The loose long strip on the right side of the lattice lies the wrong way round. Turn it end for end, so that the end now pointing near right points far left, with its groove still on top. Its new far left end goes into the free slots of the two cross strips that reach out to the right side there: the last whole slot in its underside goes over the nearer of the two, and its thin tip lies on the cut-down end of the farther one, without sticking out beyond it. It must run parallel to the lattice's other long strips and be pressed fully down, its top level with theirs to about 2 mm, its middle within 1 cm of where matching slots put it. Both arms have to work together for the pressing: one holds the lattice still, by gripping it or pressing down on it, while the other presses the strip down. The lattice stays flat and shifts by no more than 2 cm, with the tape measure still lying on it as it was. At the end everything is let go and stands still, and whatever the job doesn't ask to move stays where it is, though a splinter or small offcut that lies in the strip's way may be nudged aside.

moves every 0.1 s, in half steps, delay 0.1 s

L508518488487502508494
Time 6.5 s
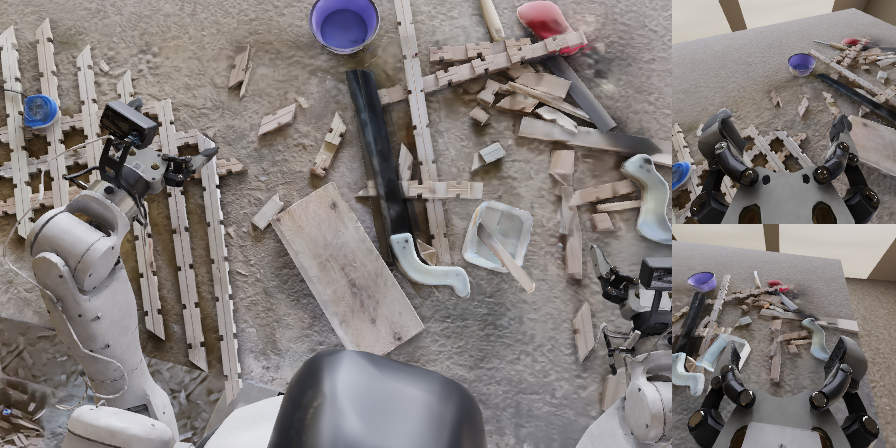C578 R612741297500527596600498500121e572768183 L444740341548529583586502449121e425764225

L516534475473506519494
L523536470469508522489
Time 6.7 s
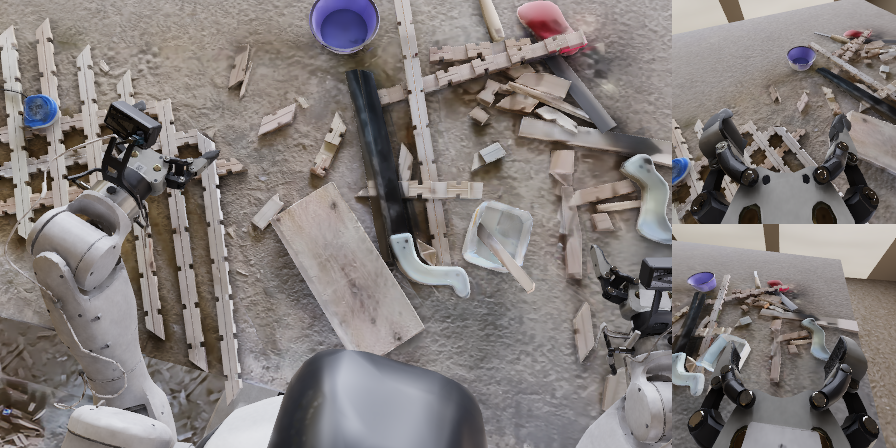C578 R612741297500527596600498500121e572768183 L444744339548537580586501448117e423764226

L522534472469506522492e427476523
L522534472469504520489e417470526
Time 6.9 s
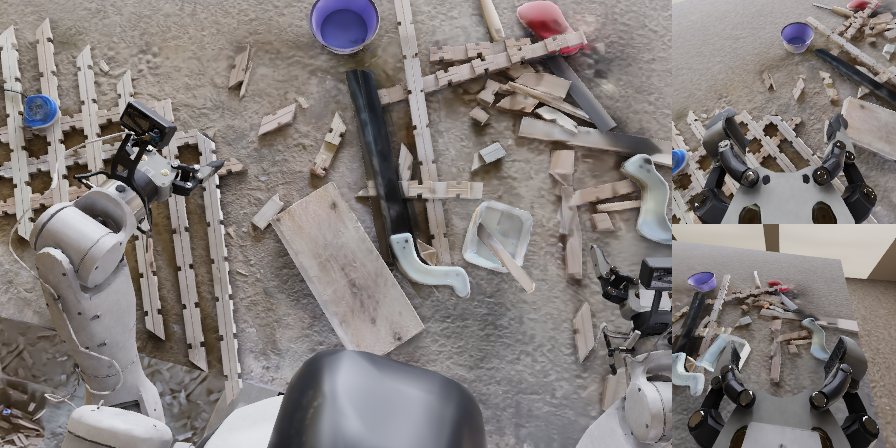C578 R612742297500527596600498500121e572768183 L446747336546549574584501446111e418763228

L519540468468504524493
L521540468465502522489
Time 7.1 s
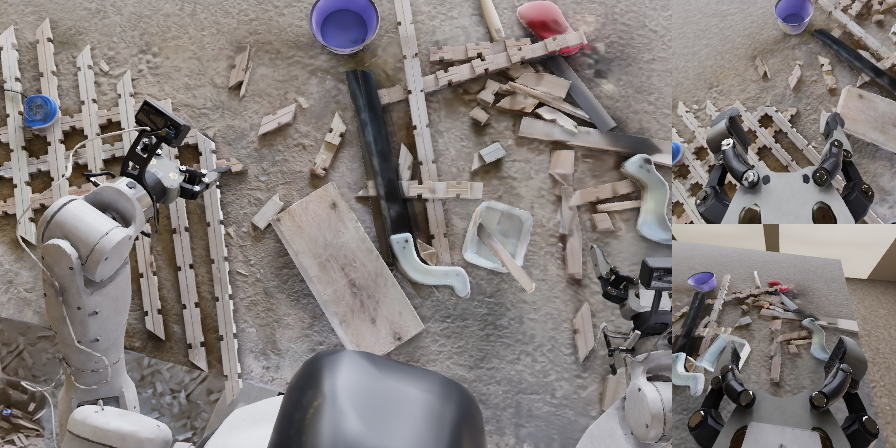C578 R612742297500527596600498500121e572768183 L448752332543561567584501446105e410759231

L519534470467502520492e382420547
L511540470467500522488e375396552
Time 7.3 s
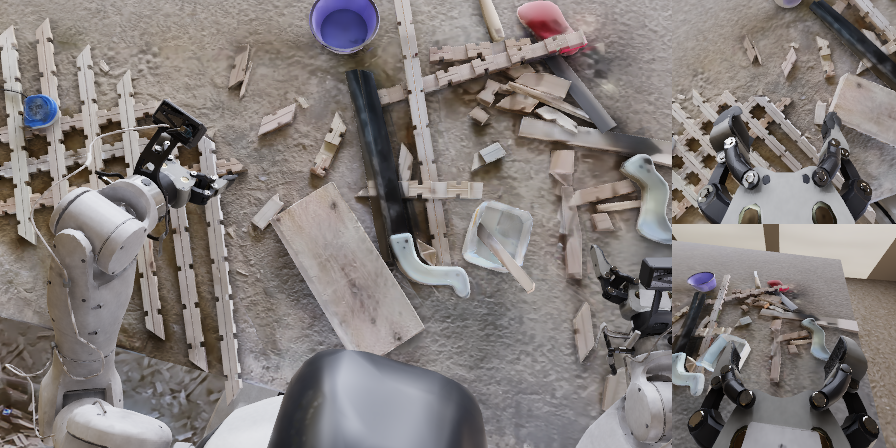C578 R612742297500527596600498500121e572768183 L450755329539571558584499445099e402754235

L505542471465496522492
L505538471465494520488
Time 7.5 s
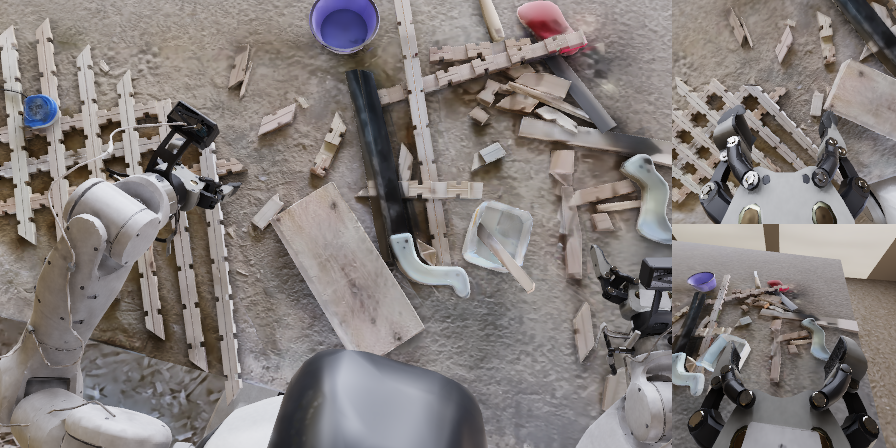C578 R612742297500527596600498500121e572768183 L451759325533581549584498446092e391744241

L503534473467492518491e449390570
L500532476466488516487e465396567
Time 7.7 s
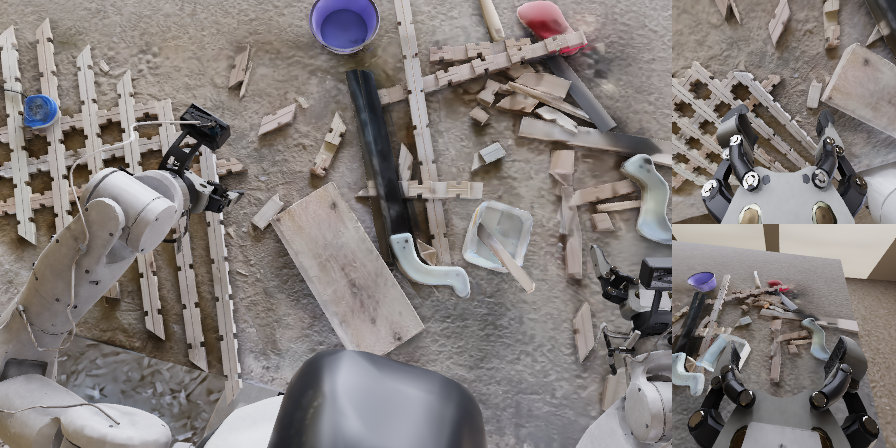C578 R612742297500527596600498500121e572768183 L453763322527588539586496449085e385734248

L494528479468484516491
L492524479472480513488
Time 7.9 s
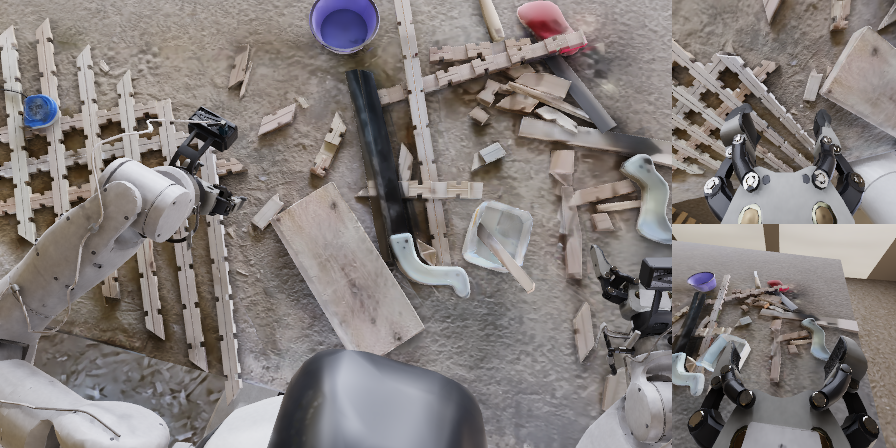C578 R612742297500527596600498500121e572768183 L453766318521594528589494454077e382724254

L492522477471476509492
L487520474472474505488
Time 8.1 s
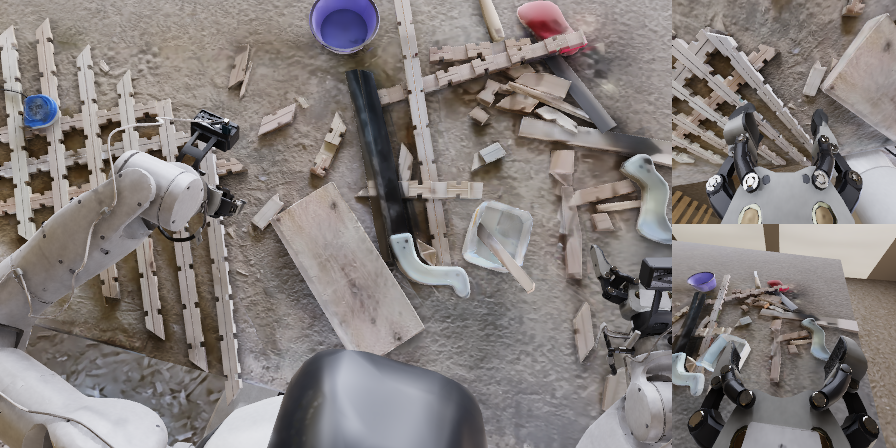C578 R612742297500527596600498500121e572768183 L452769315516597519592493462070e381718258

L485520474476472500492
L484520468479468496489
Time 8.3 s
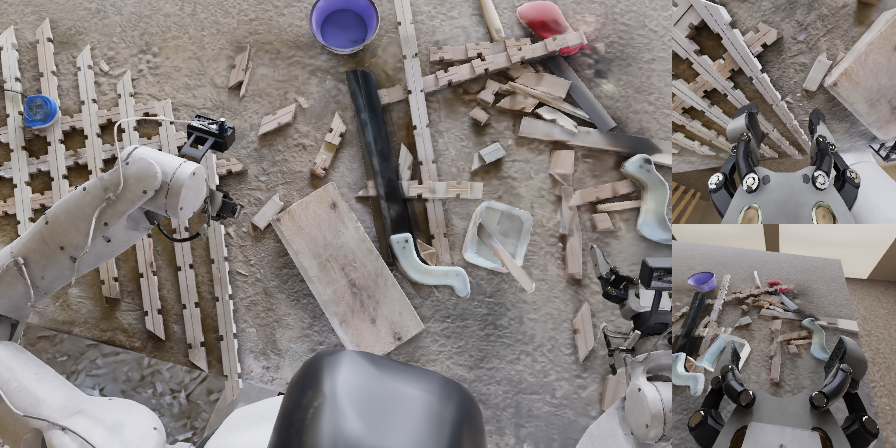C578 R612742297500527596600498500121e572768183 L451771312513598511595490472063e381715260

L482522465483466493492
L480520465488468492490e470468469
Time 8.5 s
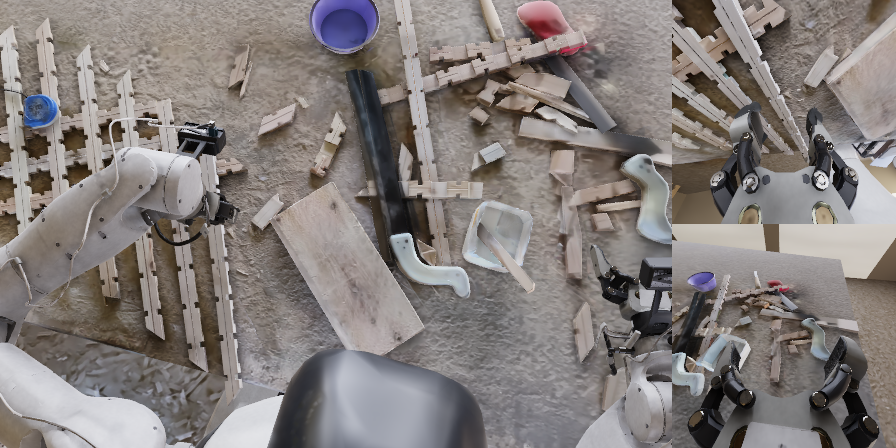C578 R612742297500527596600498500121e572768183 L450773309515599506598486484057e380713259

L482516469492472491494e470460469
L481512475495478495500
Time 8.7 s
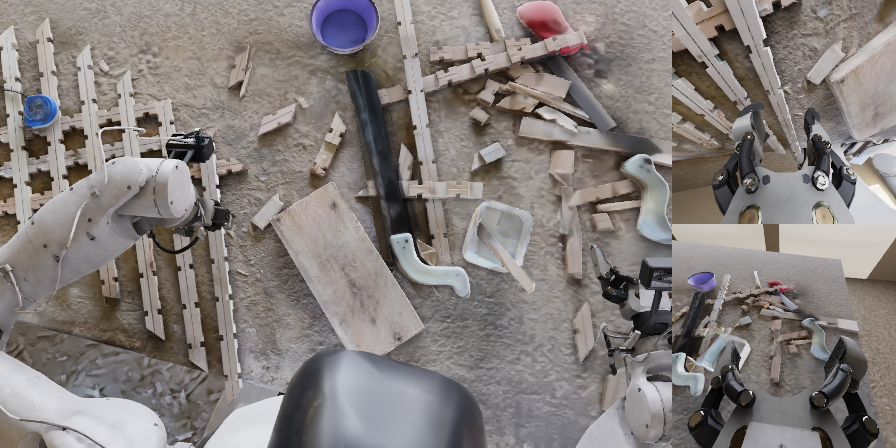C578 R612742297500527596600498500121e572768183 L449774306518598504598482496051e377711256

L489508484495488497500
L492506487497490496495
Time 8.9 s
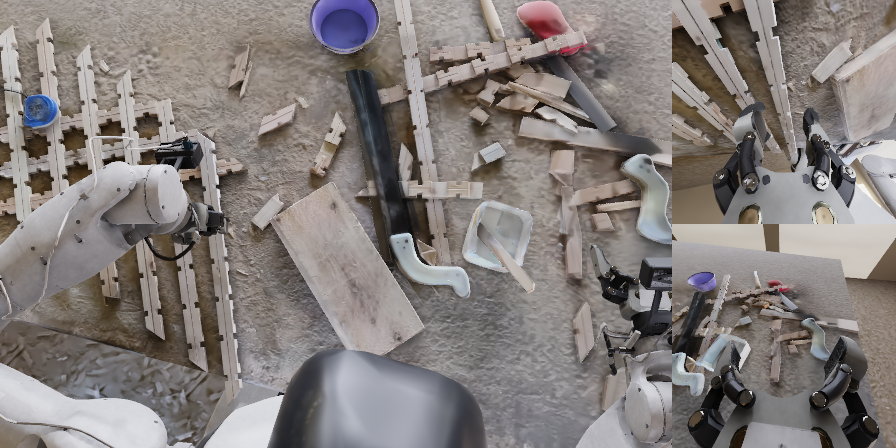C578 R612742297500527596600498500121e572768183 L448775304520598504598480503050e375708253

L492506487501488496495
L489506484499488496500
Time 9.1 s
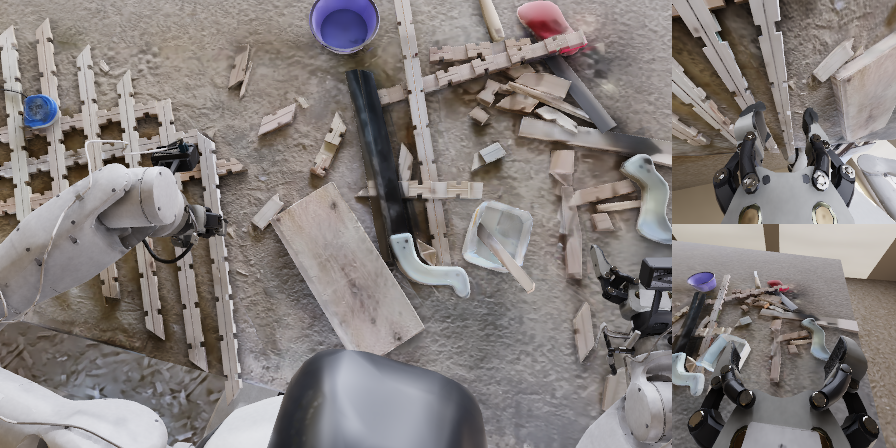C578 R612742297500527596600498500121e572768183 L448776303522598505597478507047e374707252

L491506483499490496500
L492506487499490496500
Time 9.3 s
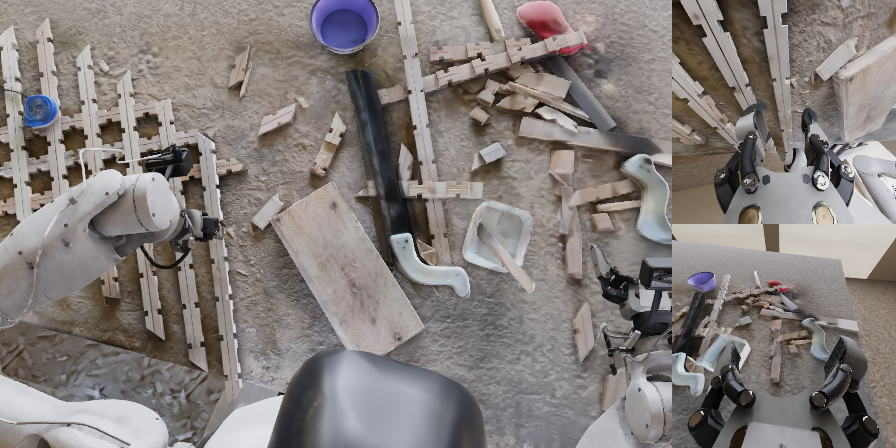C578 R612742297500527596600498500121e572768183 L447776301523597505597476510045e373705249

L491506485500490498500
L492504489500492498500
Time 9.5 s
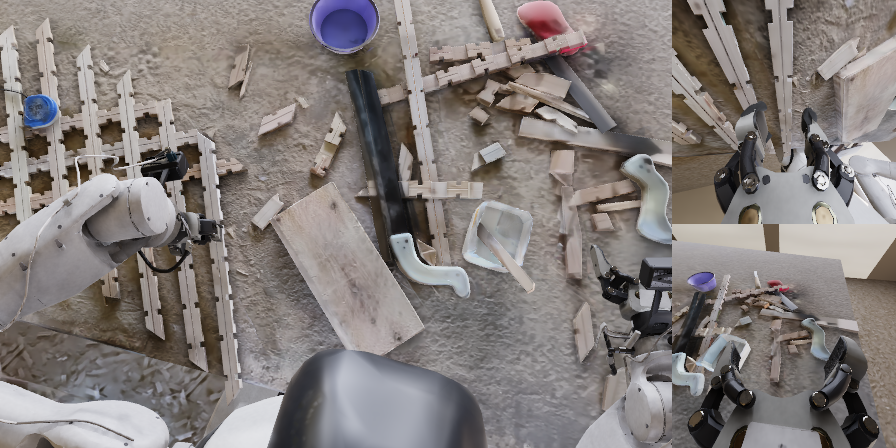C578 R612742297500527596600498500121e572768183 L447776300524597506596475514045e372703248

L495502493
hold
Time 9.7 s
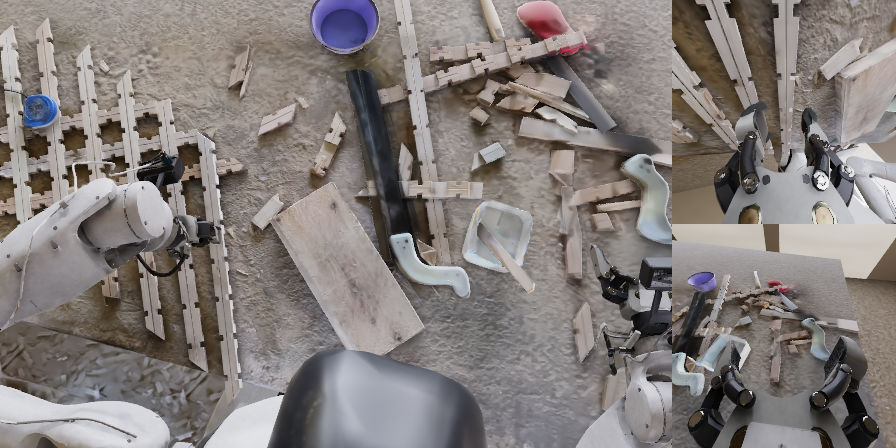C578 R612742297500527596600498500121e572768183 L446777299525597507595474516045e371701247

hold
hold
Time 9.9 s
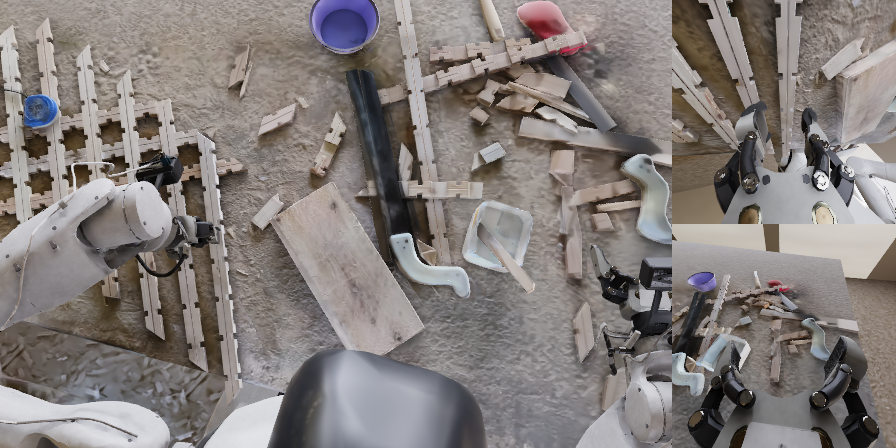C578 R612742297500527596600498500121e572768183 L446777299525597507595474517045e371701247

L511518502500502500495
L515532504500502500495
L519534503
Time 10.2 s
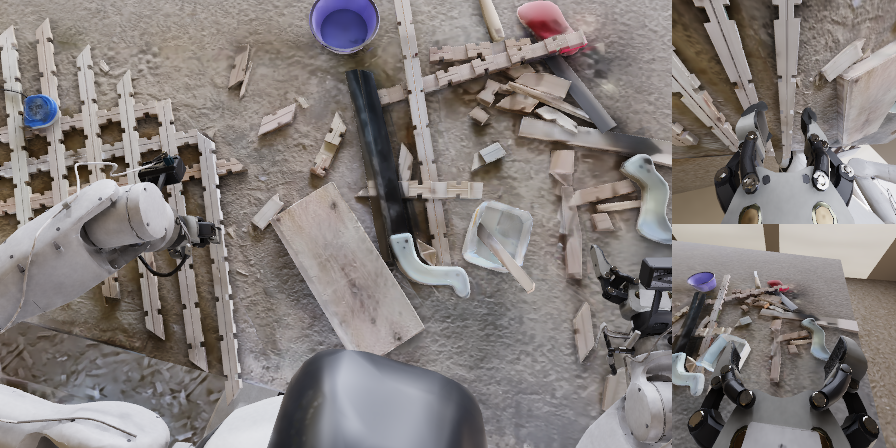C578 R612742297500527596600498500121e572768183 L447779300525597507595475515043e371703247

L509518505
L506514501
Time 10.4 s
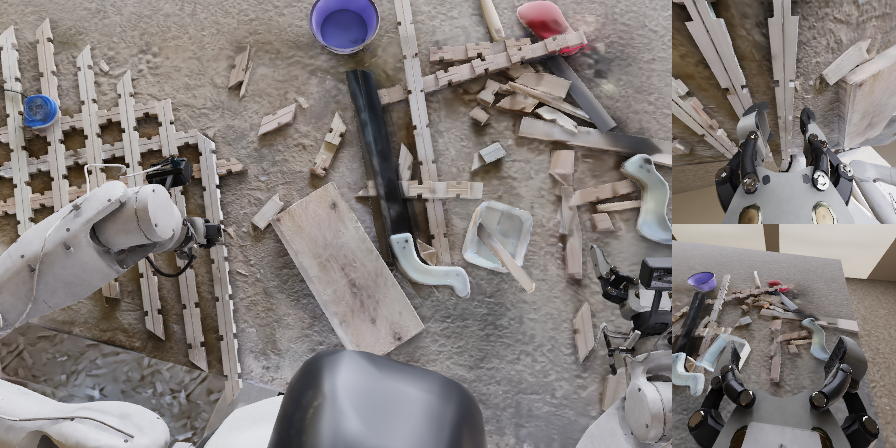C578 R612742297500527596600498500121e572768183 L448782300525597507595474515041e372706248

L503516504
L504518501
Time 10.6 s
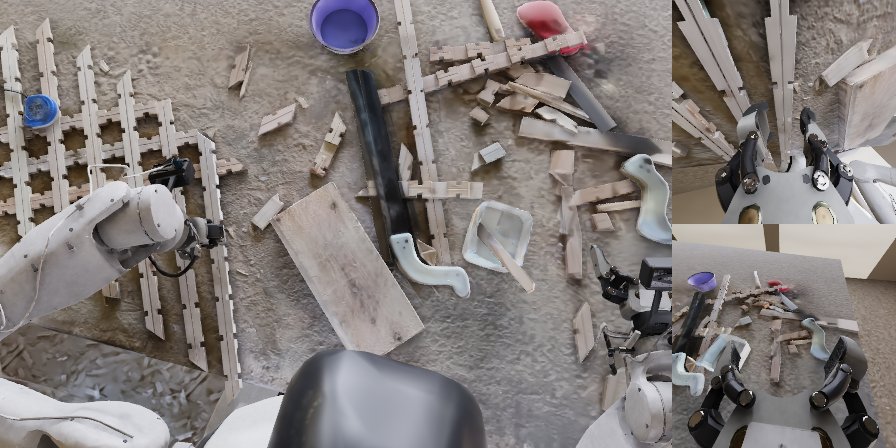C578 R612742297500527596600498500121e572768183 L449783300525597507595474515041e373708248

L502516502
L502516502
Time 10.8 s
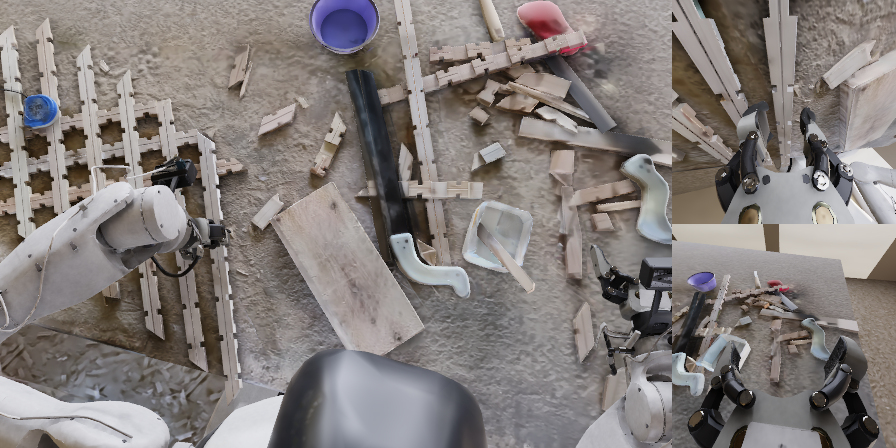C578 R612742297500527596600498500121e572768183 L449785300525597507595474515041e373709249

L502516502
L502512500
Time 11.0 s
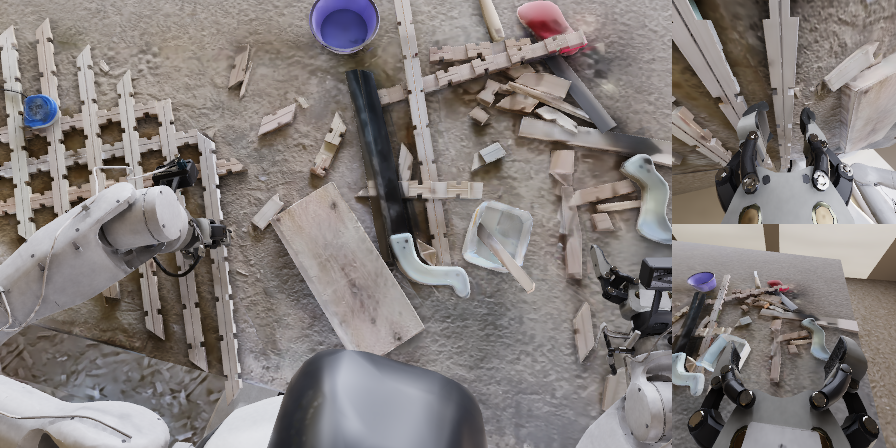C578 R612742297500527596600498500121e572768183 L450786300525597507595474515041e374710249

L500510500
L500510500
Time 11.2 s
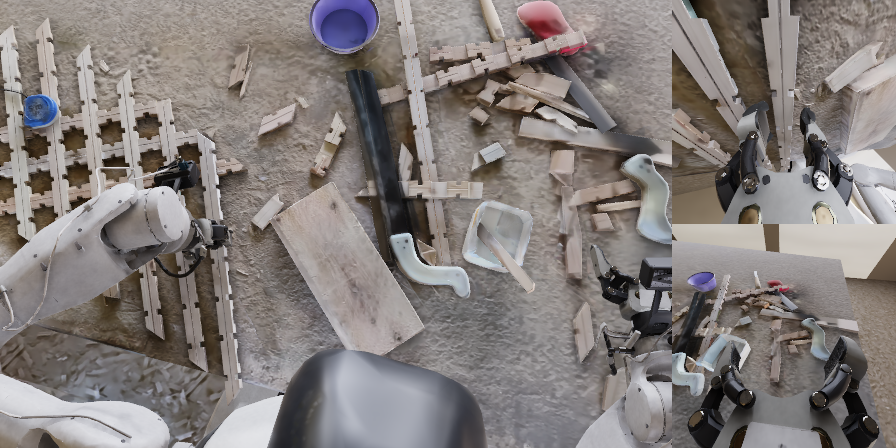C578 R612742297500527596600498500121e572768183 L450787300525597507595474516041e374711249

L500508500500502500460e501494504
L500504500500502500460e499492504
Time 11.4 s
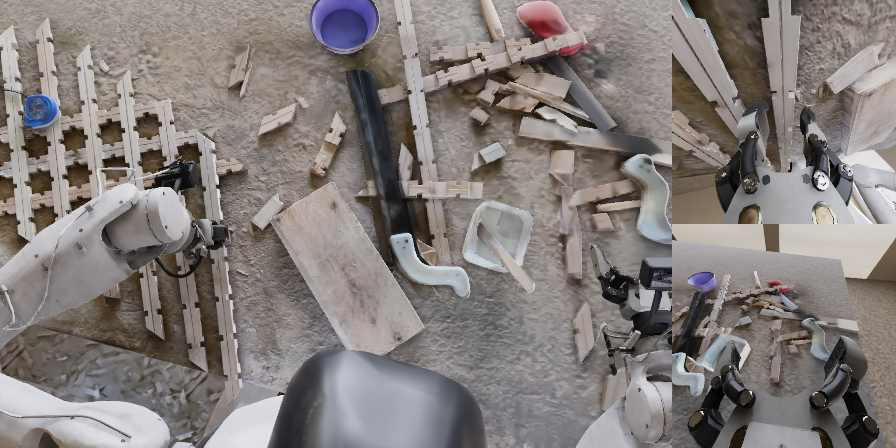C578 R612742297500527596600498500121e572768183 L450788300525597506595474515035e374711249

L498498502500500500473
L498498502500498500476
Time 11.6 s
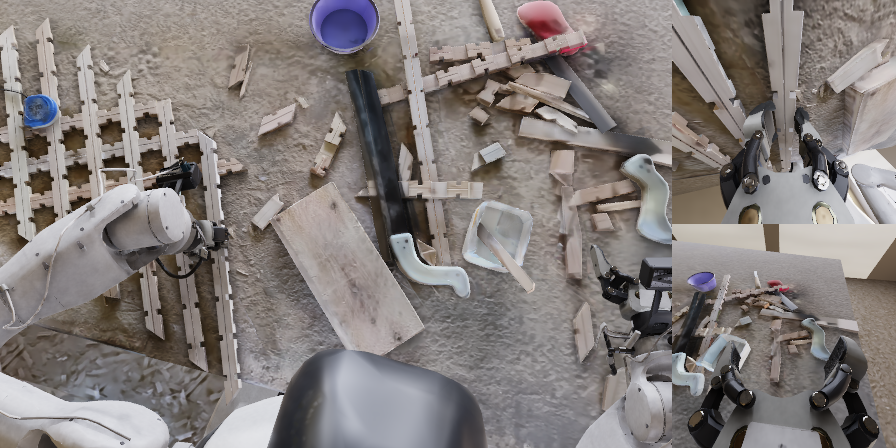C578 R612742297500527596600498500121e572768183 L450788300525597506596474515025e374710250

L498500502500498500476
L498500502500500500476
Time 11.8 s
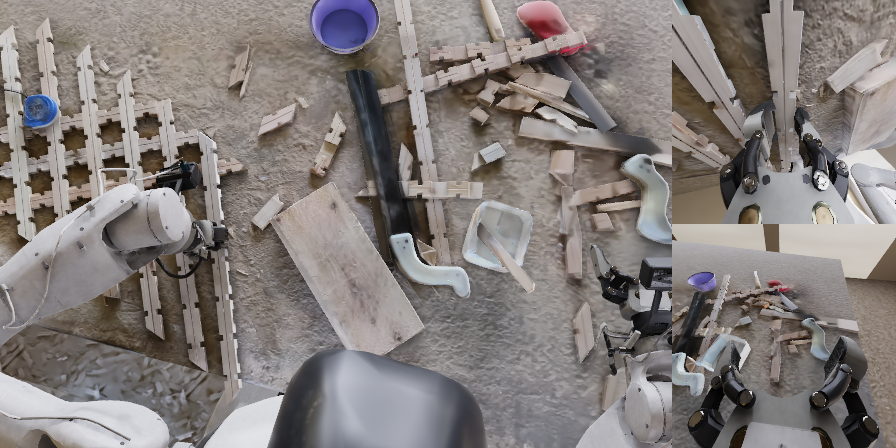C578 R612742297500527596600498500121e572768183 L450788300525597506595474515025e374710250

hold
hold
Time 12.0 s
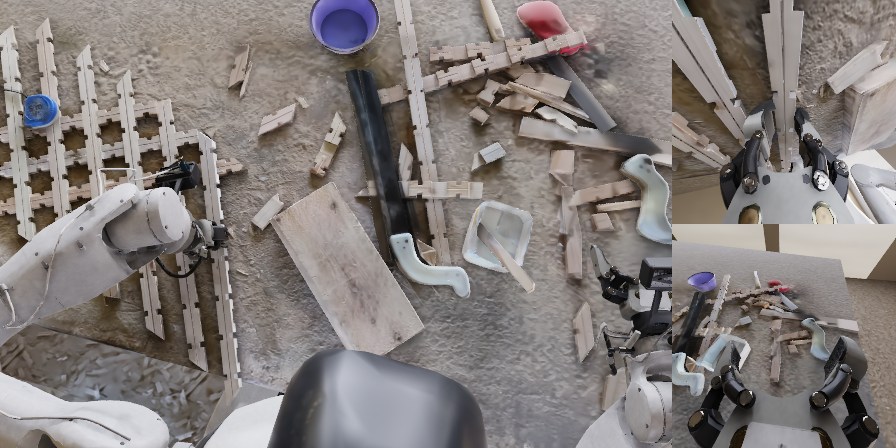C578 R612742297500527596600498500121e572768183 L450788300525597506595474515025e374710250

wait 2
R483500509498496500492 L498488500
R466500516498492500492 L498478500
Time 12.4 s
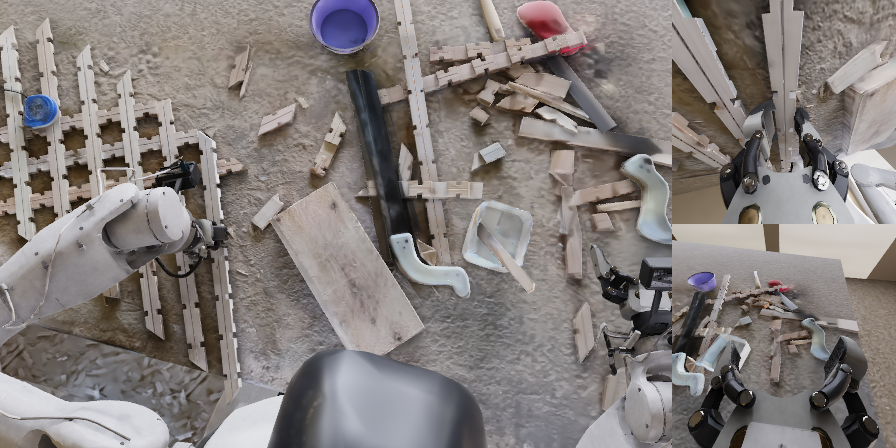C578 R611742297500527596600498501119e572768184 L450788300525597506595474515025e374710250

R442498528496488499482 L498460500500508500490
R427498533494484499486 L500450500500514502490
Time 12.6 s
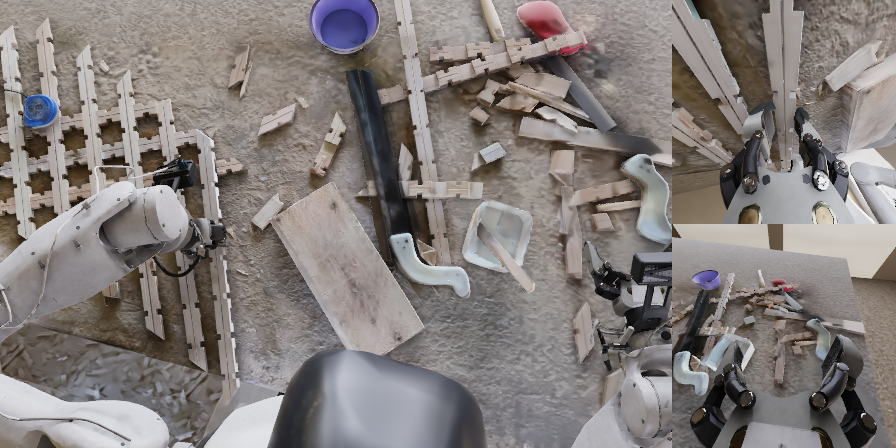C578 R607742299497529596600498504111e573768185 L449785300525597505596474514025e373708250

R406496543494480499475 L503448508501534504490
R398496546494478499482 L512450508501550506490
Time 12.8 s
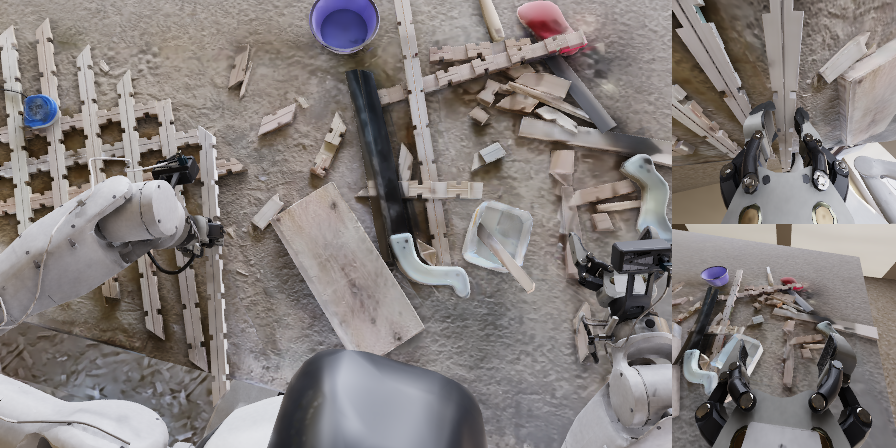C578 R599742302491531595600498510098e573768187 L449780300524597503597476506025e374707251

R390496547494476499473 L514464512501556506490
R392498547494476499482 L516478509501560506490
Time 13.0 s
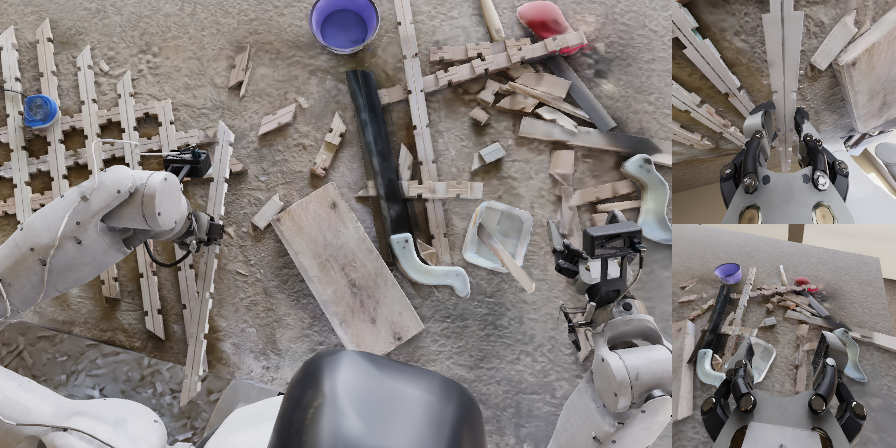C578 R589742307484534593598498517082e574768191 L449776300522598498597478487025e375708254

R392502545492478499474 L512488508501560506490
R390502545491478497482 L511490506503558506490
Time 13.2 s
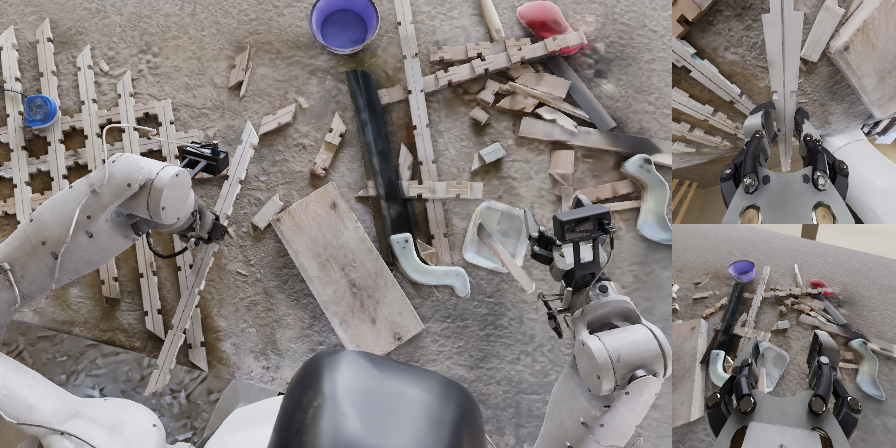C578 R578743311477537590597498525066e574768196 L450774301518598494592481466025e378709258

R388502544493476497475e515488550 L509494505505558505490e516474534
R389502541494476499484e517486552 L505494505505560505490
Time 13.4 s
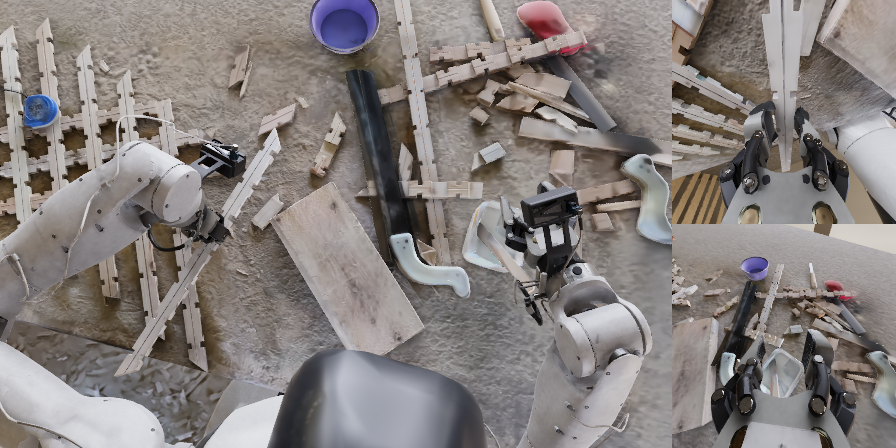C578 R567743316470539587594499533051e574767201 L450774301515598491583483447025e380709261

R391508537491476497478 L503494504505560505490
R388508535491476497486 L503496504505560505490
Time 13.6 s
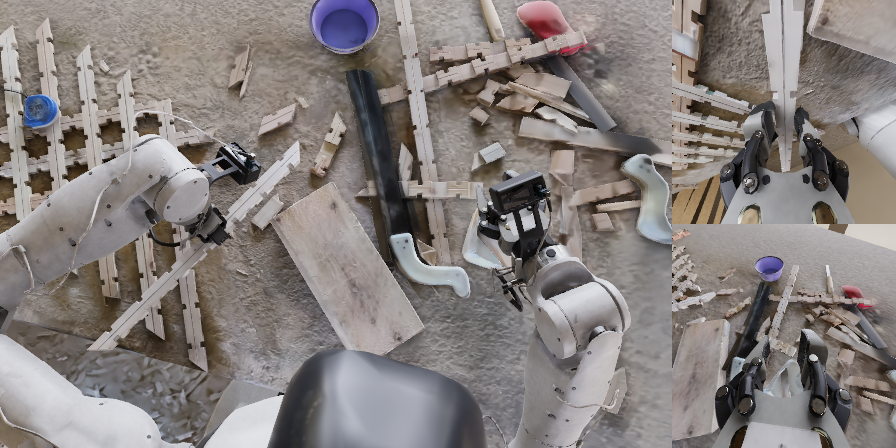C578 R556744320464542583591499541037e575766206 L450773302511599490569485430025e381706264

R386506532493476497480 L502498502505560503490
R387508530493478497487e493482556 L500498502505560503490
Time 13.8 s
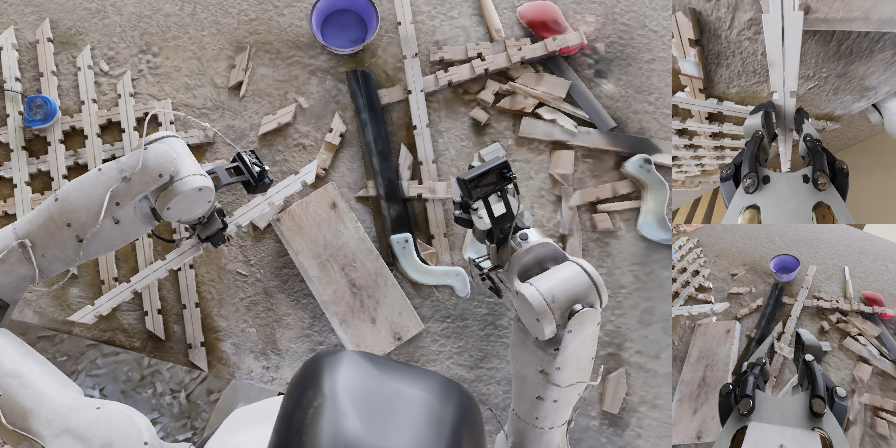C578 R545745323457545579588500548024e574765212 L450773302508599490552487416025e383704266

R387512526493478497486e495480554 L500498502507560503490
R386514524495476495492 L502498502507560503490
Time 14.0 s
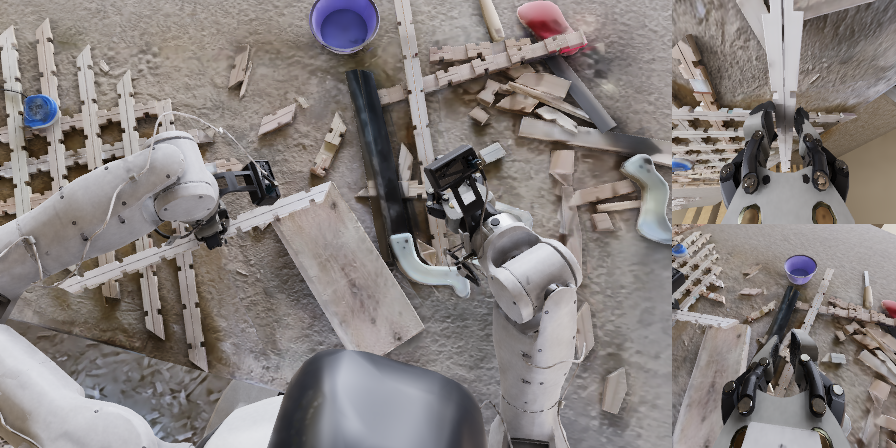C578 R534746326452547574584500555013e573763217 L450773303504599490533489406025e383702268

R385516518495476495494 L504498497506560501490
R385516514495478495500 L503500495506560499490
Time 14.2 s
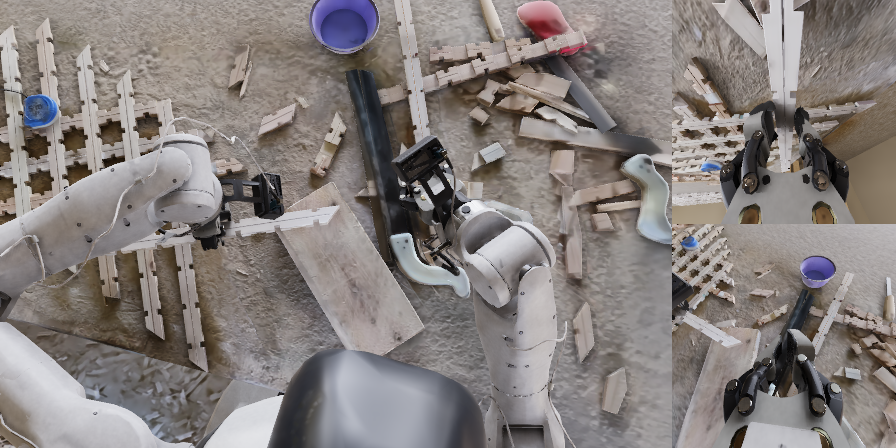C578 R522748328447549569579500561005e571762222 L449773303502600492511492401025e384701269

R385520506495478497496 L503500493506560499490
R384524500497478496500e472484535 L501500492506560499490e495478497
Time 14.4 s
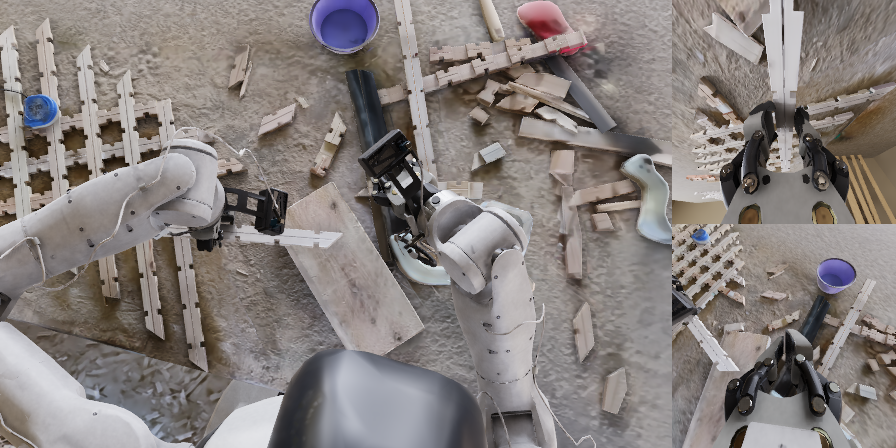C578 R511750329442551564574500567001e567760226 L450773303500600494489494401025e384700269

R388532499497478496500e471484531 L504502487506560497490e493474495
R390534499495480495500 L500500488506560497490
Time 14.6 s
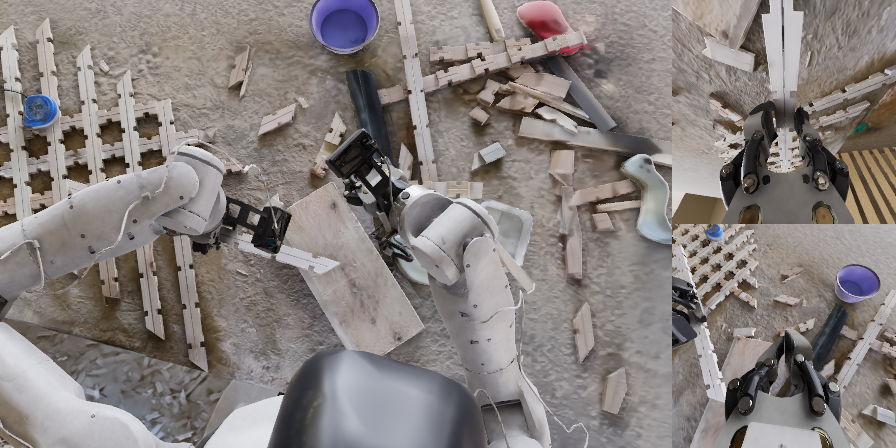C578 R499752329438552559569500573000e564759229 L450773303500600496468496405025e383699268

R391540503495482495500 L503500483503560495490
R390542507497482496500 L504502479501558496490
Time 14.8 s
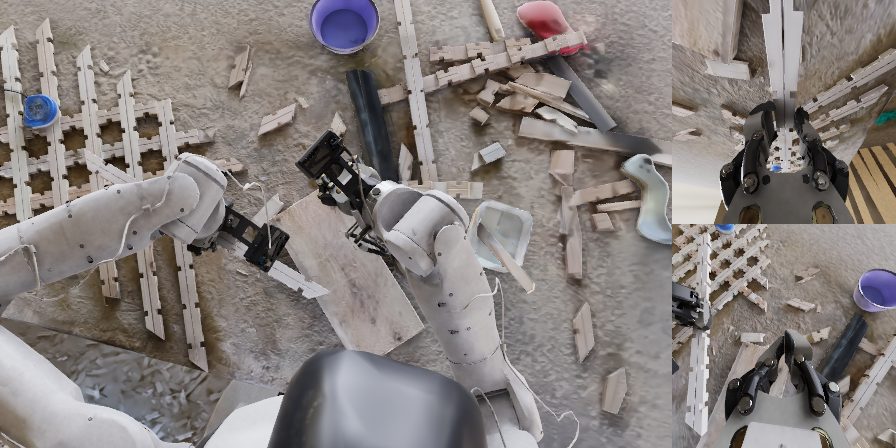C578 R488756329435554553564500577000e560757232 L451773302501600498449499414025e383696268

R396550512497484496500 L495498472502568498490e546306508
R401554515497486496500 L482496465502580498490e544328494
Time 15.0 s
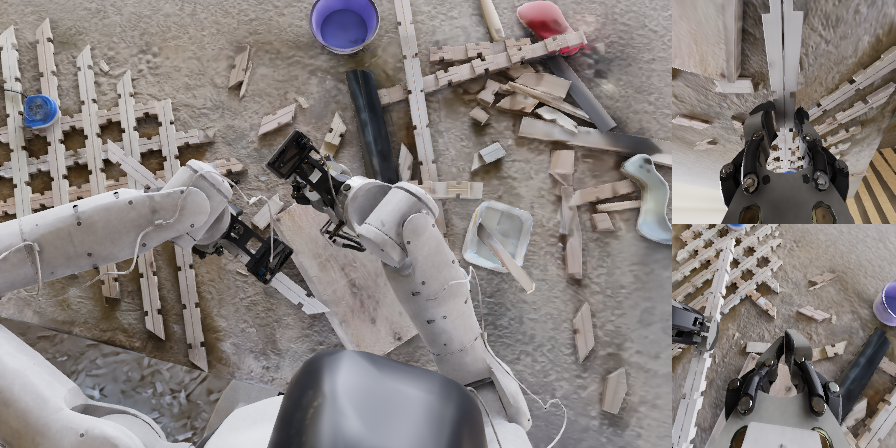C578 R478761330433555549559500581000e555755235 L455774301505600498438502422025e385687269

R414556517497490496500 L469498452498586500490e529370483
R426554519500494498500 L467502441494588501490e515416479
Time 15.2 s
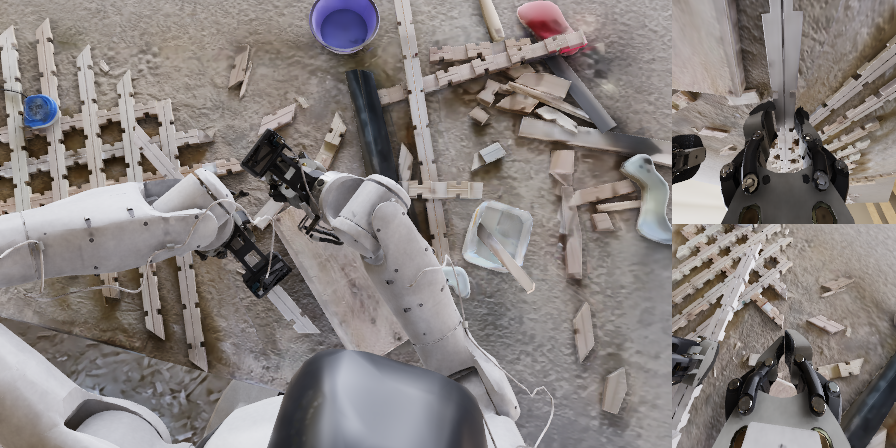C578 R468766332431556546556500583000e550753238 L456774300507600499424505436025e388677270

R445546520500496498500 L475512435492580501490e514444487
R456542516e482470525 L484522440492568501490e520458499
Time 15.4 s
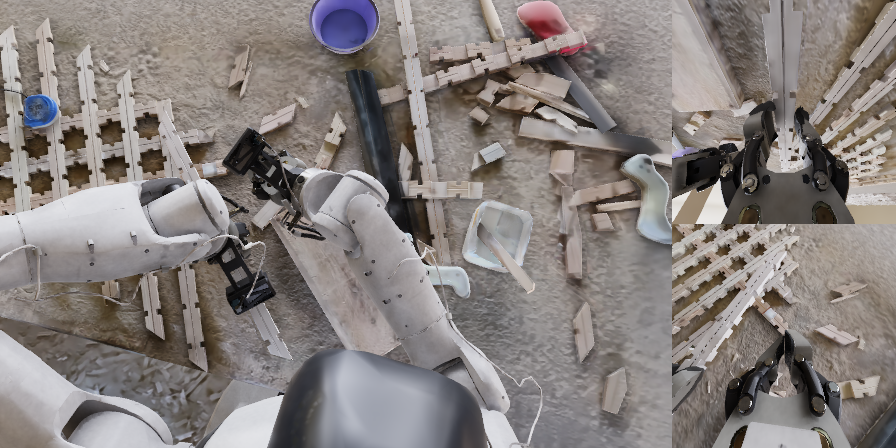C578 R461771334430556545554500584000e546750240 L455775296507600497410505456025e389670269

R470530515e492472524 L491526459494542501490
R482526513 L497524480496516501490
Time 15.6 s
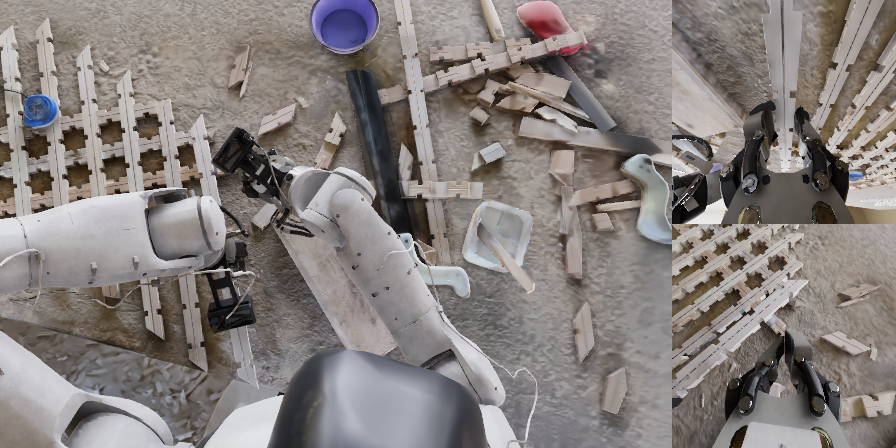C578 R457775335430556544554500584000e544748242 L454777291506600494403504476025e391667269

R491512508 L499514492e520484511
R496504503 L499508494e517484507
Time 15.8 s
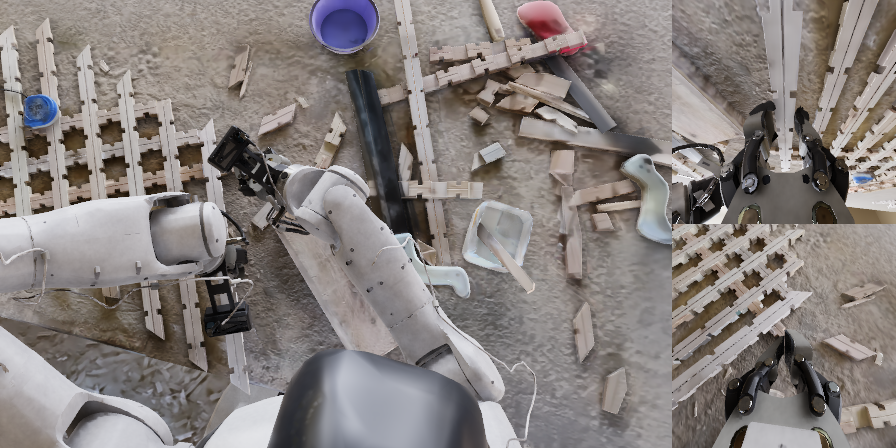C578 R455777337430557544554500584000e544746244 L454779290506600493402504480025e392666270

hold
hold
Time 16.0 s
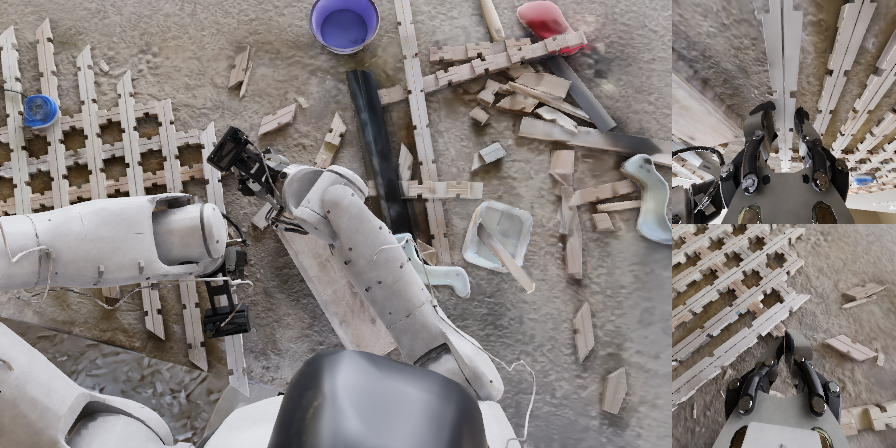C578 R455777337431557544554500584000e543746244 L454780289506600492402504481025e394664270

hold
L500504502
L499508506498498500490
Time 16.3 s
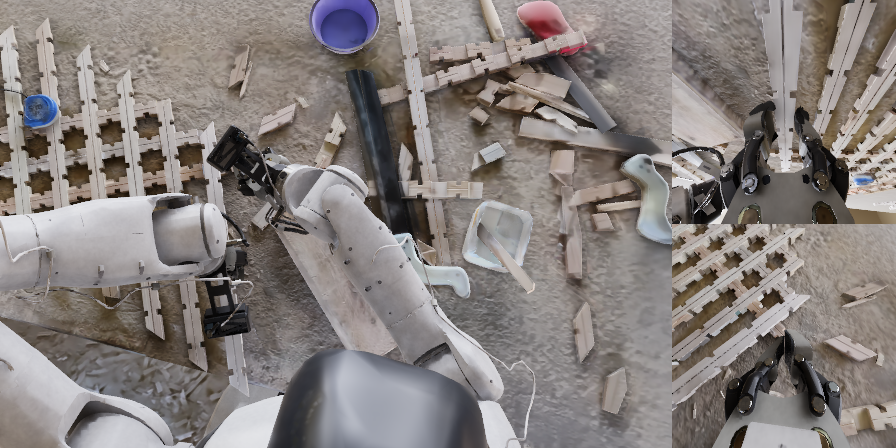C578 R455777337431557544554500584000e543746244 L454780289506600492402504481025e394664270

L499512504e528480511
L500510500e532474511
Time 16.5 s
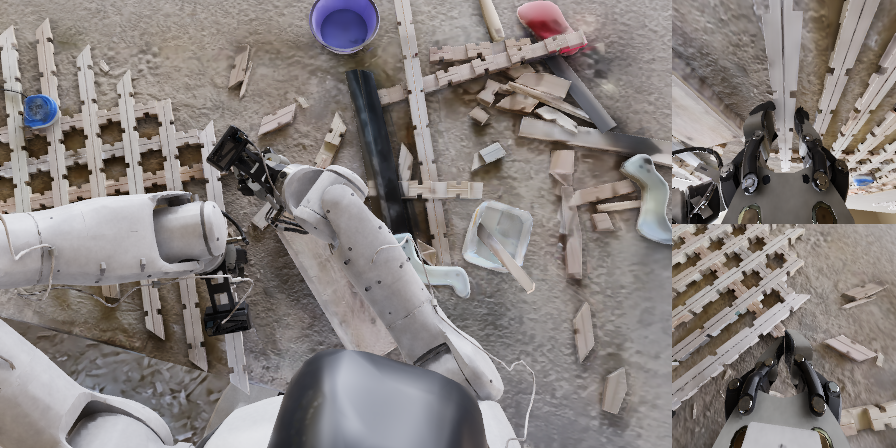C578 R455777337431557544554500584000e543746244 L454781290506599492402504480025e395664271

Re514492510 L494508501
Re516490511 L498508502498500500490
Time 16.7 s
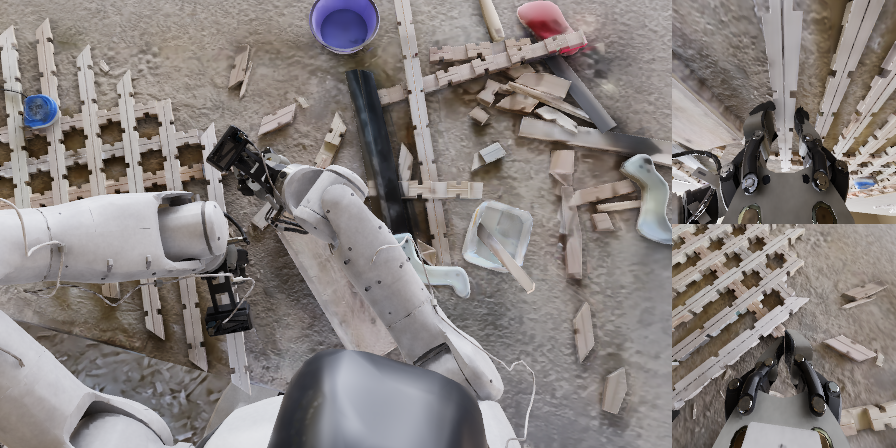C578 R455777337430557544553500584000e544745244 L454781290506599491402504480025e398662272

R506502501 L502506498e519486507
L501504492e521482504
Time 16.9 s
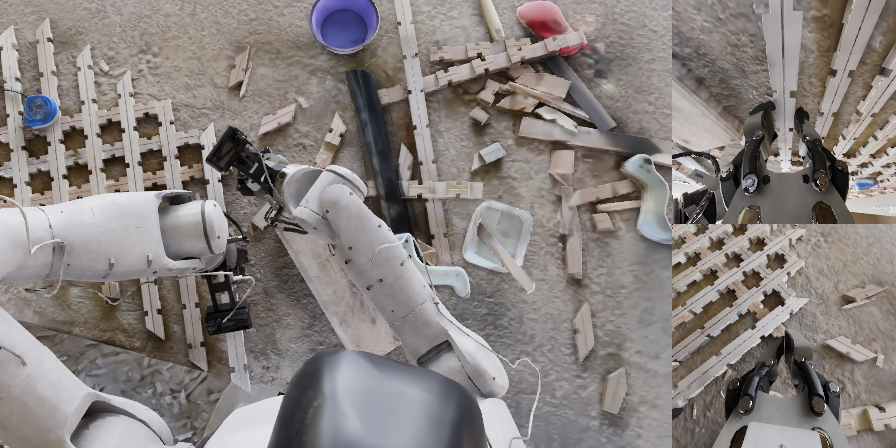C578 R455777337431557544553499585000e545745245 L454782290506599491402504480025e399661273

L499502492
L500502490
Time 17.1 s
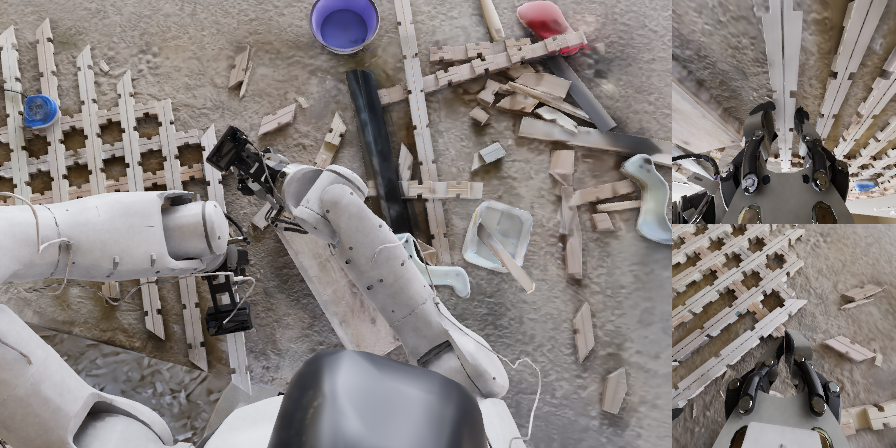C578 R455777337431557544553500585000e545745245 L454782290506599491402504480025e401660273

R496502501 L503502491
R494500503e508486513 L502502489e514488502
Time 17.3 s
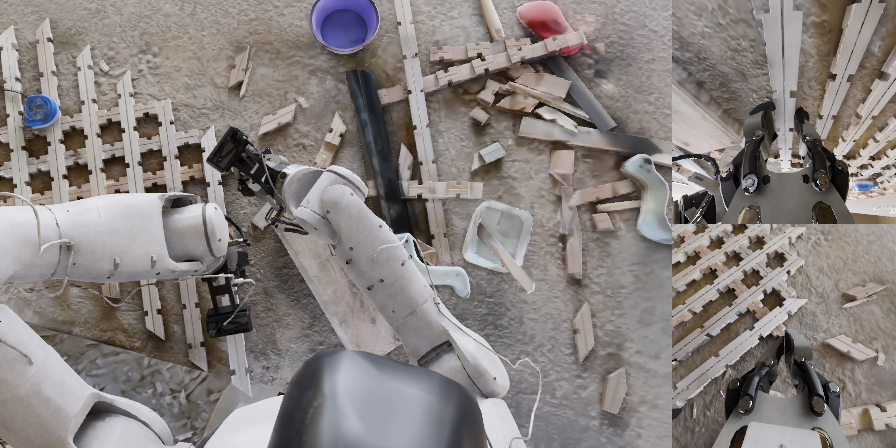C578 R455777337431557544553500585000e545745245 L454783289506599491402504480025e402659273

R494504503e507484515 L503506491499500494490e502492498
R497506507502498498500 L501508494502500487490
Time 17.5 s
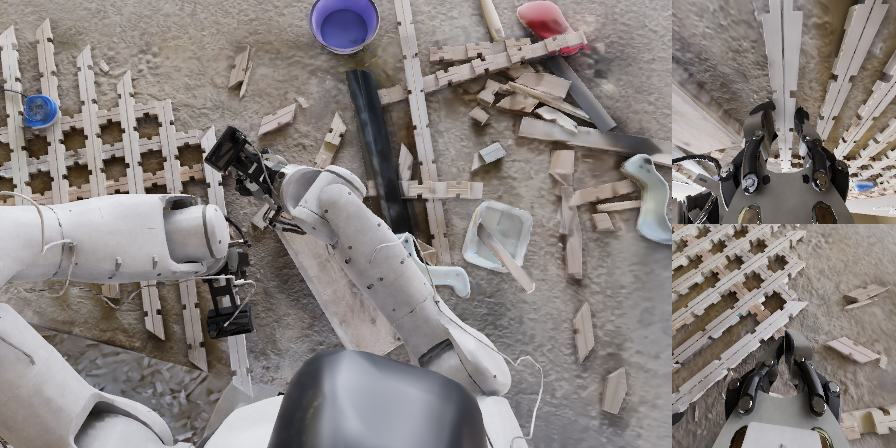C578 R454777337430557544553500585000e546744246 L454783289507599491402505480025e402659273

R493508507 L499510494502500486490
R487506504 L499512496504498487490
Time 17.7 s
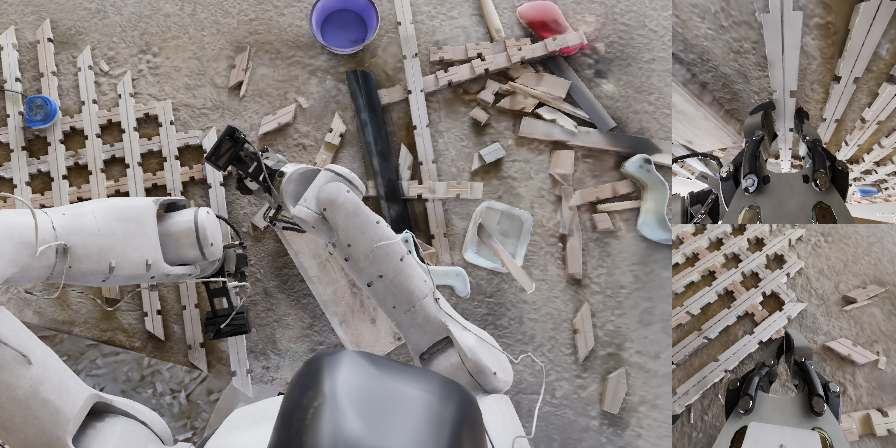C578 R454778338430557544553500585000e546742247 L454784289511599492403510480025e400659272

R485506505 L497508496501498492490
R487508506500498498500 L493504493
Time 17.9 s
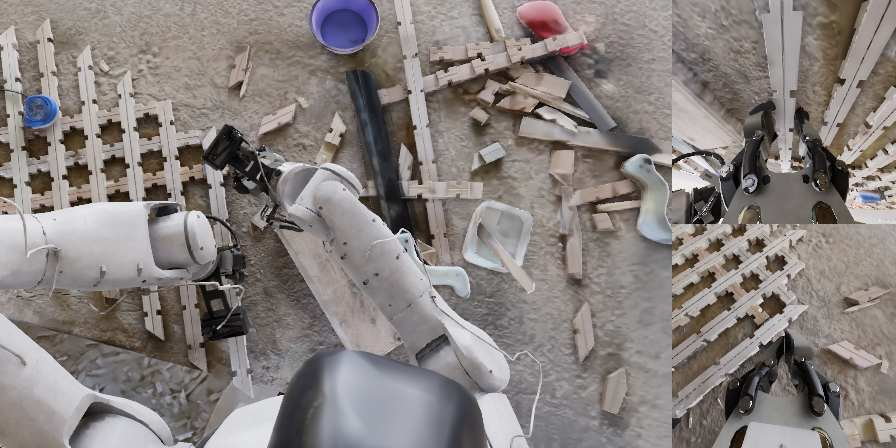C578 R453778338430557544553500585000e544741248 L454785289515599494403514479025e398661271

R489508506 L491502495
R489506504 L491502495
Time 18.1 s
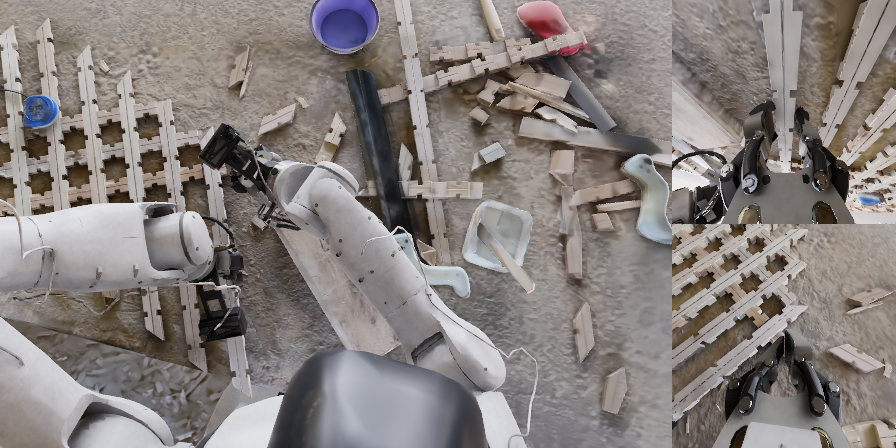C578 R451779339430557543553500585000e543740248 L453785289516599494403514479025e397661270

R490506504500498500500e496482513 L493500495
R490504504e498480513 L493500495
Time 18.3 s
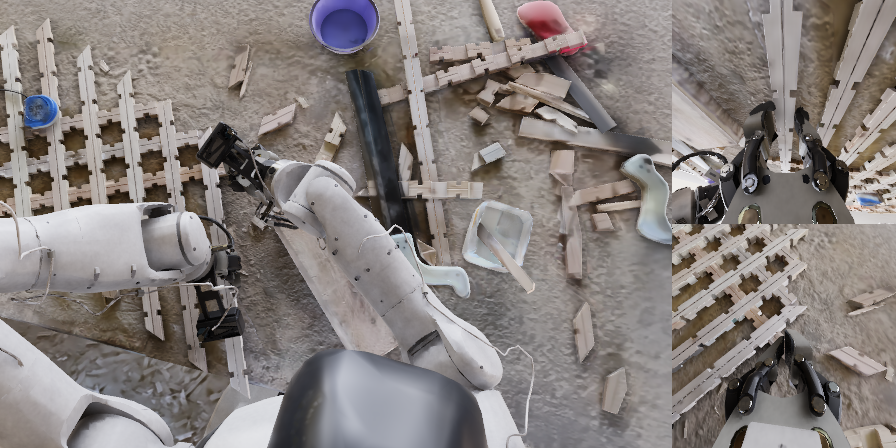C578 R450780339430557543552500585000e542739249 L453785288516598493403514479025e396661270

R497504507 L495504497497500507490
R497504505 L497508496496500513490
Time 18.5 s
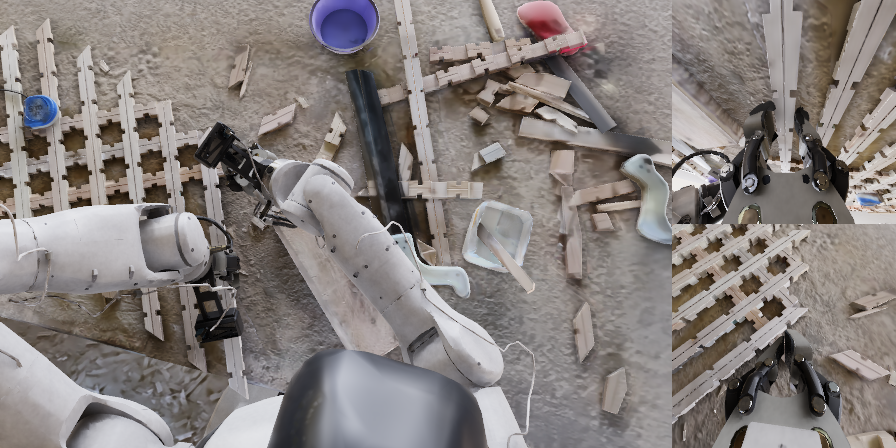C578 R449780339430557543552500586000e541737250 L453785288516599493403514479025e396661270

L497510496497502517490
L497510496498502514490
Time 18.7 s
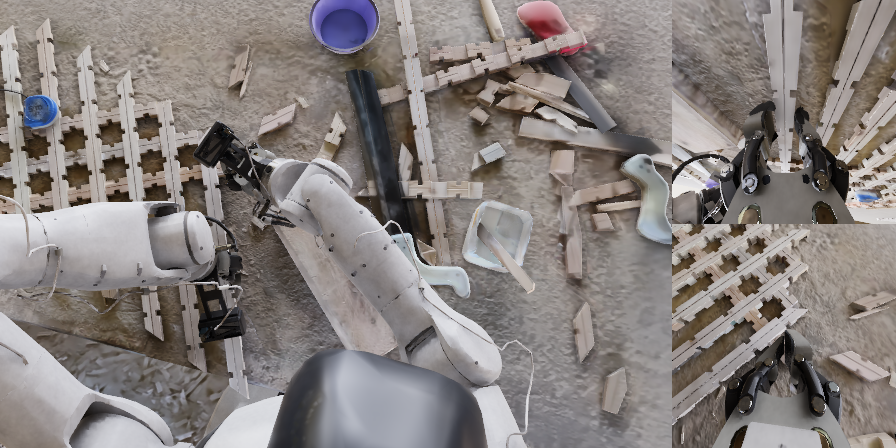C578 R449781340430557543552500585000e541737250 L452786288511599493403509479025e399660272

L500506498497502509490
hold
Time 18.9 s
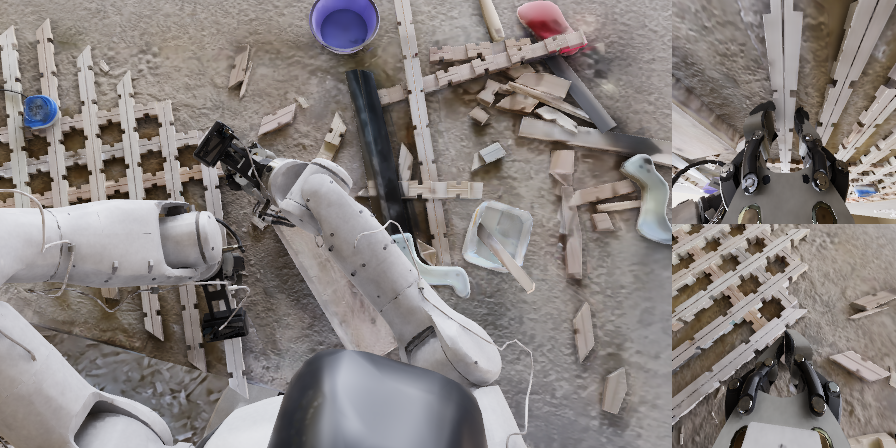C578 R449781340430557543552500585000e541737250 L452786288507599492402505480025e402660274

hold
hold
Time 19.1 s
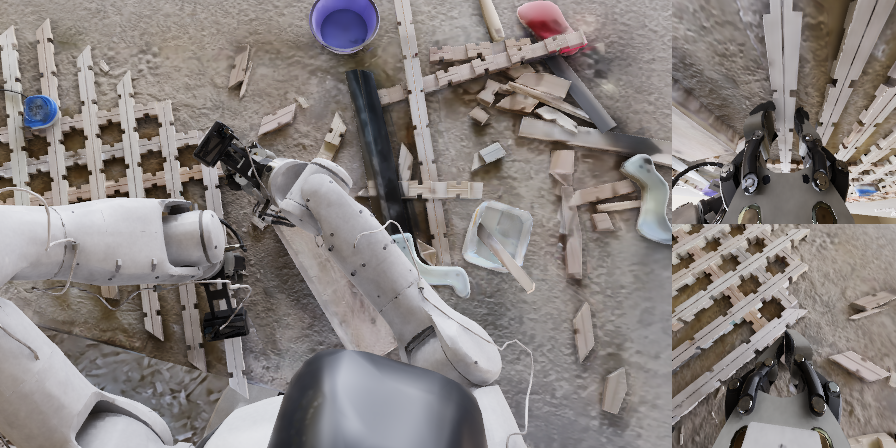C578 R449781340430557543552500585000e541737250 L452787288506599492402504480025e403660274

hold
R498504498
R493508497
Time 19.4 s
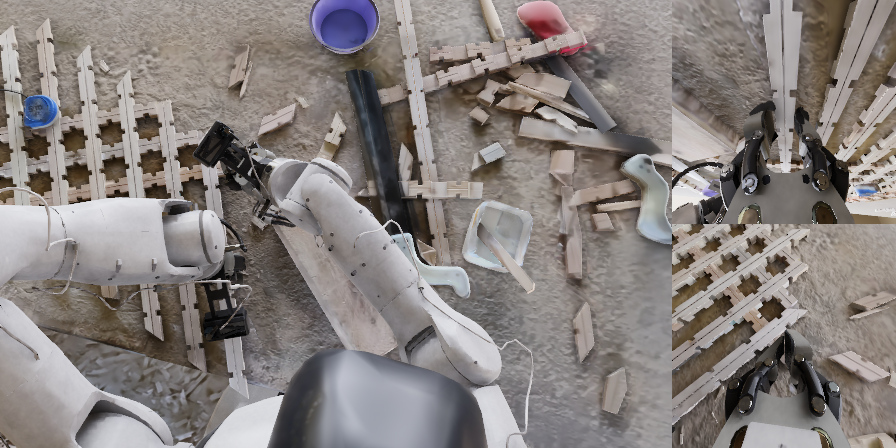C578 R449781340430557543552500585000e541737250 L452787288506599492402504480025e403660274

R493512497
R498512498
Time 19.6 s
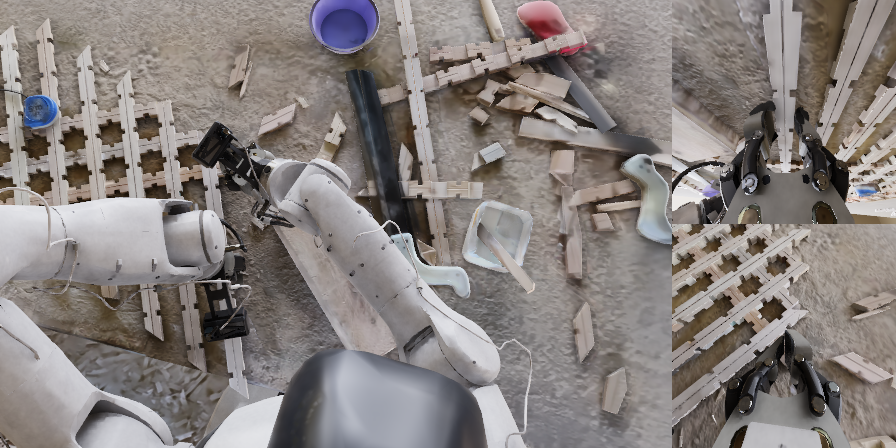C578 R448781340430557543552500586000e540736250 L452787288506599491402504480025e403660275

R500512500
R500512498
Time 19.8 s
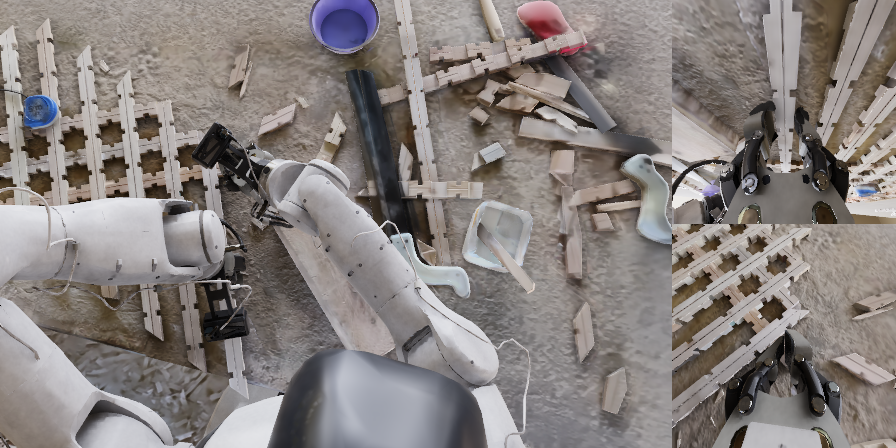C578 R448782340430557543552500585000e539736250 L452787288506599491402504480025e403660275

R500508498 L500504498502500500490
R500508498 L500508498504500499490
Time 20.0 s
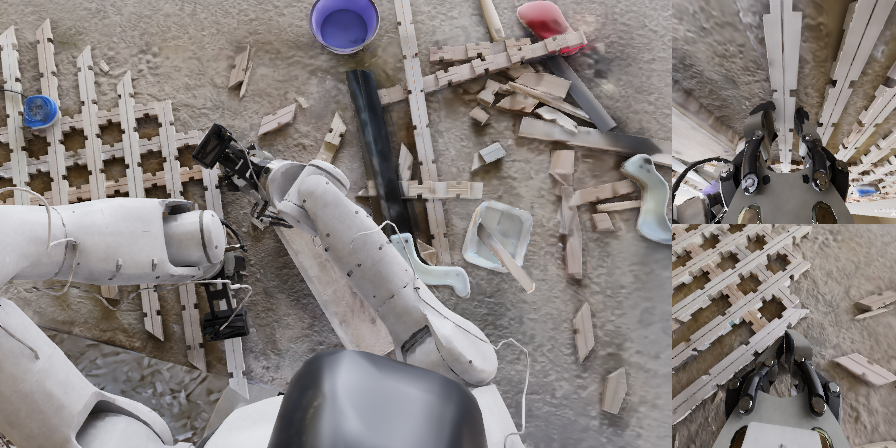C578 R448783340430557543552500585000e539736250 L452787288506599492402504480025e403660275

R502508498e507494505 L500512498506500499490
R502508498e509492507 L502512498
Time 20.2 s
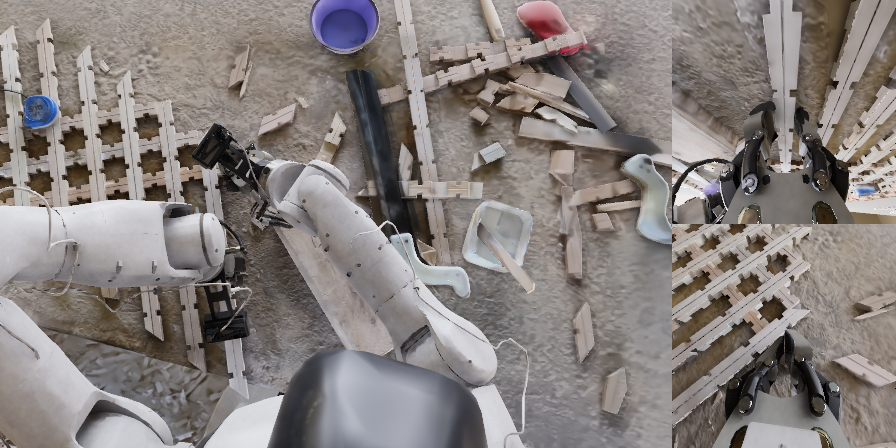C578 R448783340429556543552500586000e539736250 L452788288506600493402504480025e402661275

R506508501 L502512498504498499490e507504507
R507508503 L502512498504498501490
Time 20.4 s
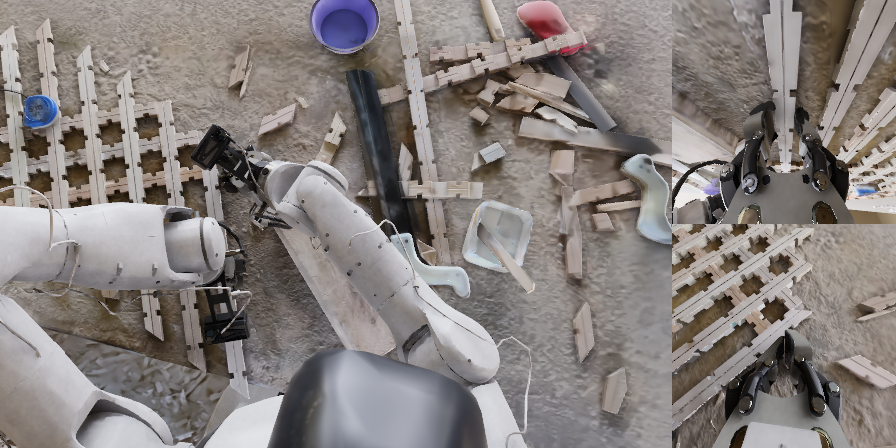C578 R447783339429556543551500586000e540735251 L452789288506600495402505480025e403662275

R506506501 L498508498502500502514
R504506499 L498502498500502500512
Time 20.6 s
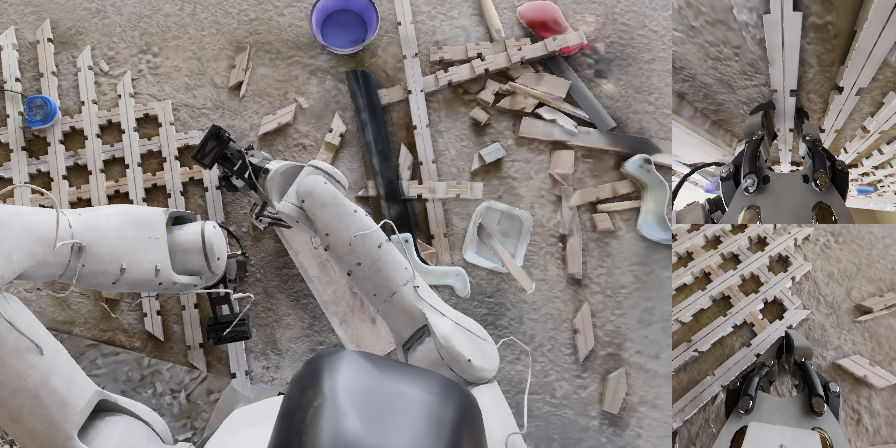C578 R447783340429556543551500586000e540735251 L452790288506600496402505480025e404662276

R504506499 L498502498500500500510
R504506499
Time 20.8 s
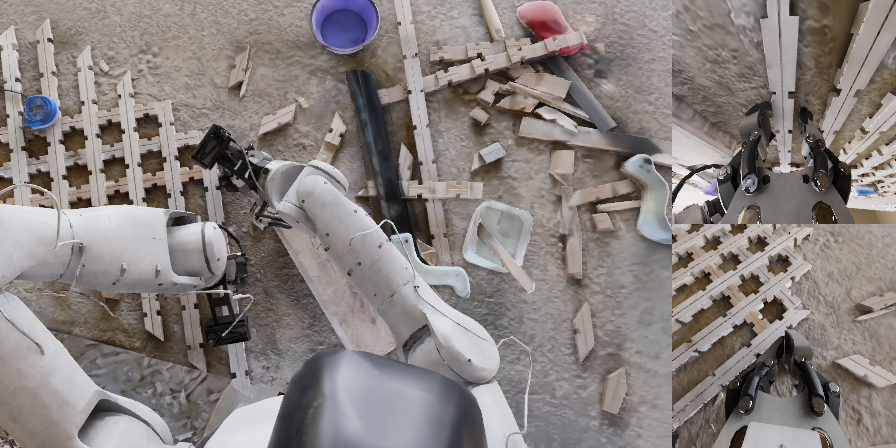C578 R447783340429556543552500586000e540735251 L452790287505600496402504480035e404662276

R504506499
R504506499
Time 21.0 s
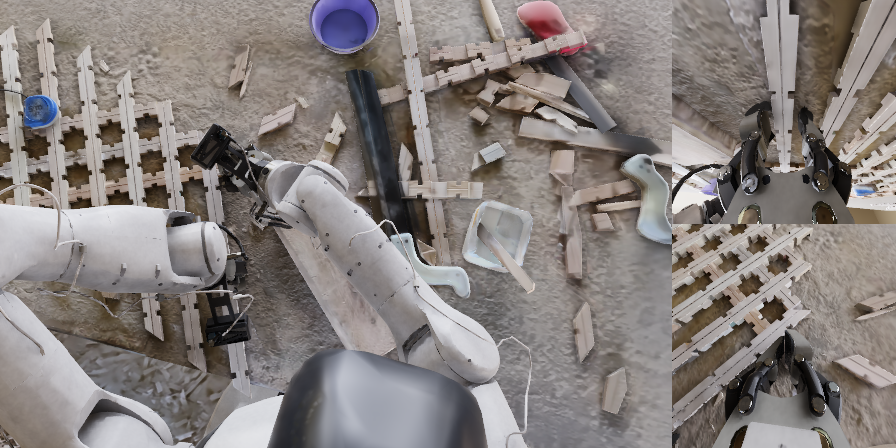C578 R447783340429556543552500586000e540735251 L452790288505600496402504480036e404662276

R504506499
R504506499 L501486504505502505500
R504506499 L499472506510502510500
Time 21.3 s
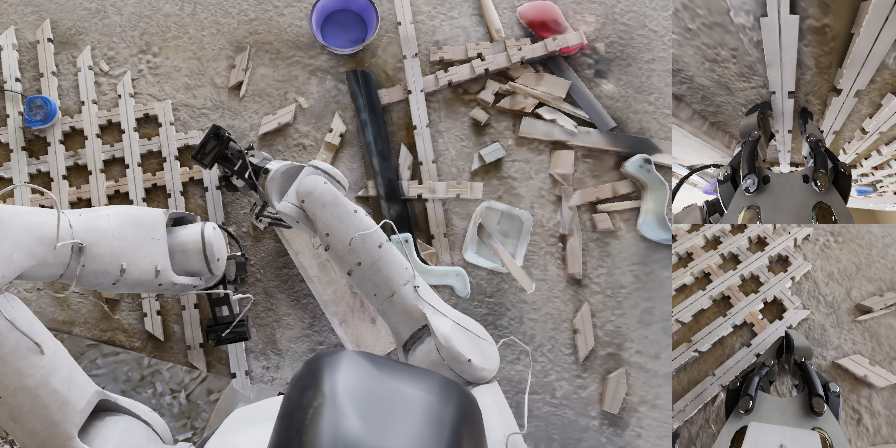C578 R447783340429556543552500586000e540735251 L452790288505600496402504480036e404661276

R504506499 L496470533507502507477
R504506499 L492476558502502502477
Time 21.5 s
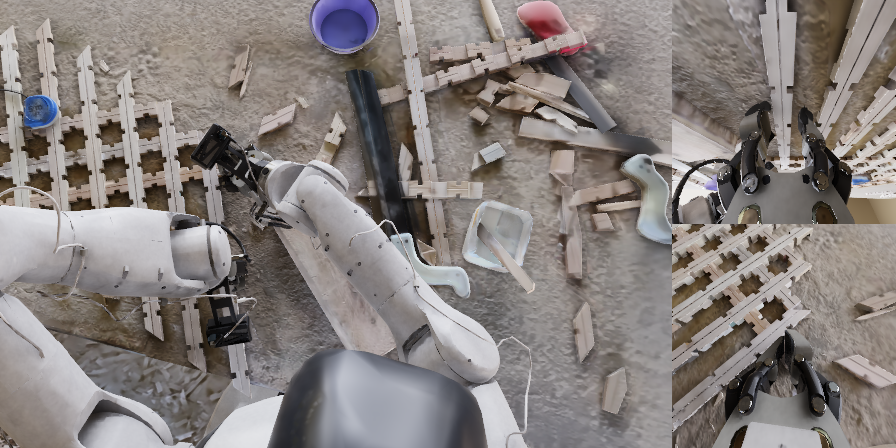C578 R447783340429556543552500586000e540735251 L452787288501600499402501481032e404660275

R504506499 L490484559502498500485
R504506499 L490492559502498500485
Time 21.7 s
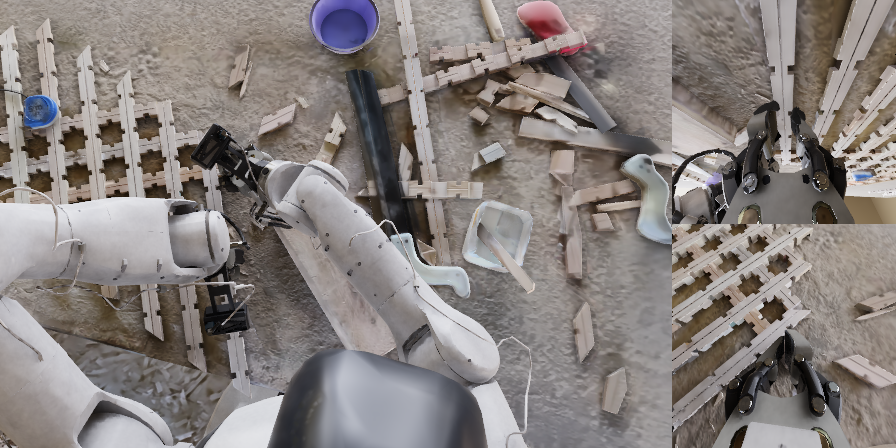C578 R447783340429556543552500586000e540735251 L451785294501600499402501481015e405658275

R504506499 L488500559502500500487
R504506499 L488502559502500502495
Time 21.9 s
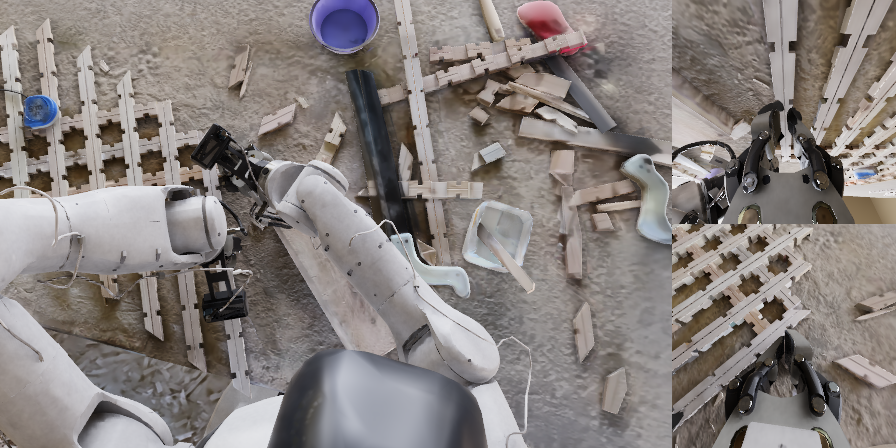C578 R447783340429556543552500586000e540735251 L450784299502600499402502481003e405658275

R504506499e509492507 L489502544
R504506499e510490508 L495502527
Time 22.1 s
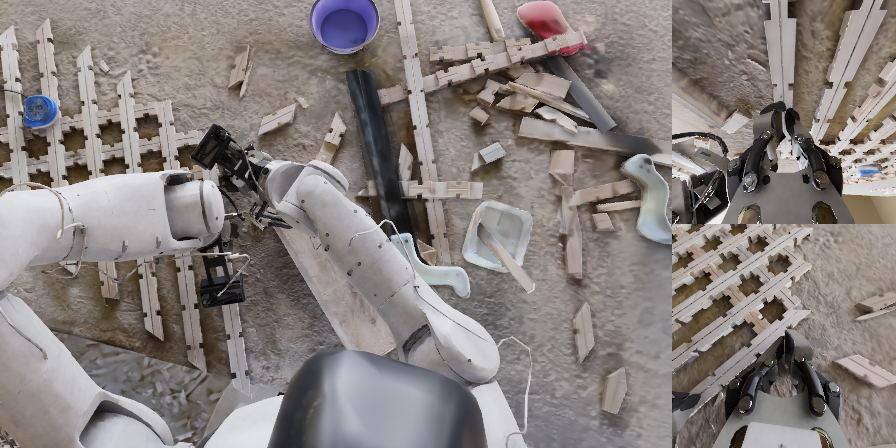C578 R447783340429556543552500585000e540735251 L449785304501600500402501481000e407658276

R504506499 L496506521
R504506499 L497508521
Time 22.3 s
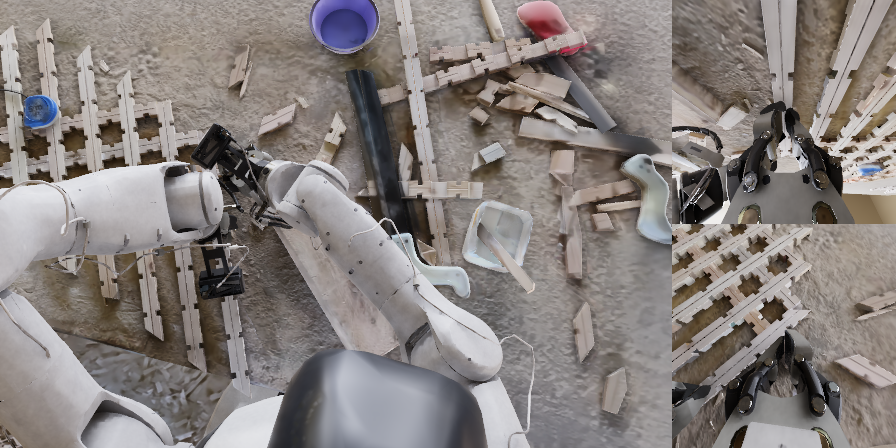C578 R447783340429556543552500586000e541734252 L448785307501600500402501481000e407659276

R504506499 L496508523
R504506499 L497506519
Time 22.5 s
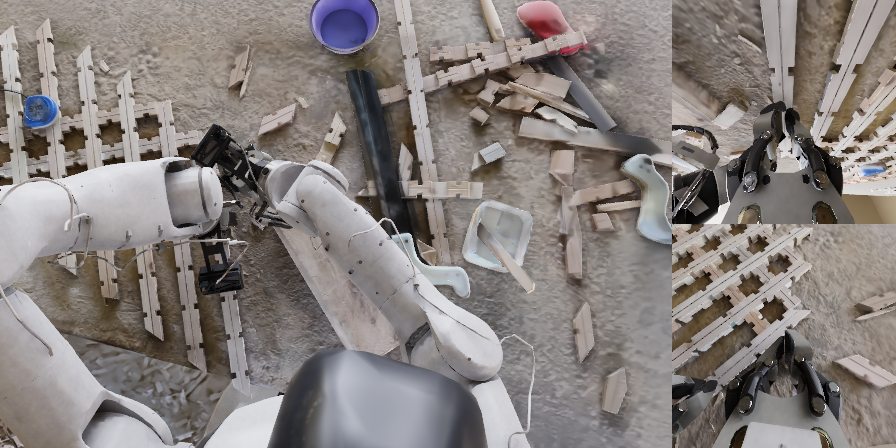C578 R447783340429556543552500586000e541734252 L448786309501600500402501481000e408659277

R504506499 L496506515
R504506499 L500504512
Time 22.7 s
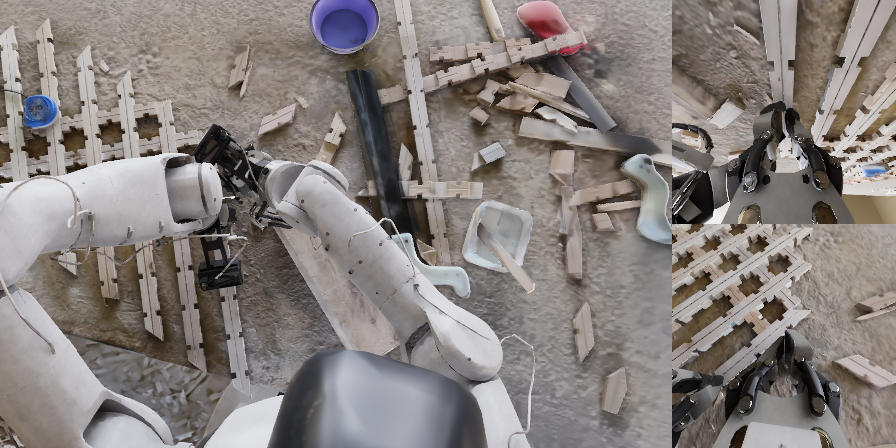C578 R447783340429556543552500586000e541734252 L448786311501600500402501481000e409660278

R504506499 L499508506
R504506499 L500510502
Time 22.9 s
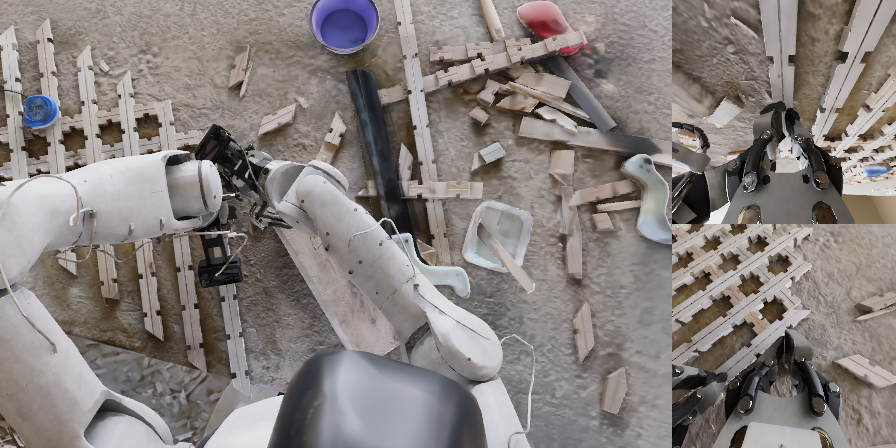C578 R447783340429556543552500586000e541734252 L448787311501600500402501481000e409660278

R504506499 L500510502
R504506499 L500508502
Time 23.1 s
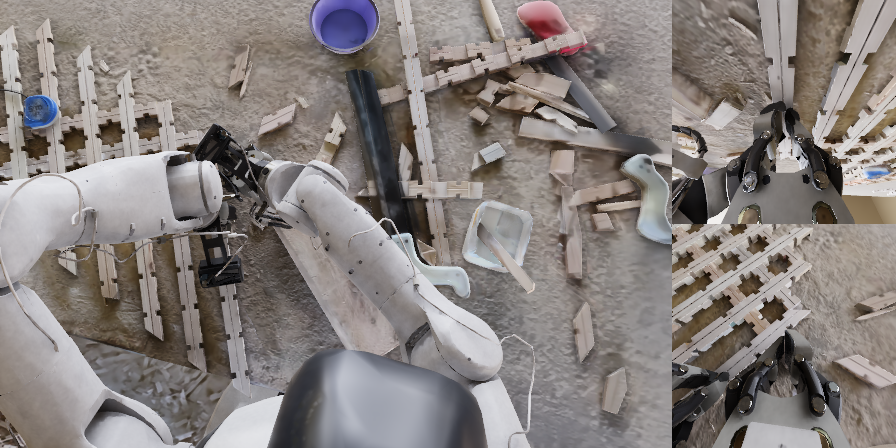C578 R447783340429556543552500586000e541734252 L448788311501600500402501481000e409661279

R504506499 L500506502
R504506499 L501506504
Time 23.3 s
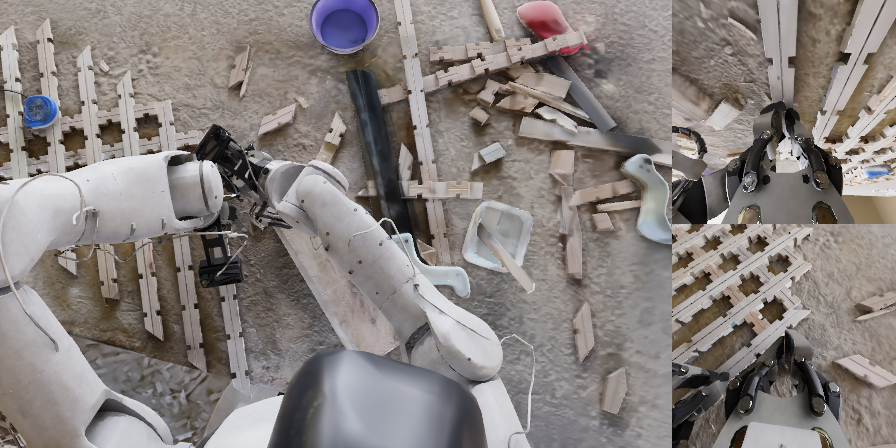C578 R447783340429556543552500586000e541734252 L448788311501600499402501481000e409661279

R504506499 L501506504
R504506499 L500506502
R504506499 L500506502
R504506499 L501506504
R504506499 L501506504
R504506499 L500506502
R504506499 L500506502
R504506499 L501506504
R504506499 L501506504
R504506499 L500506502
R504506499 L500506502
R504506499 L501506504
R504506499 L501506504
R504500499 L500496502
R504492499 L500486502
R510474496 L502464498
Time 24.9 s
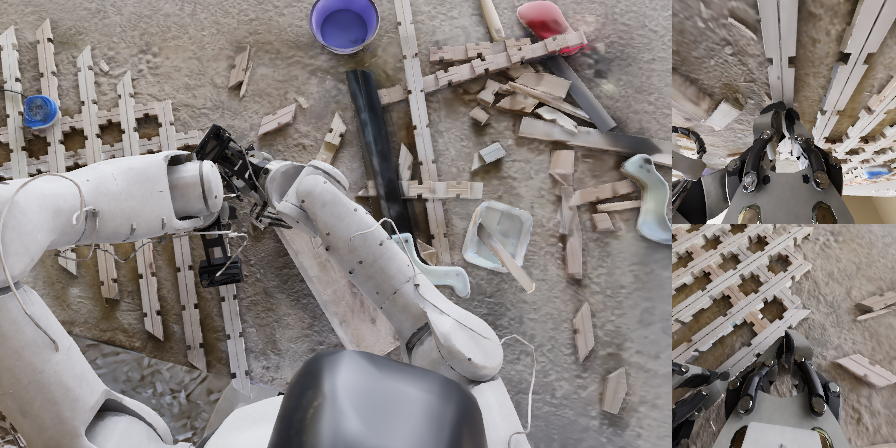C578 R448783339430557543552500586000e541734252 L448788311501600499402501481000e409661278

R513456494 L503448491
R518442487 L504438485
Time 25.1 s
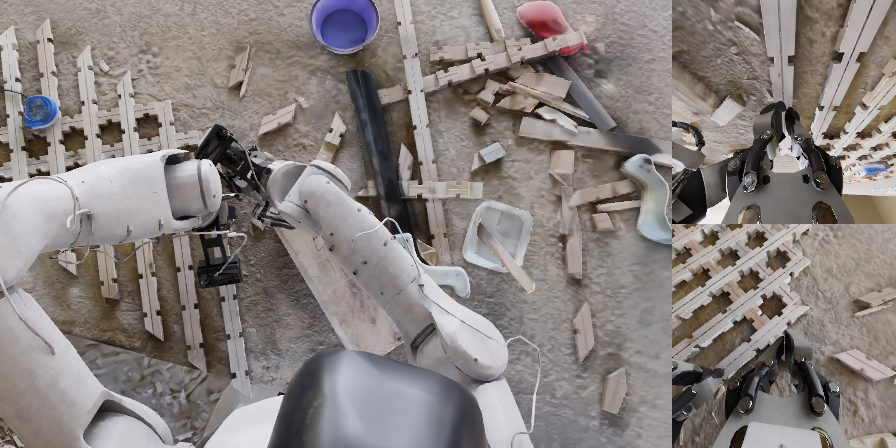C578 R450781339431559542552500585000e544735252 L448784311501600499402501481000e408658277

R523438482 L505434481
R523448482 L504446485
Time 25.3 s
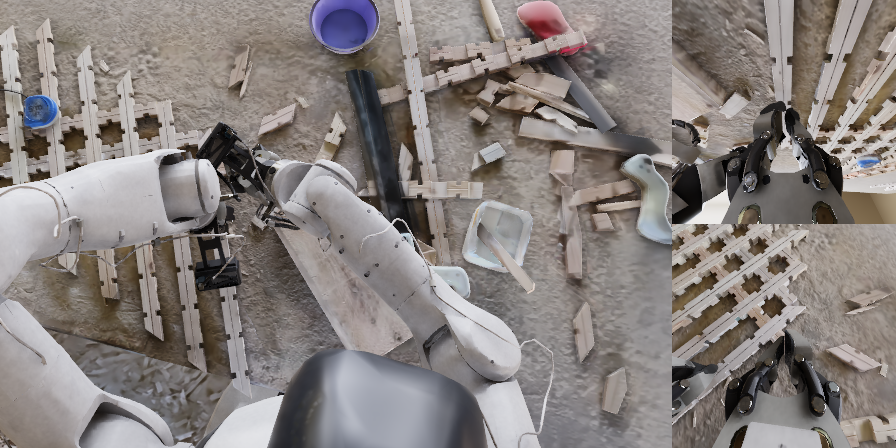C578 R452776337431558543552499585000e549736252 L448778309501600499402501481000e407655273

R519460480 L504460489
R508476486 L501480494
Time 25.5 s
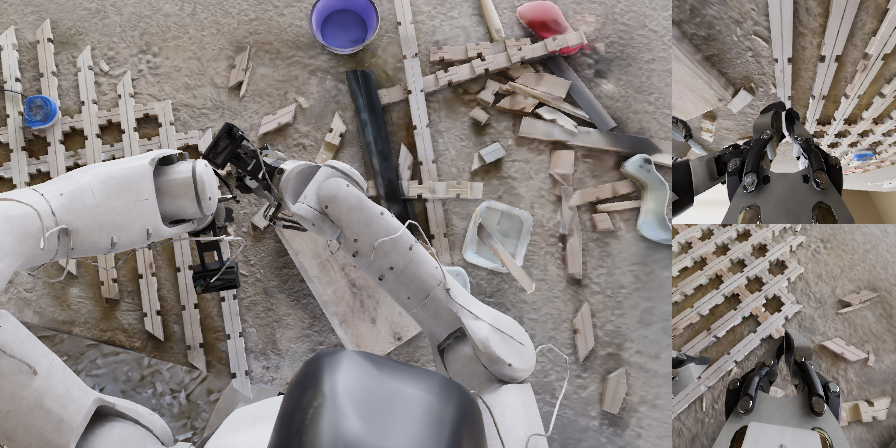C578 R455772336431558543552499585000e553736252 L449773307501600500402501481000e405652270

R497488494 L500492498
R491494497
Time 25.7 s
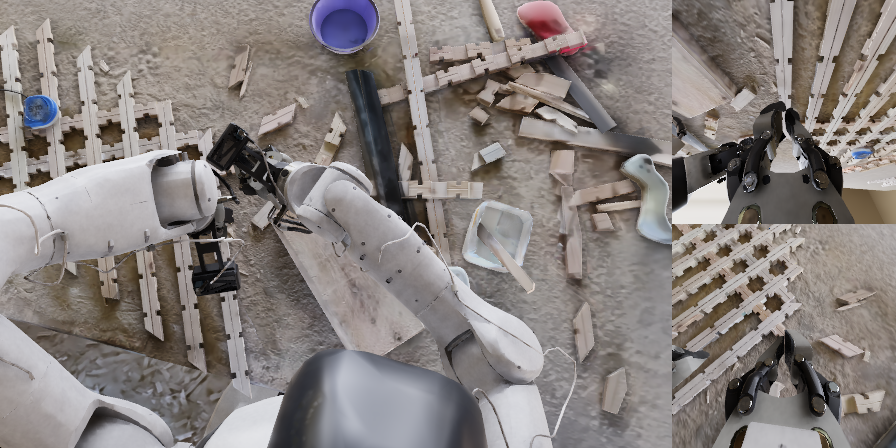C578 R457771335431558543552499585000e555737252 L449771307501600500402501481000e405651269

R493494497
R493492495
R491492495
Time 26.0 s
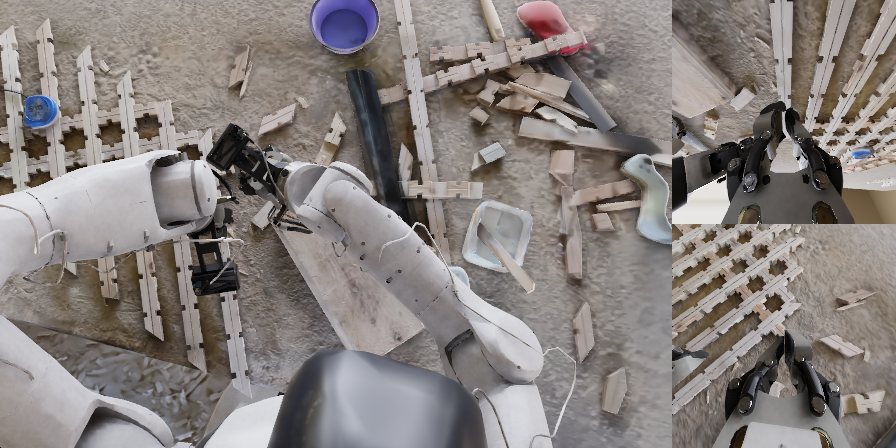C578 R457771335431558543552499585000e555737252 L449771307501600500402501481000e405651269

R494496499
R498498500
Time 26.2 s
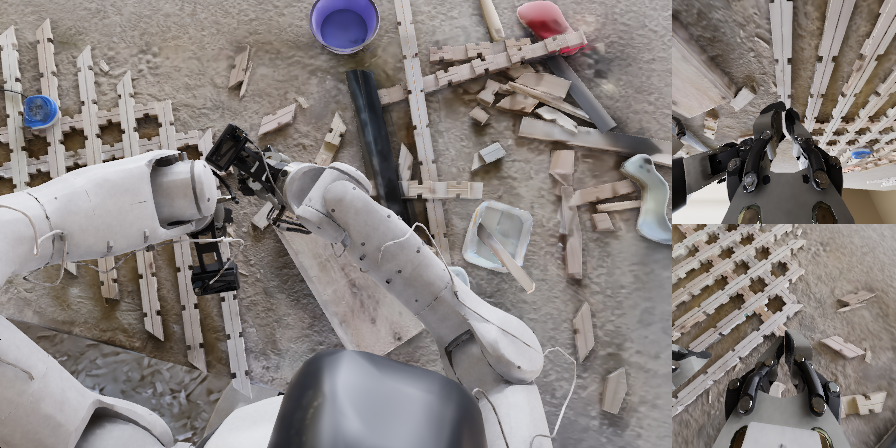C578 R456770335430557543552500585000e555737252 L449771307501600500402501481000e405651269

R500498500
hold
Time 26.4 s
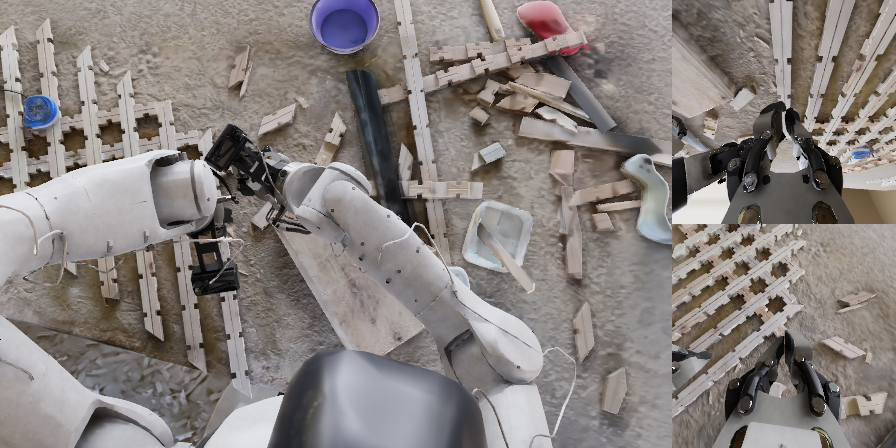C578 R456770335430557543552500585000e555737252 L449771307501600500402501481000e405651269

hold
hold
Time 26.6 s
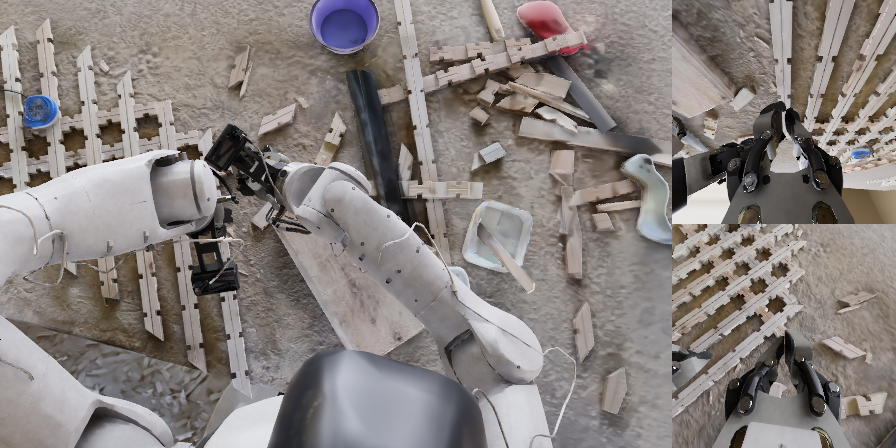C578 R456770335430557543552500585000e555737252 L449771307501600500402501481000e405651269

hold
hold
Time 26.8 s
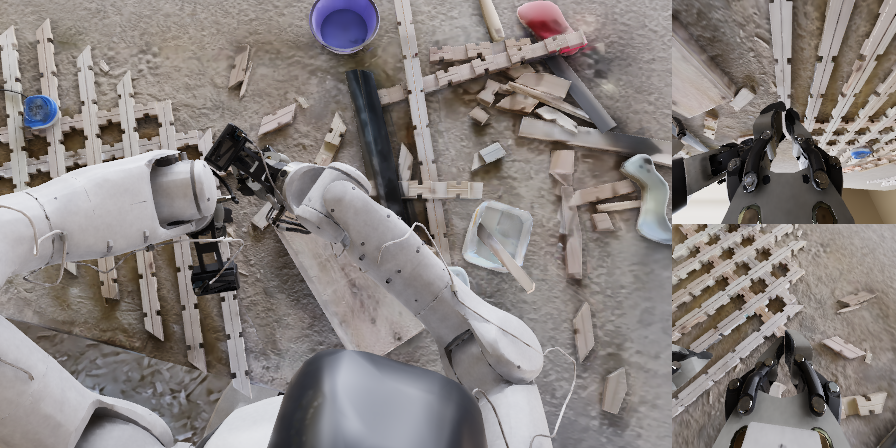C578 R456770335430557543552500586000e555737252 L449771307501600500402501481000e405651269

hold
hold
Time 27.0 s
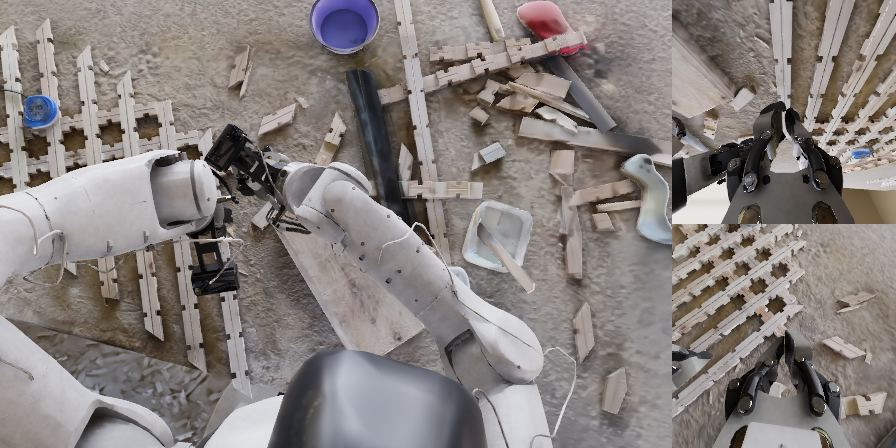C578 R456770335430557543552500586000e555737252 L449771307501600500402501481000e405651269

hold
hold
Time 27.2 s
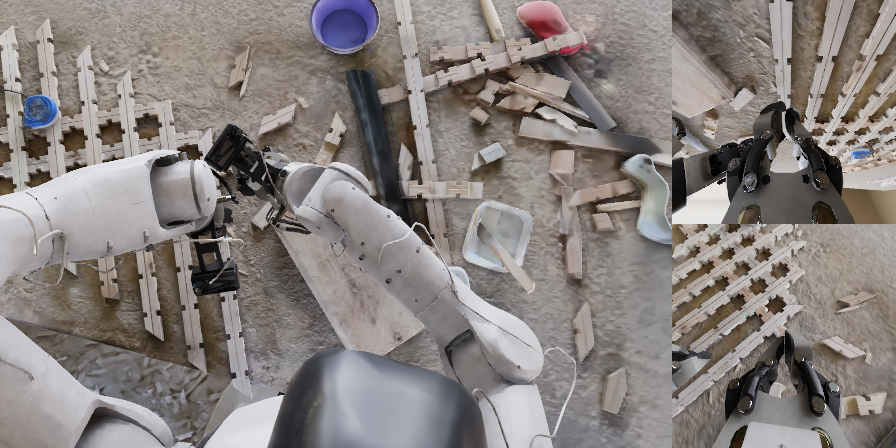C578 R456770335430557543552500586000e555737252 L449771307501600500402501481000e405651269

hold
hold
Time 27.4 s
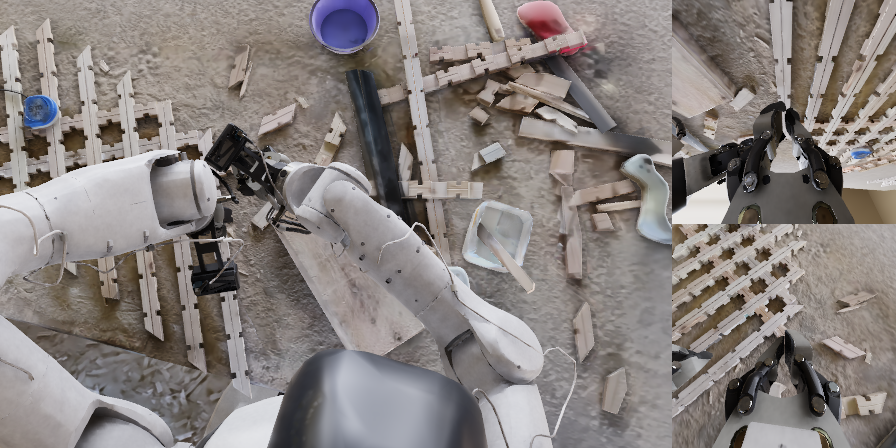C578 R456770335430557543552500586000e555737252 L449771307501600500402501481000e405651269

done
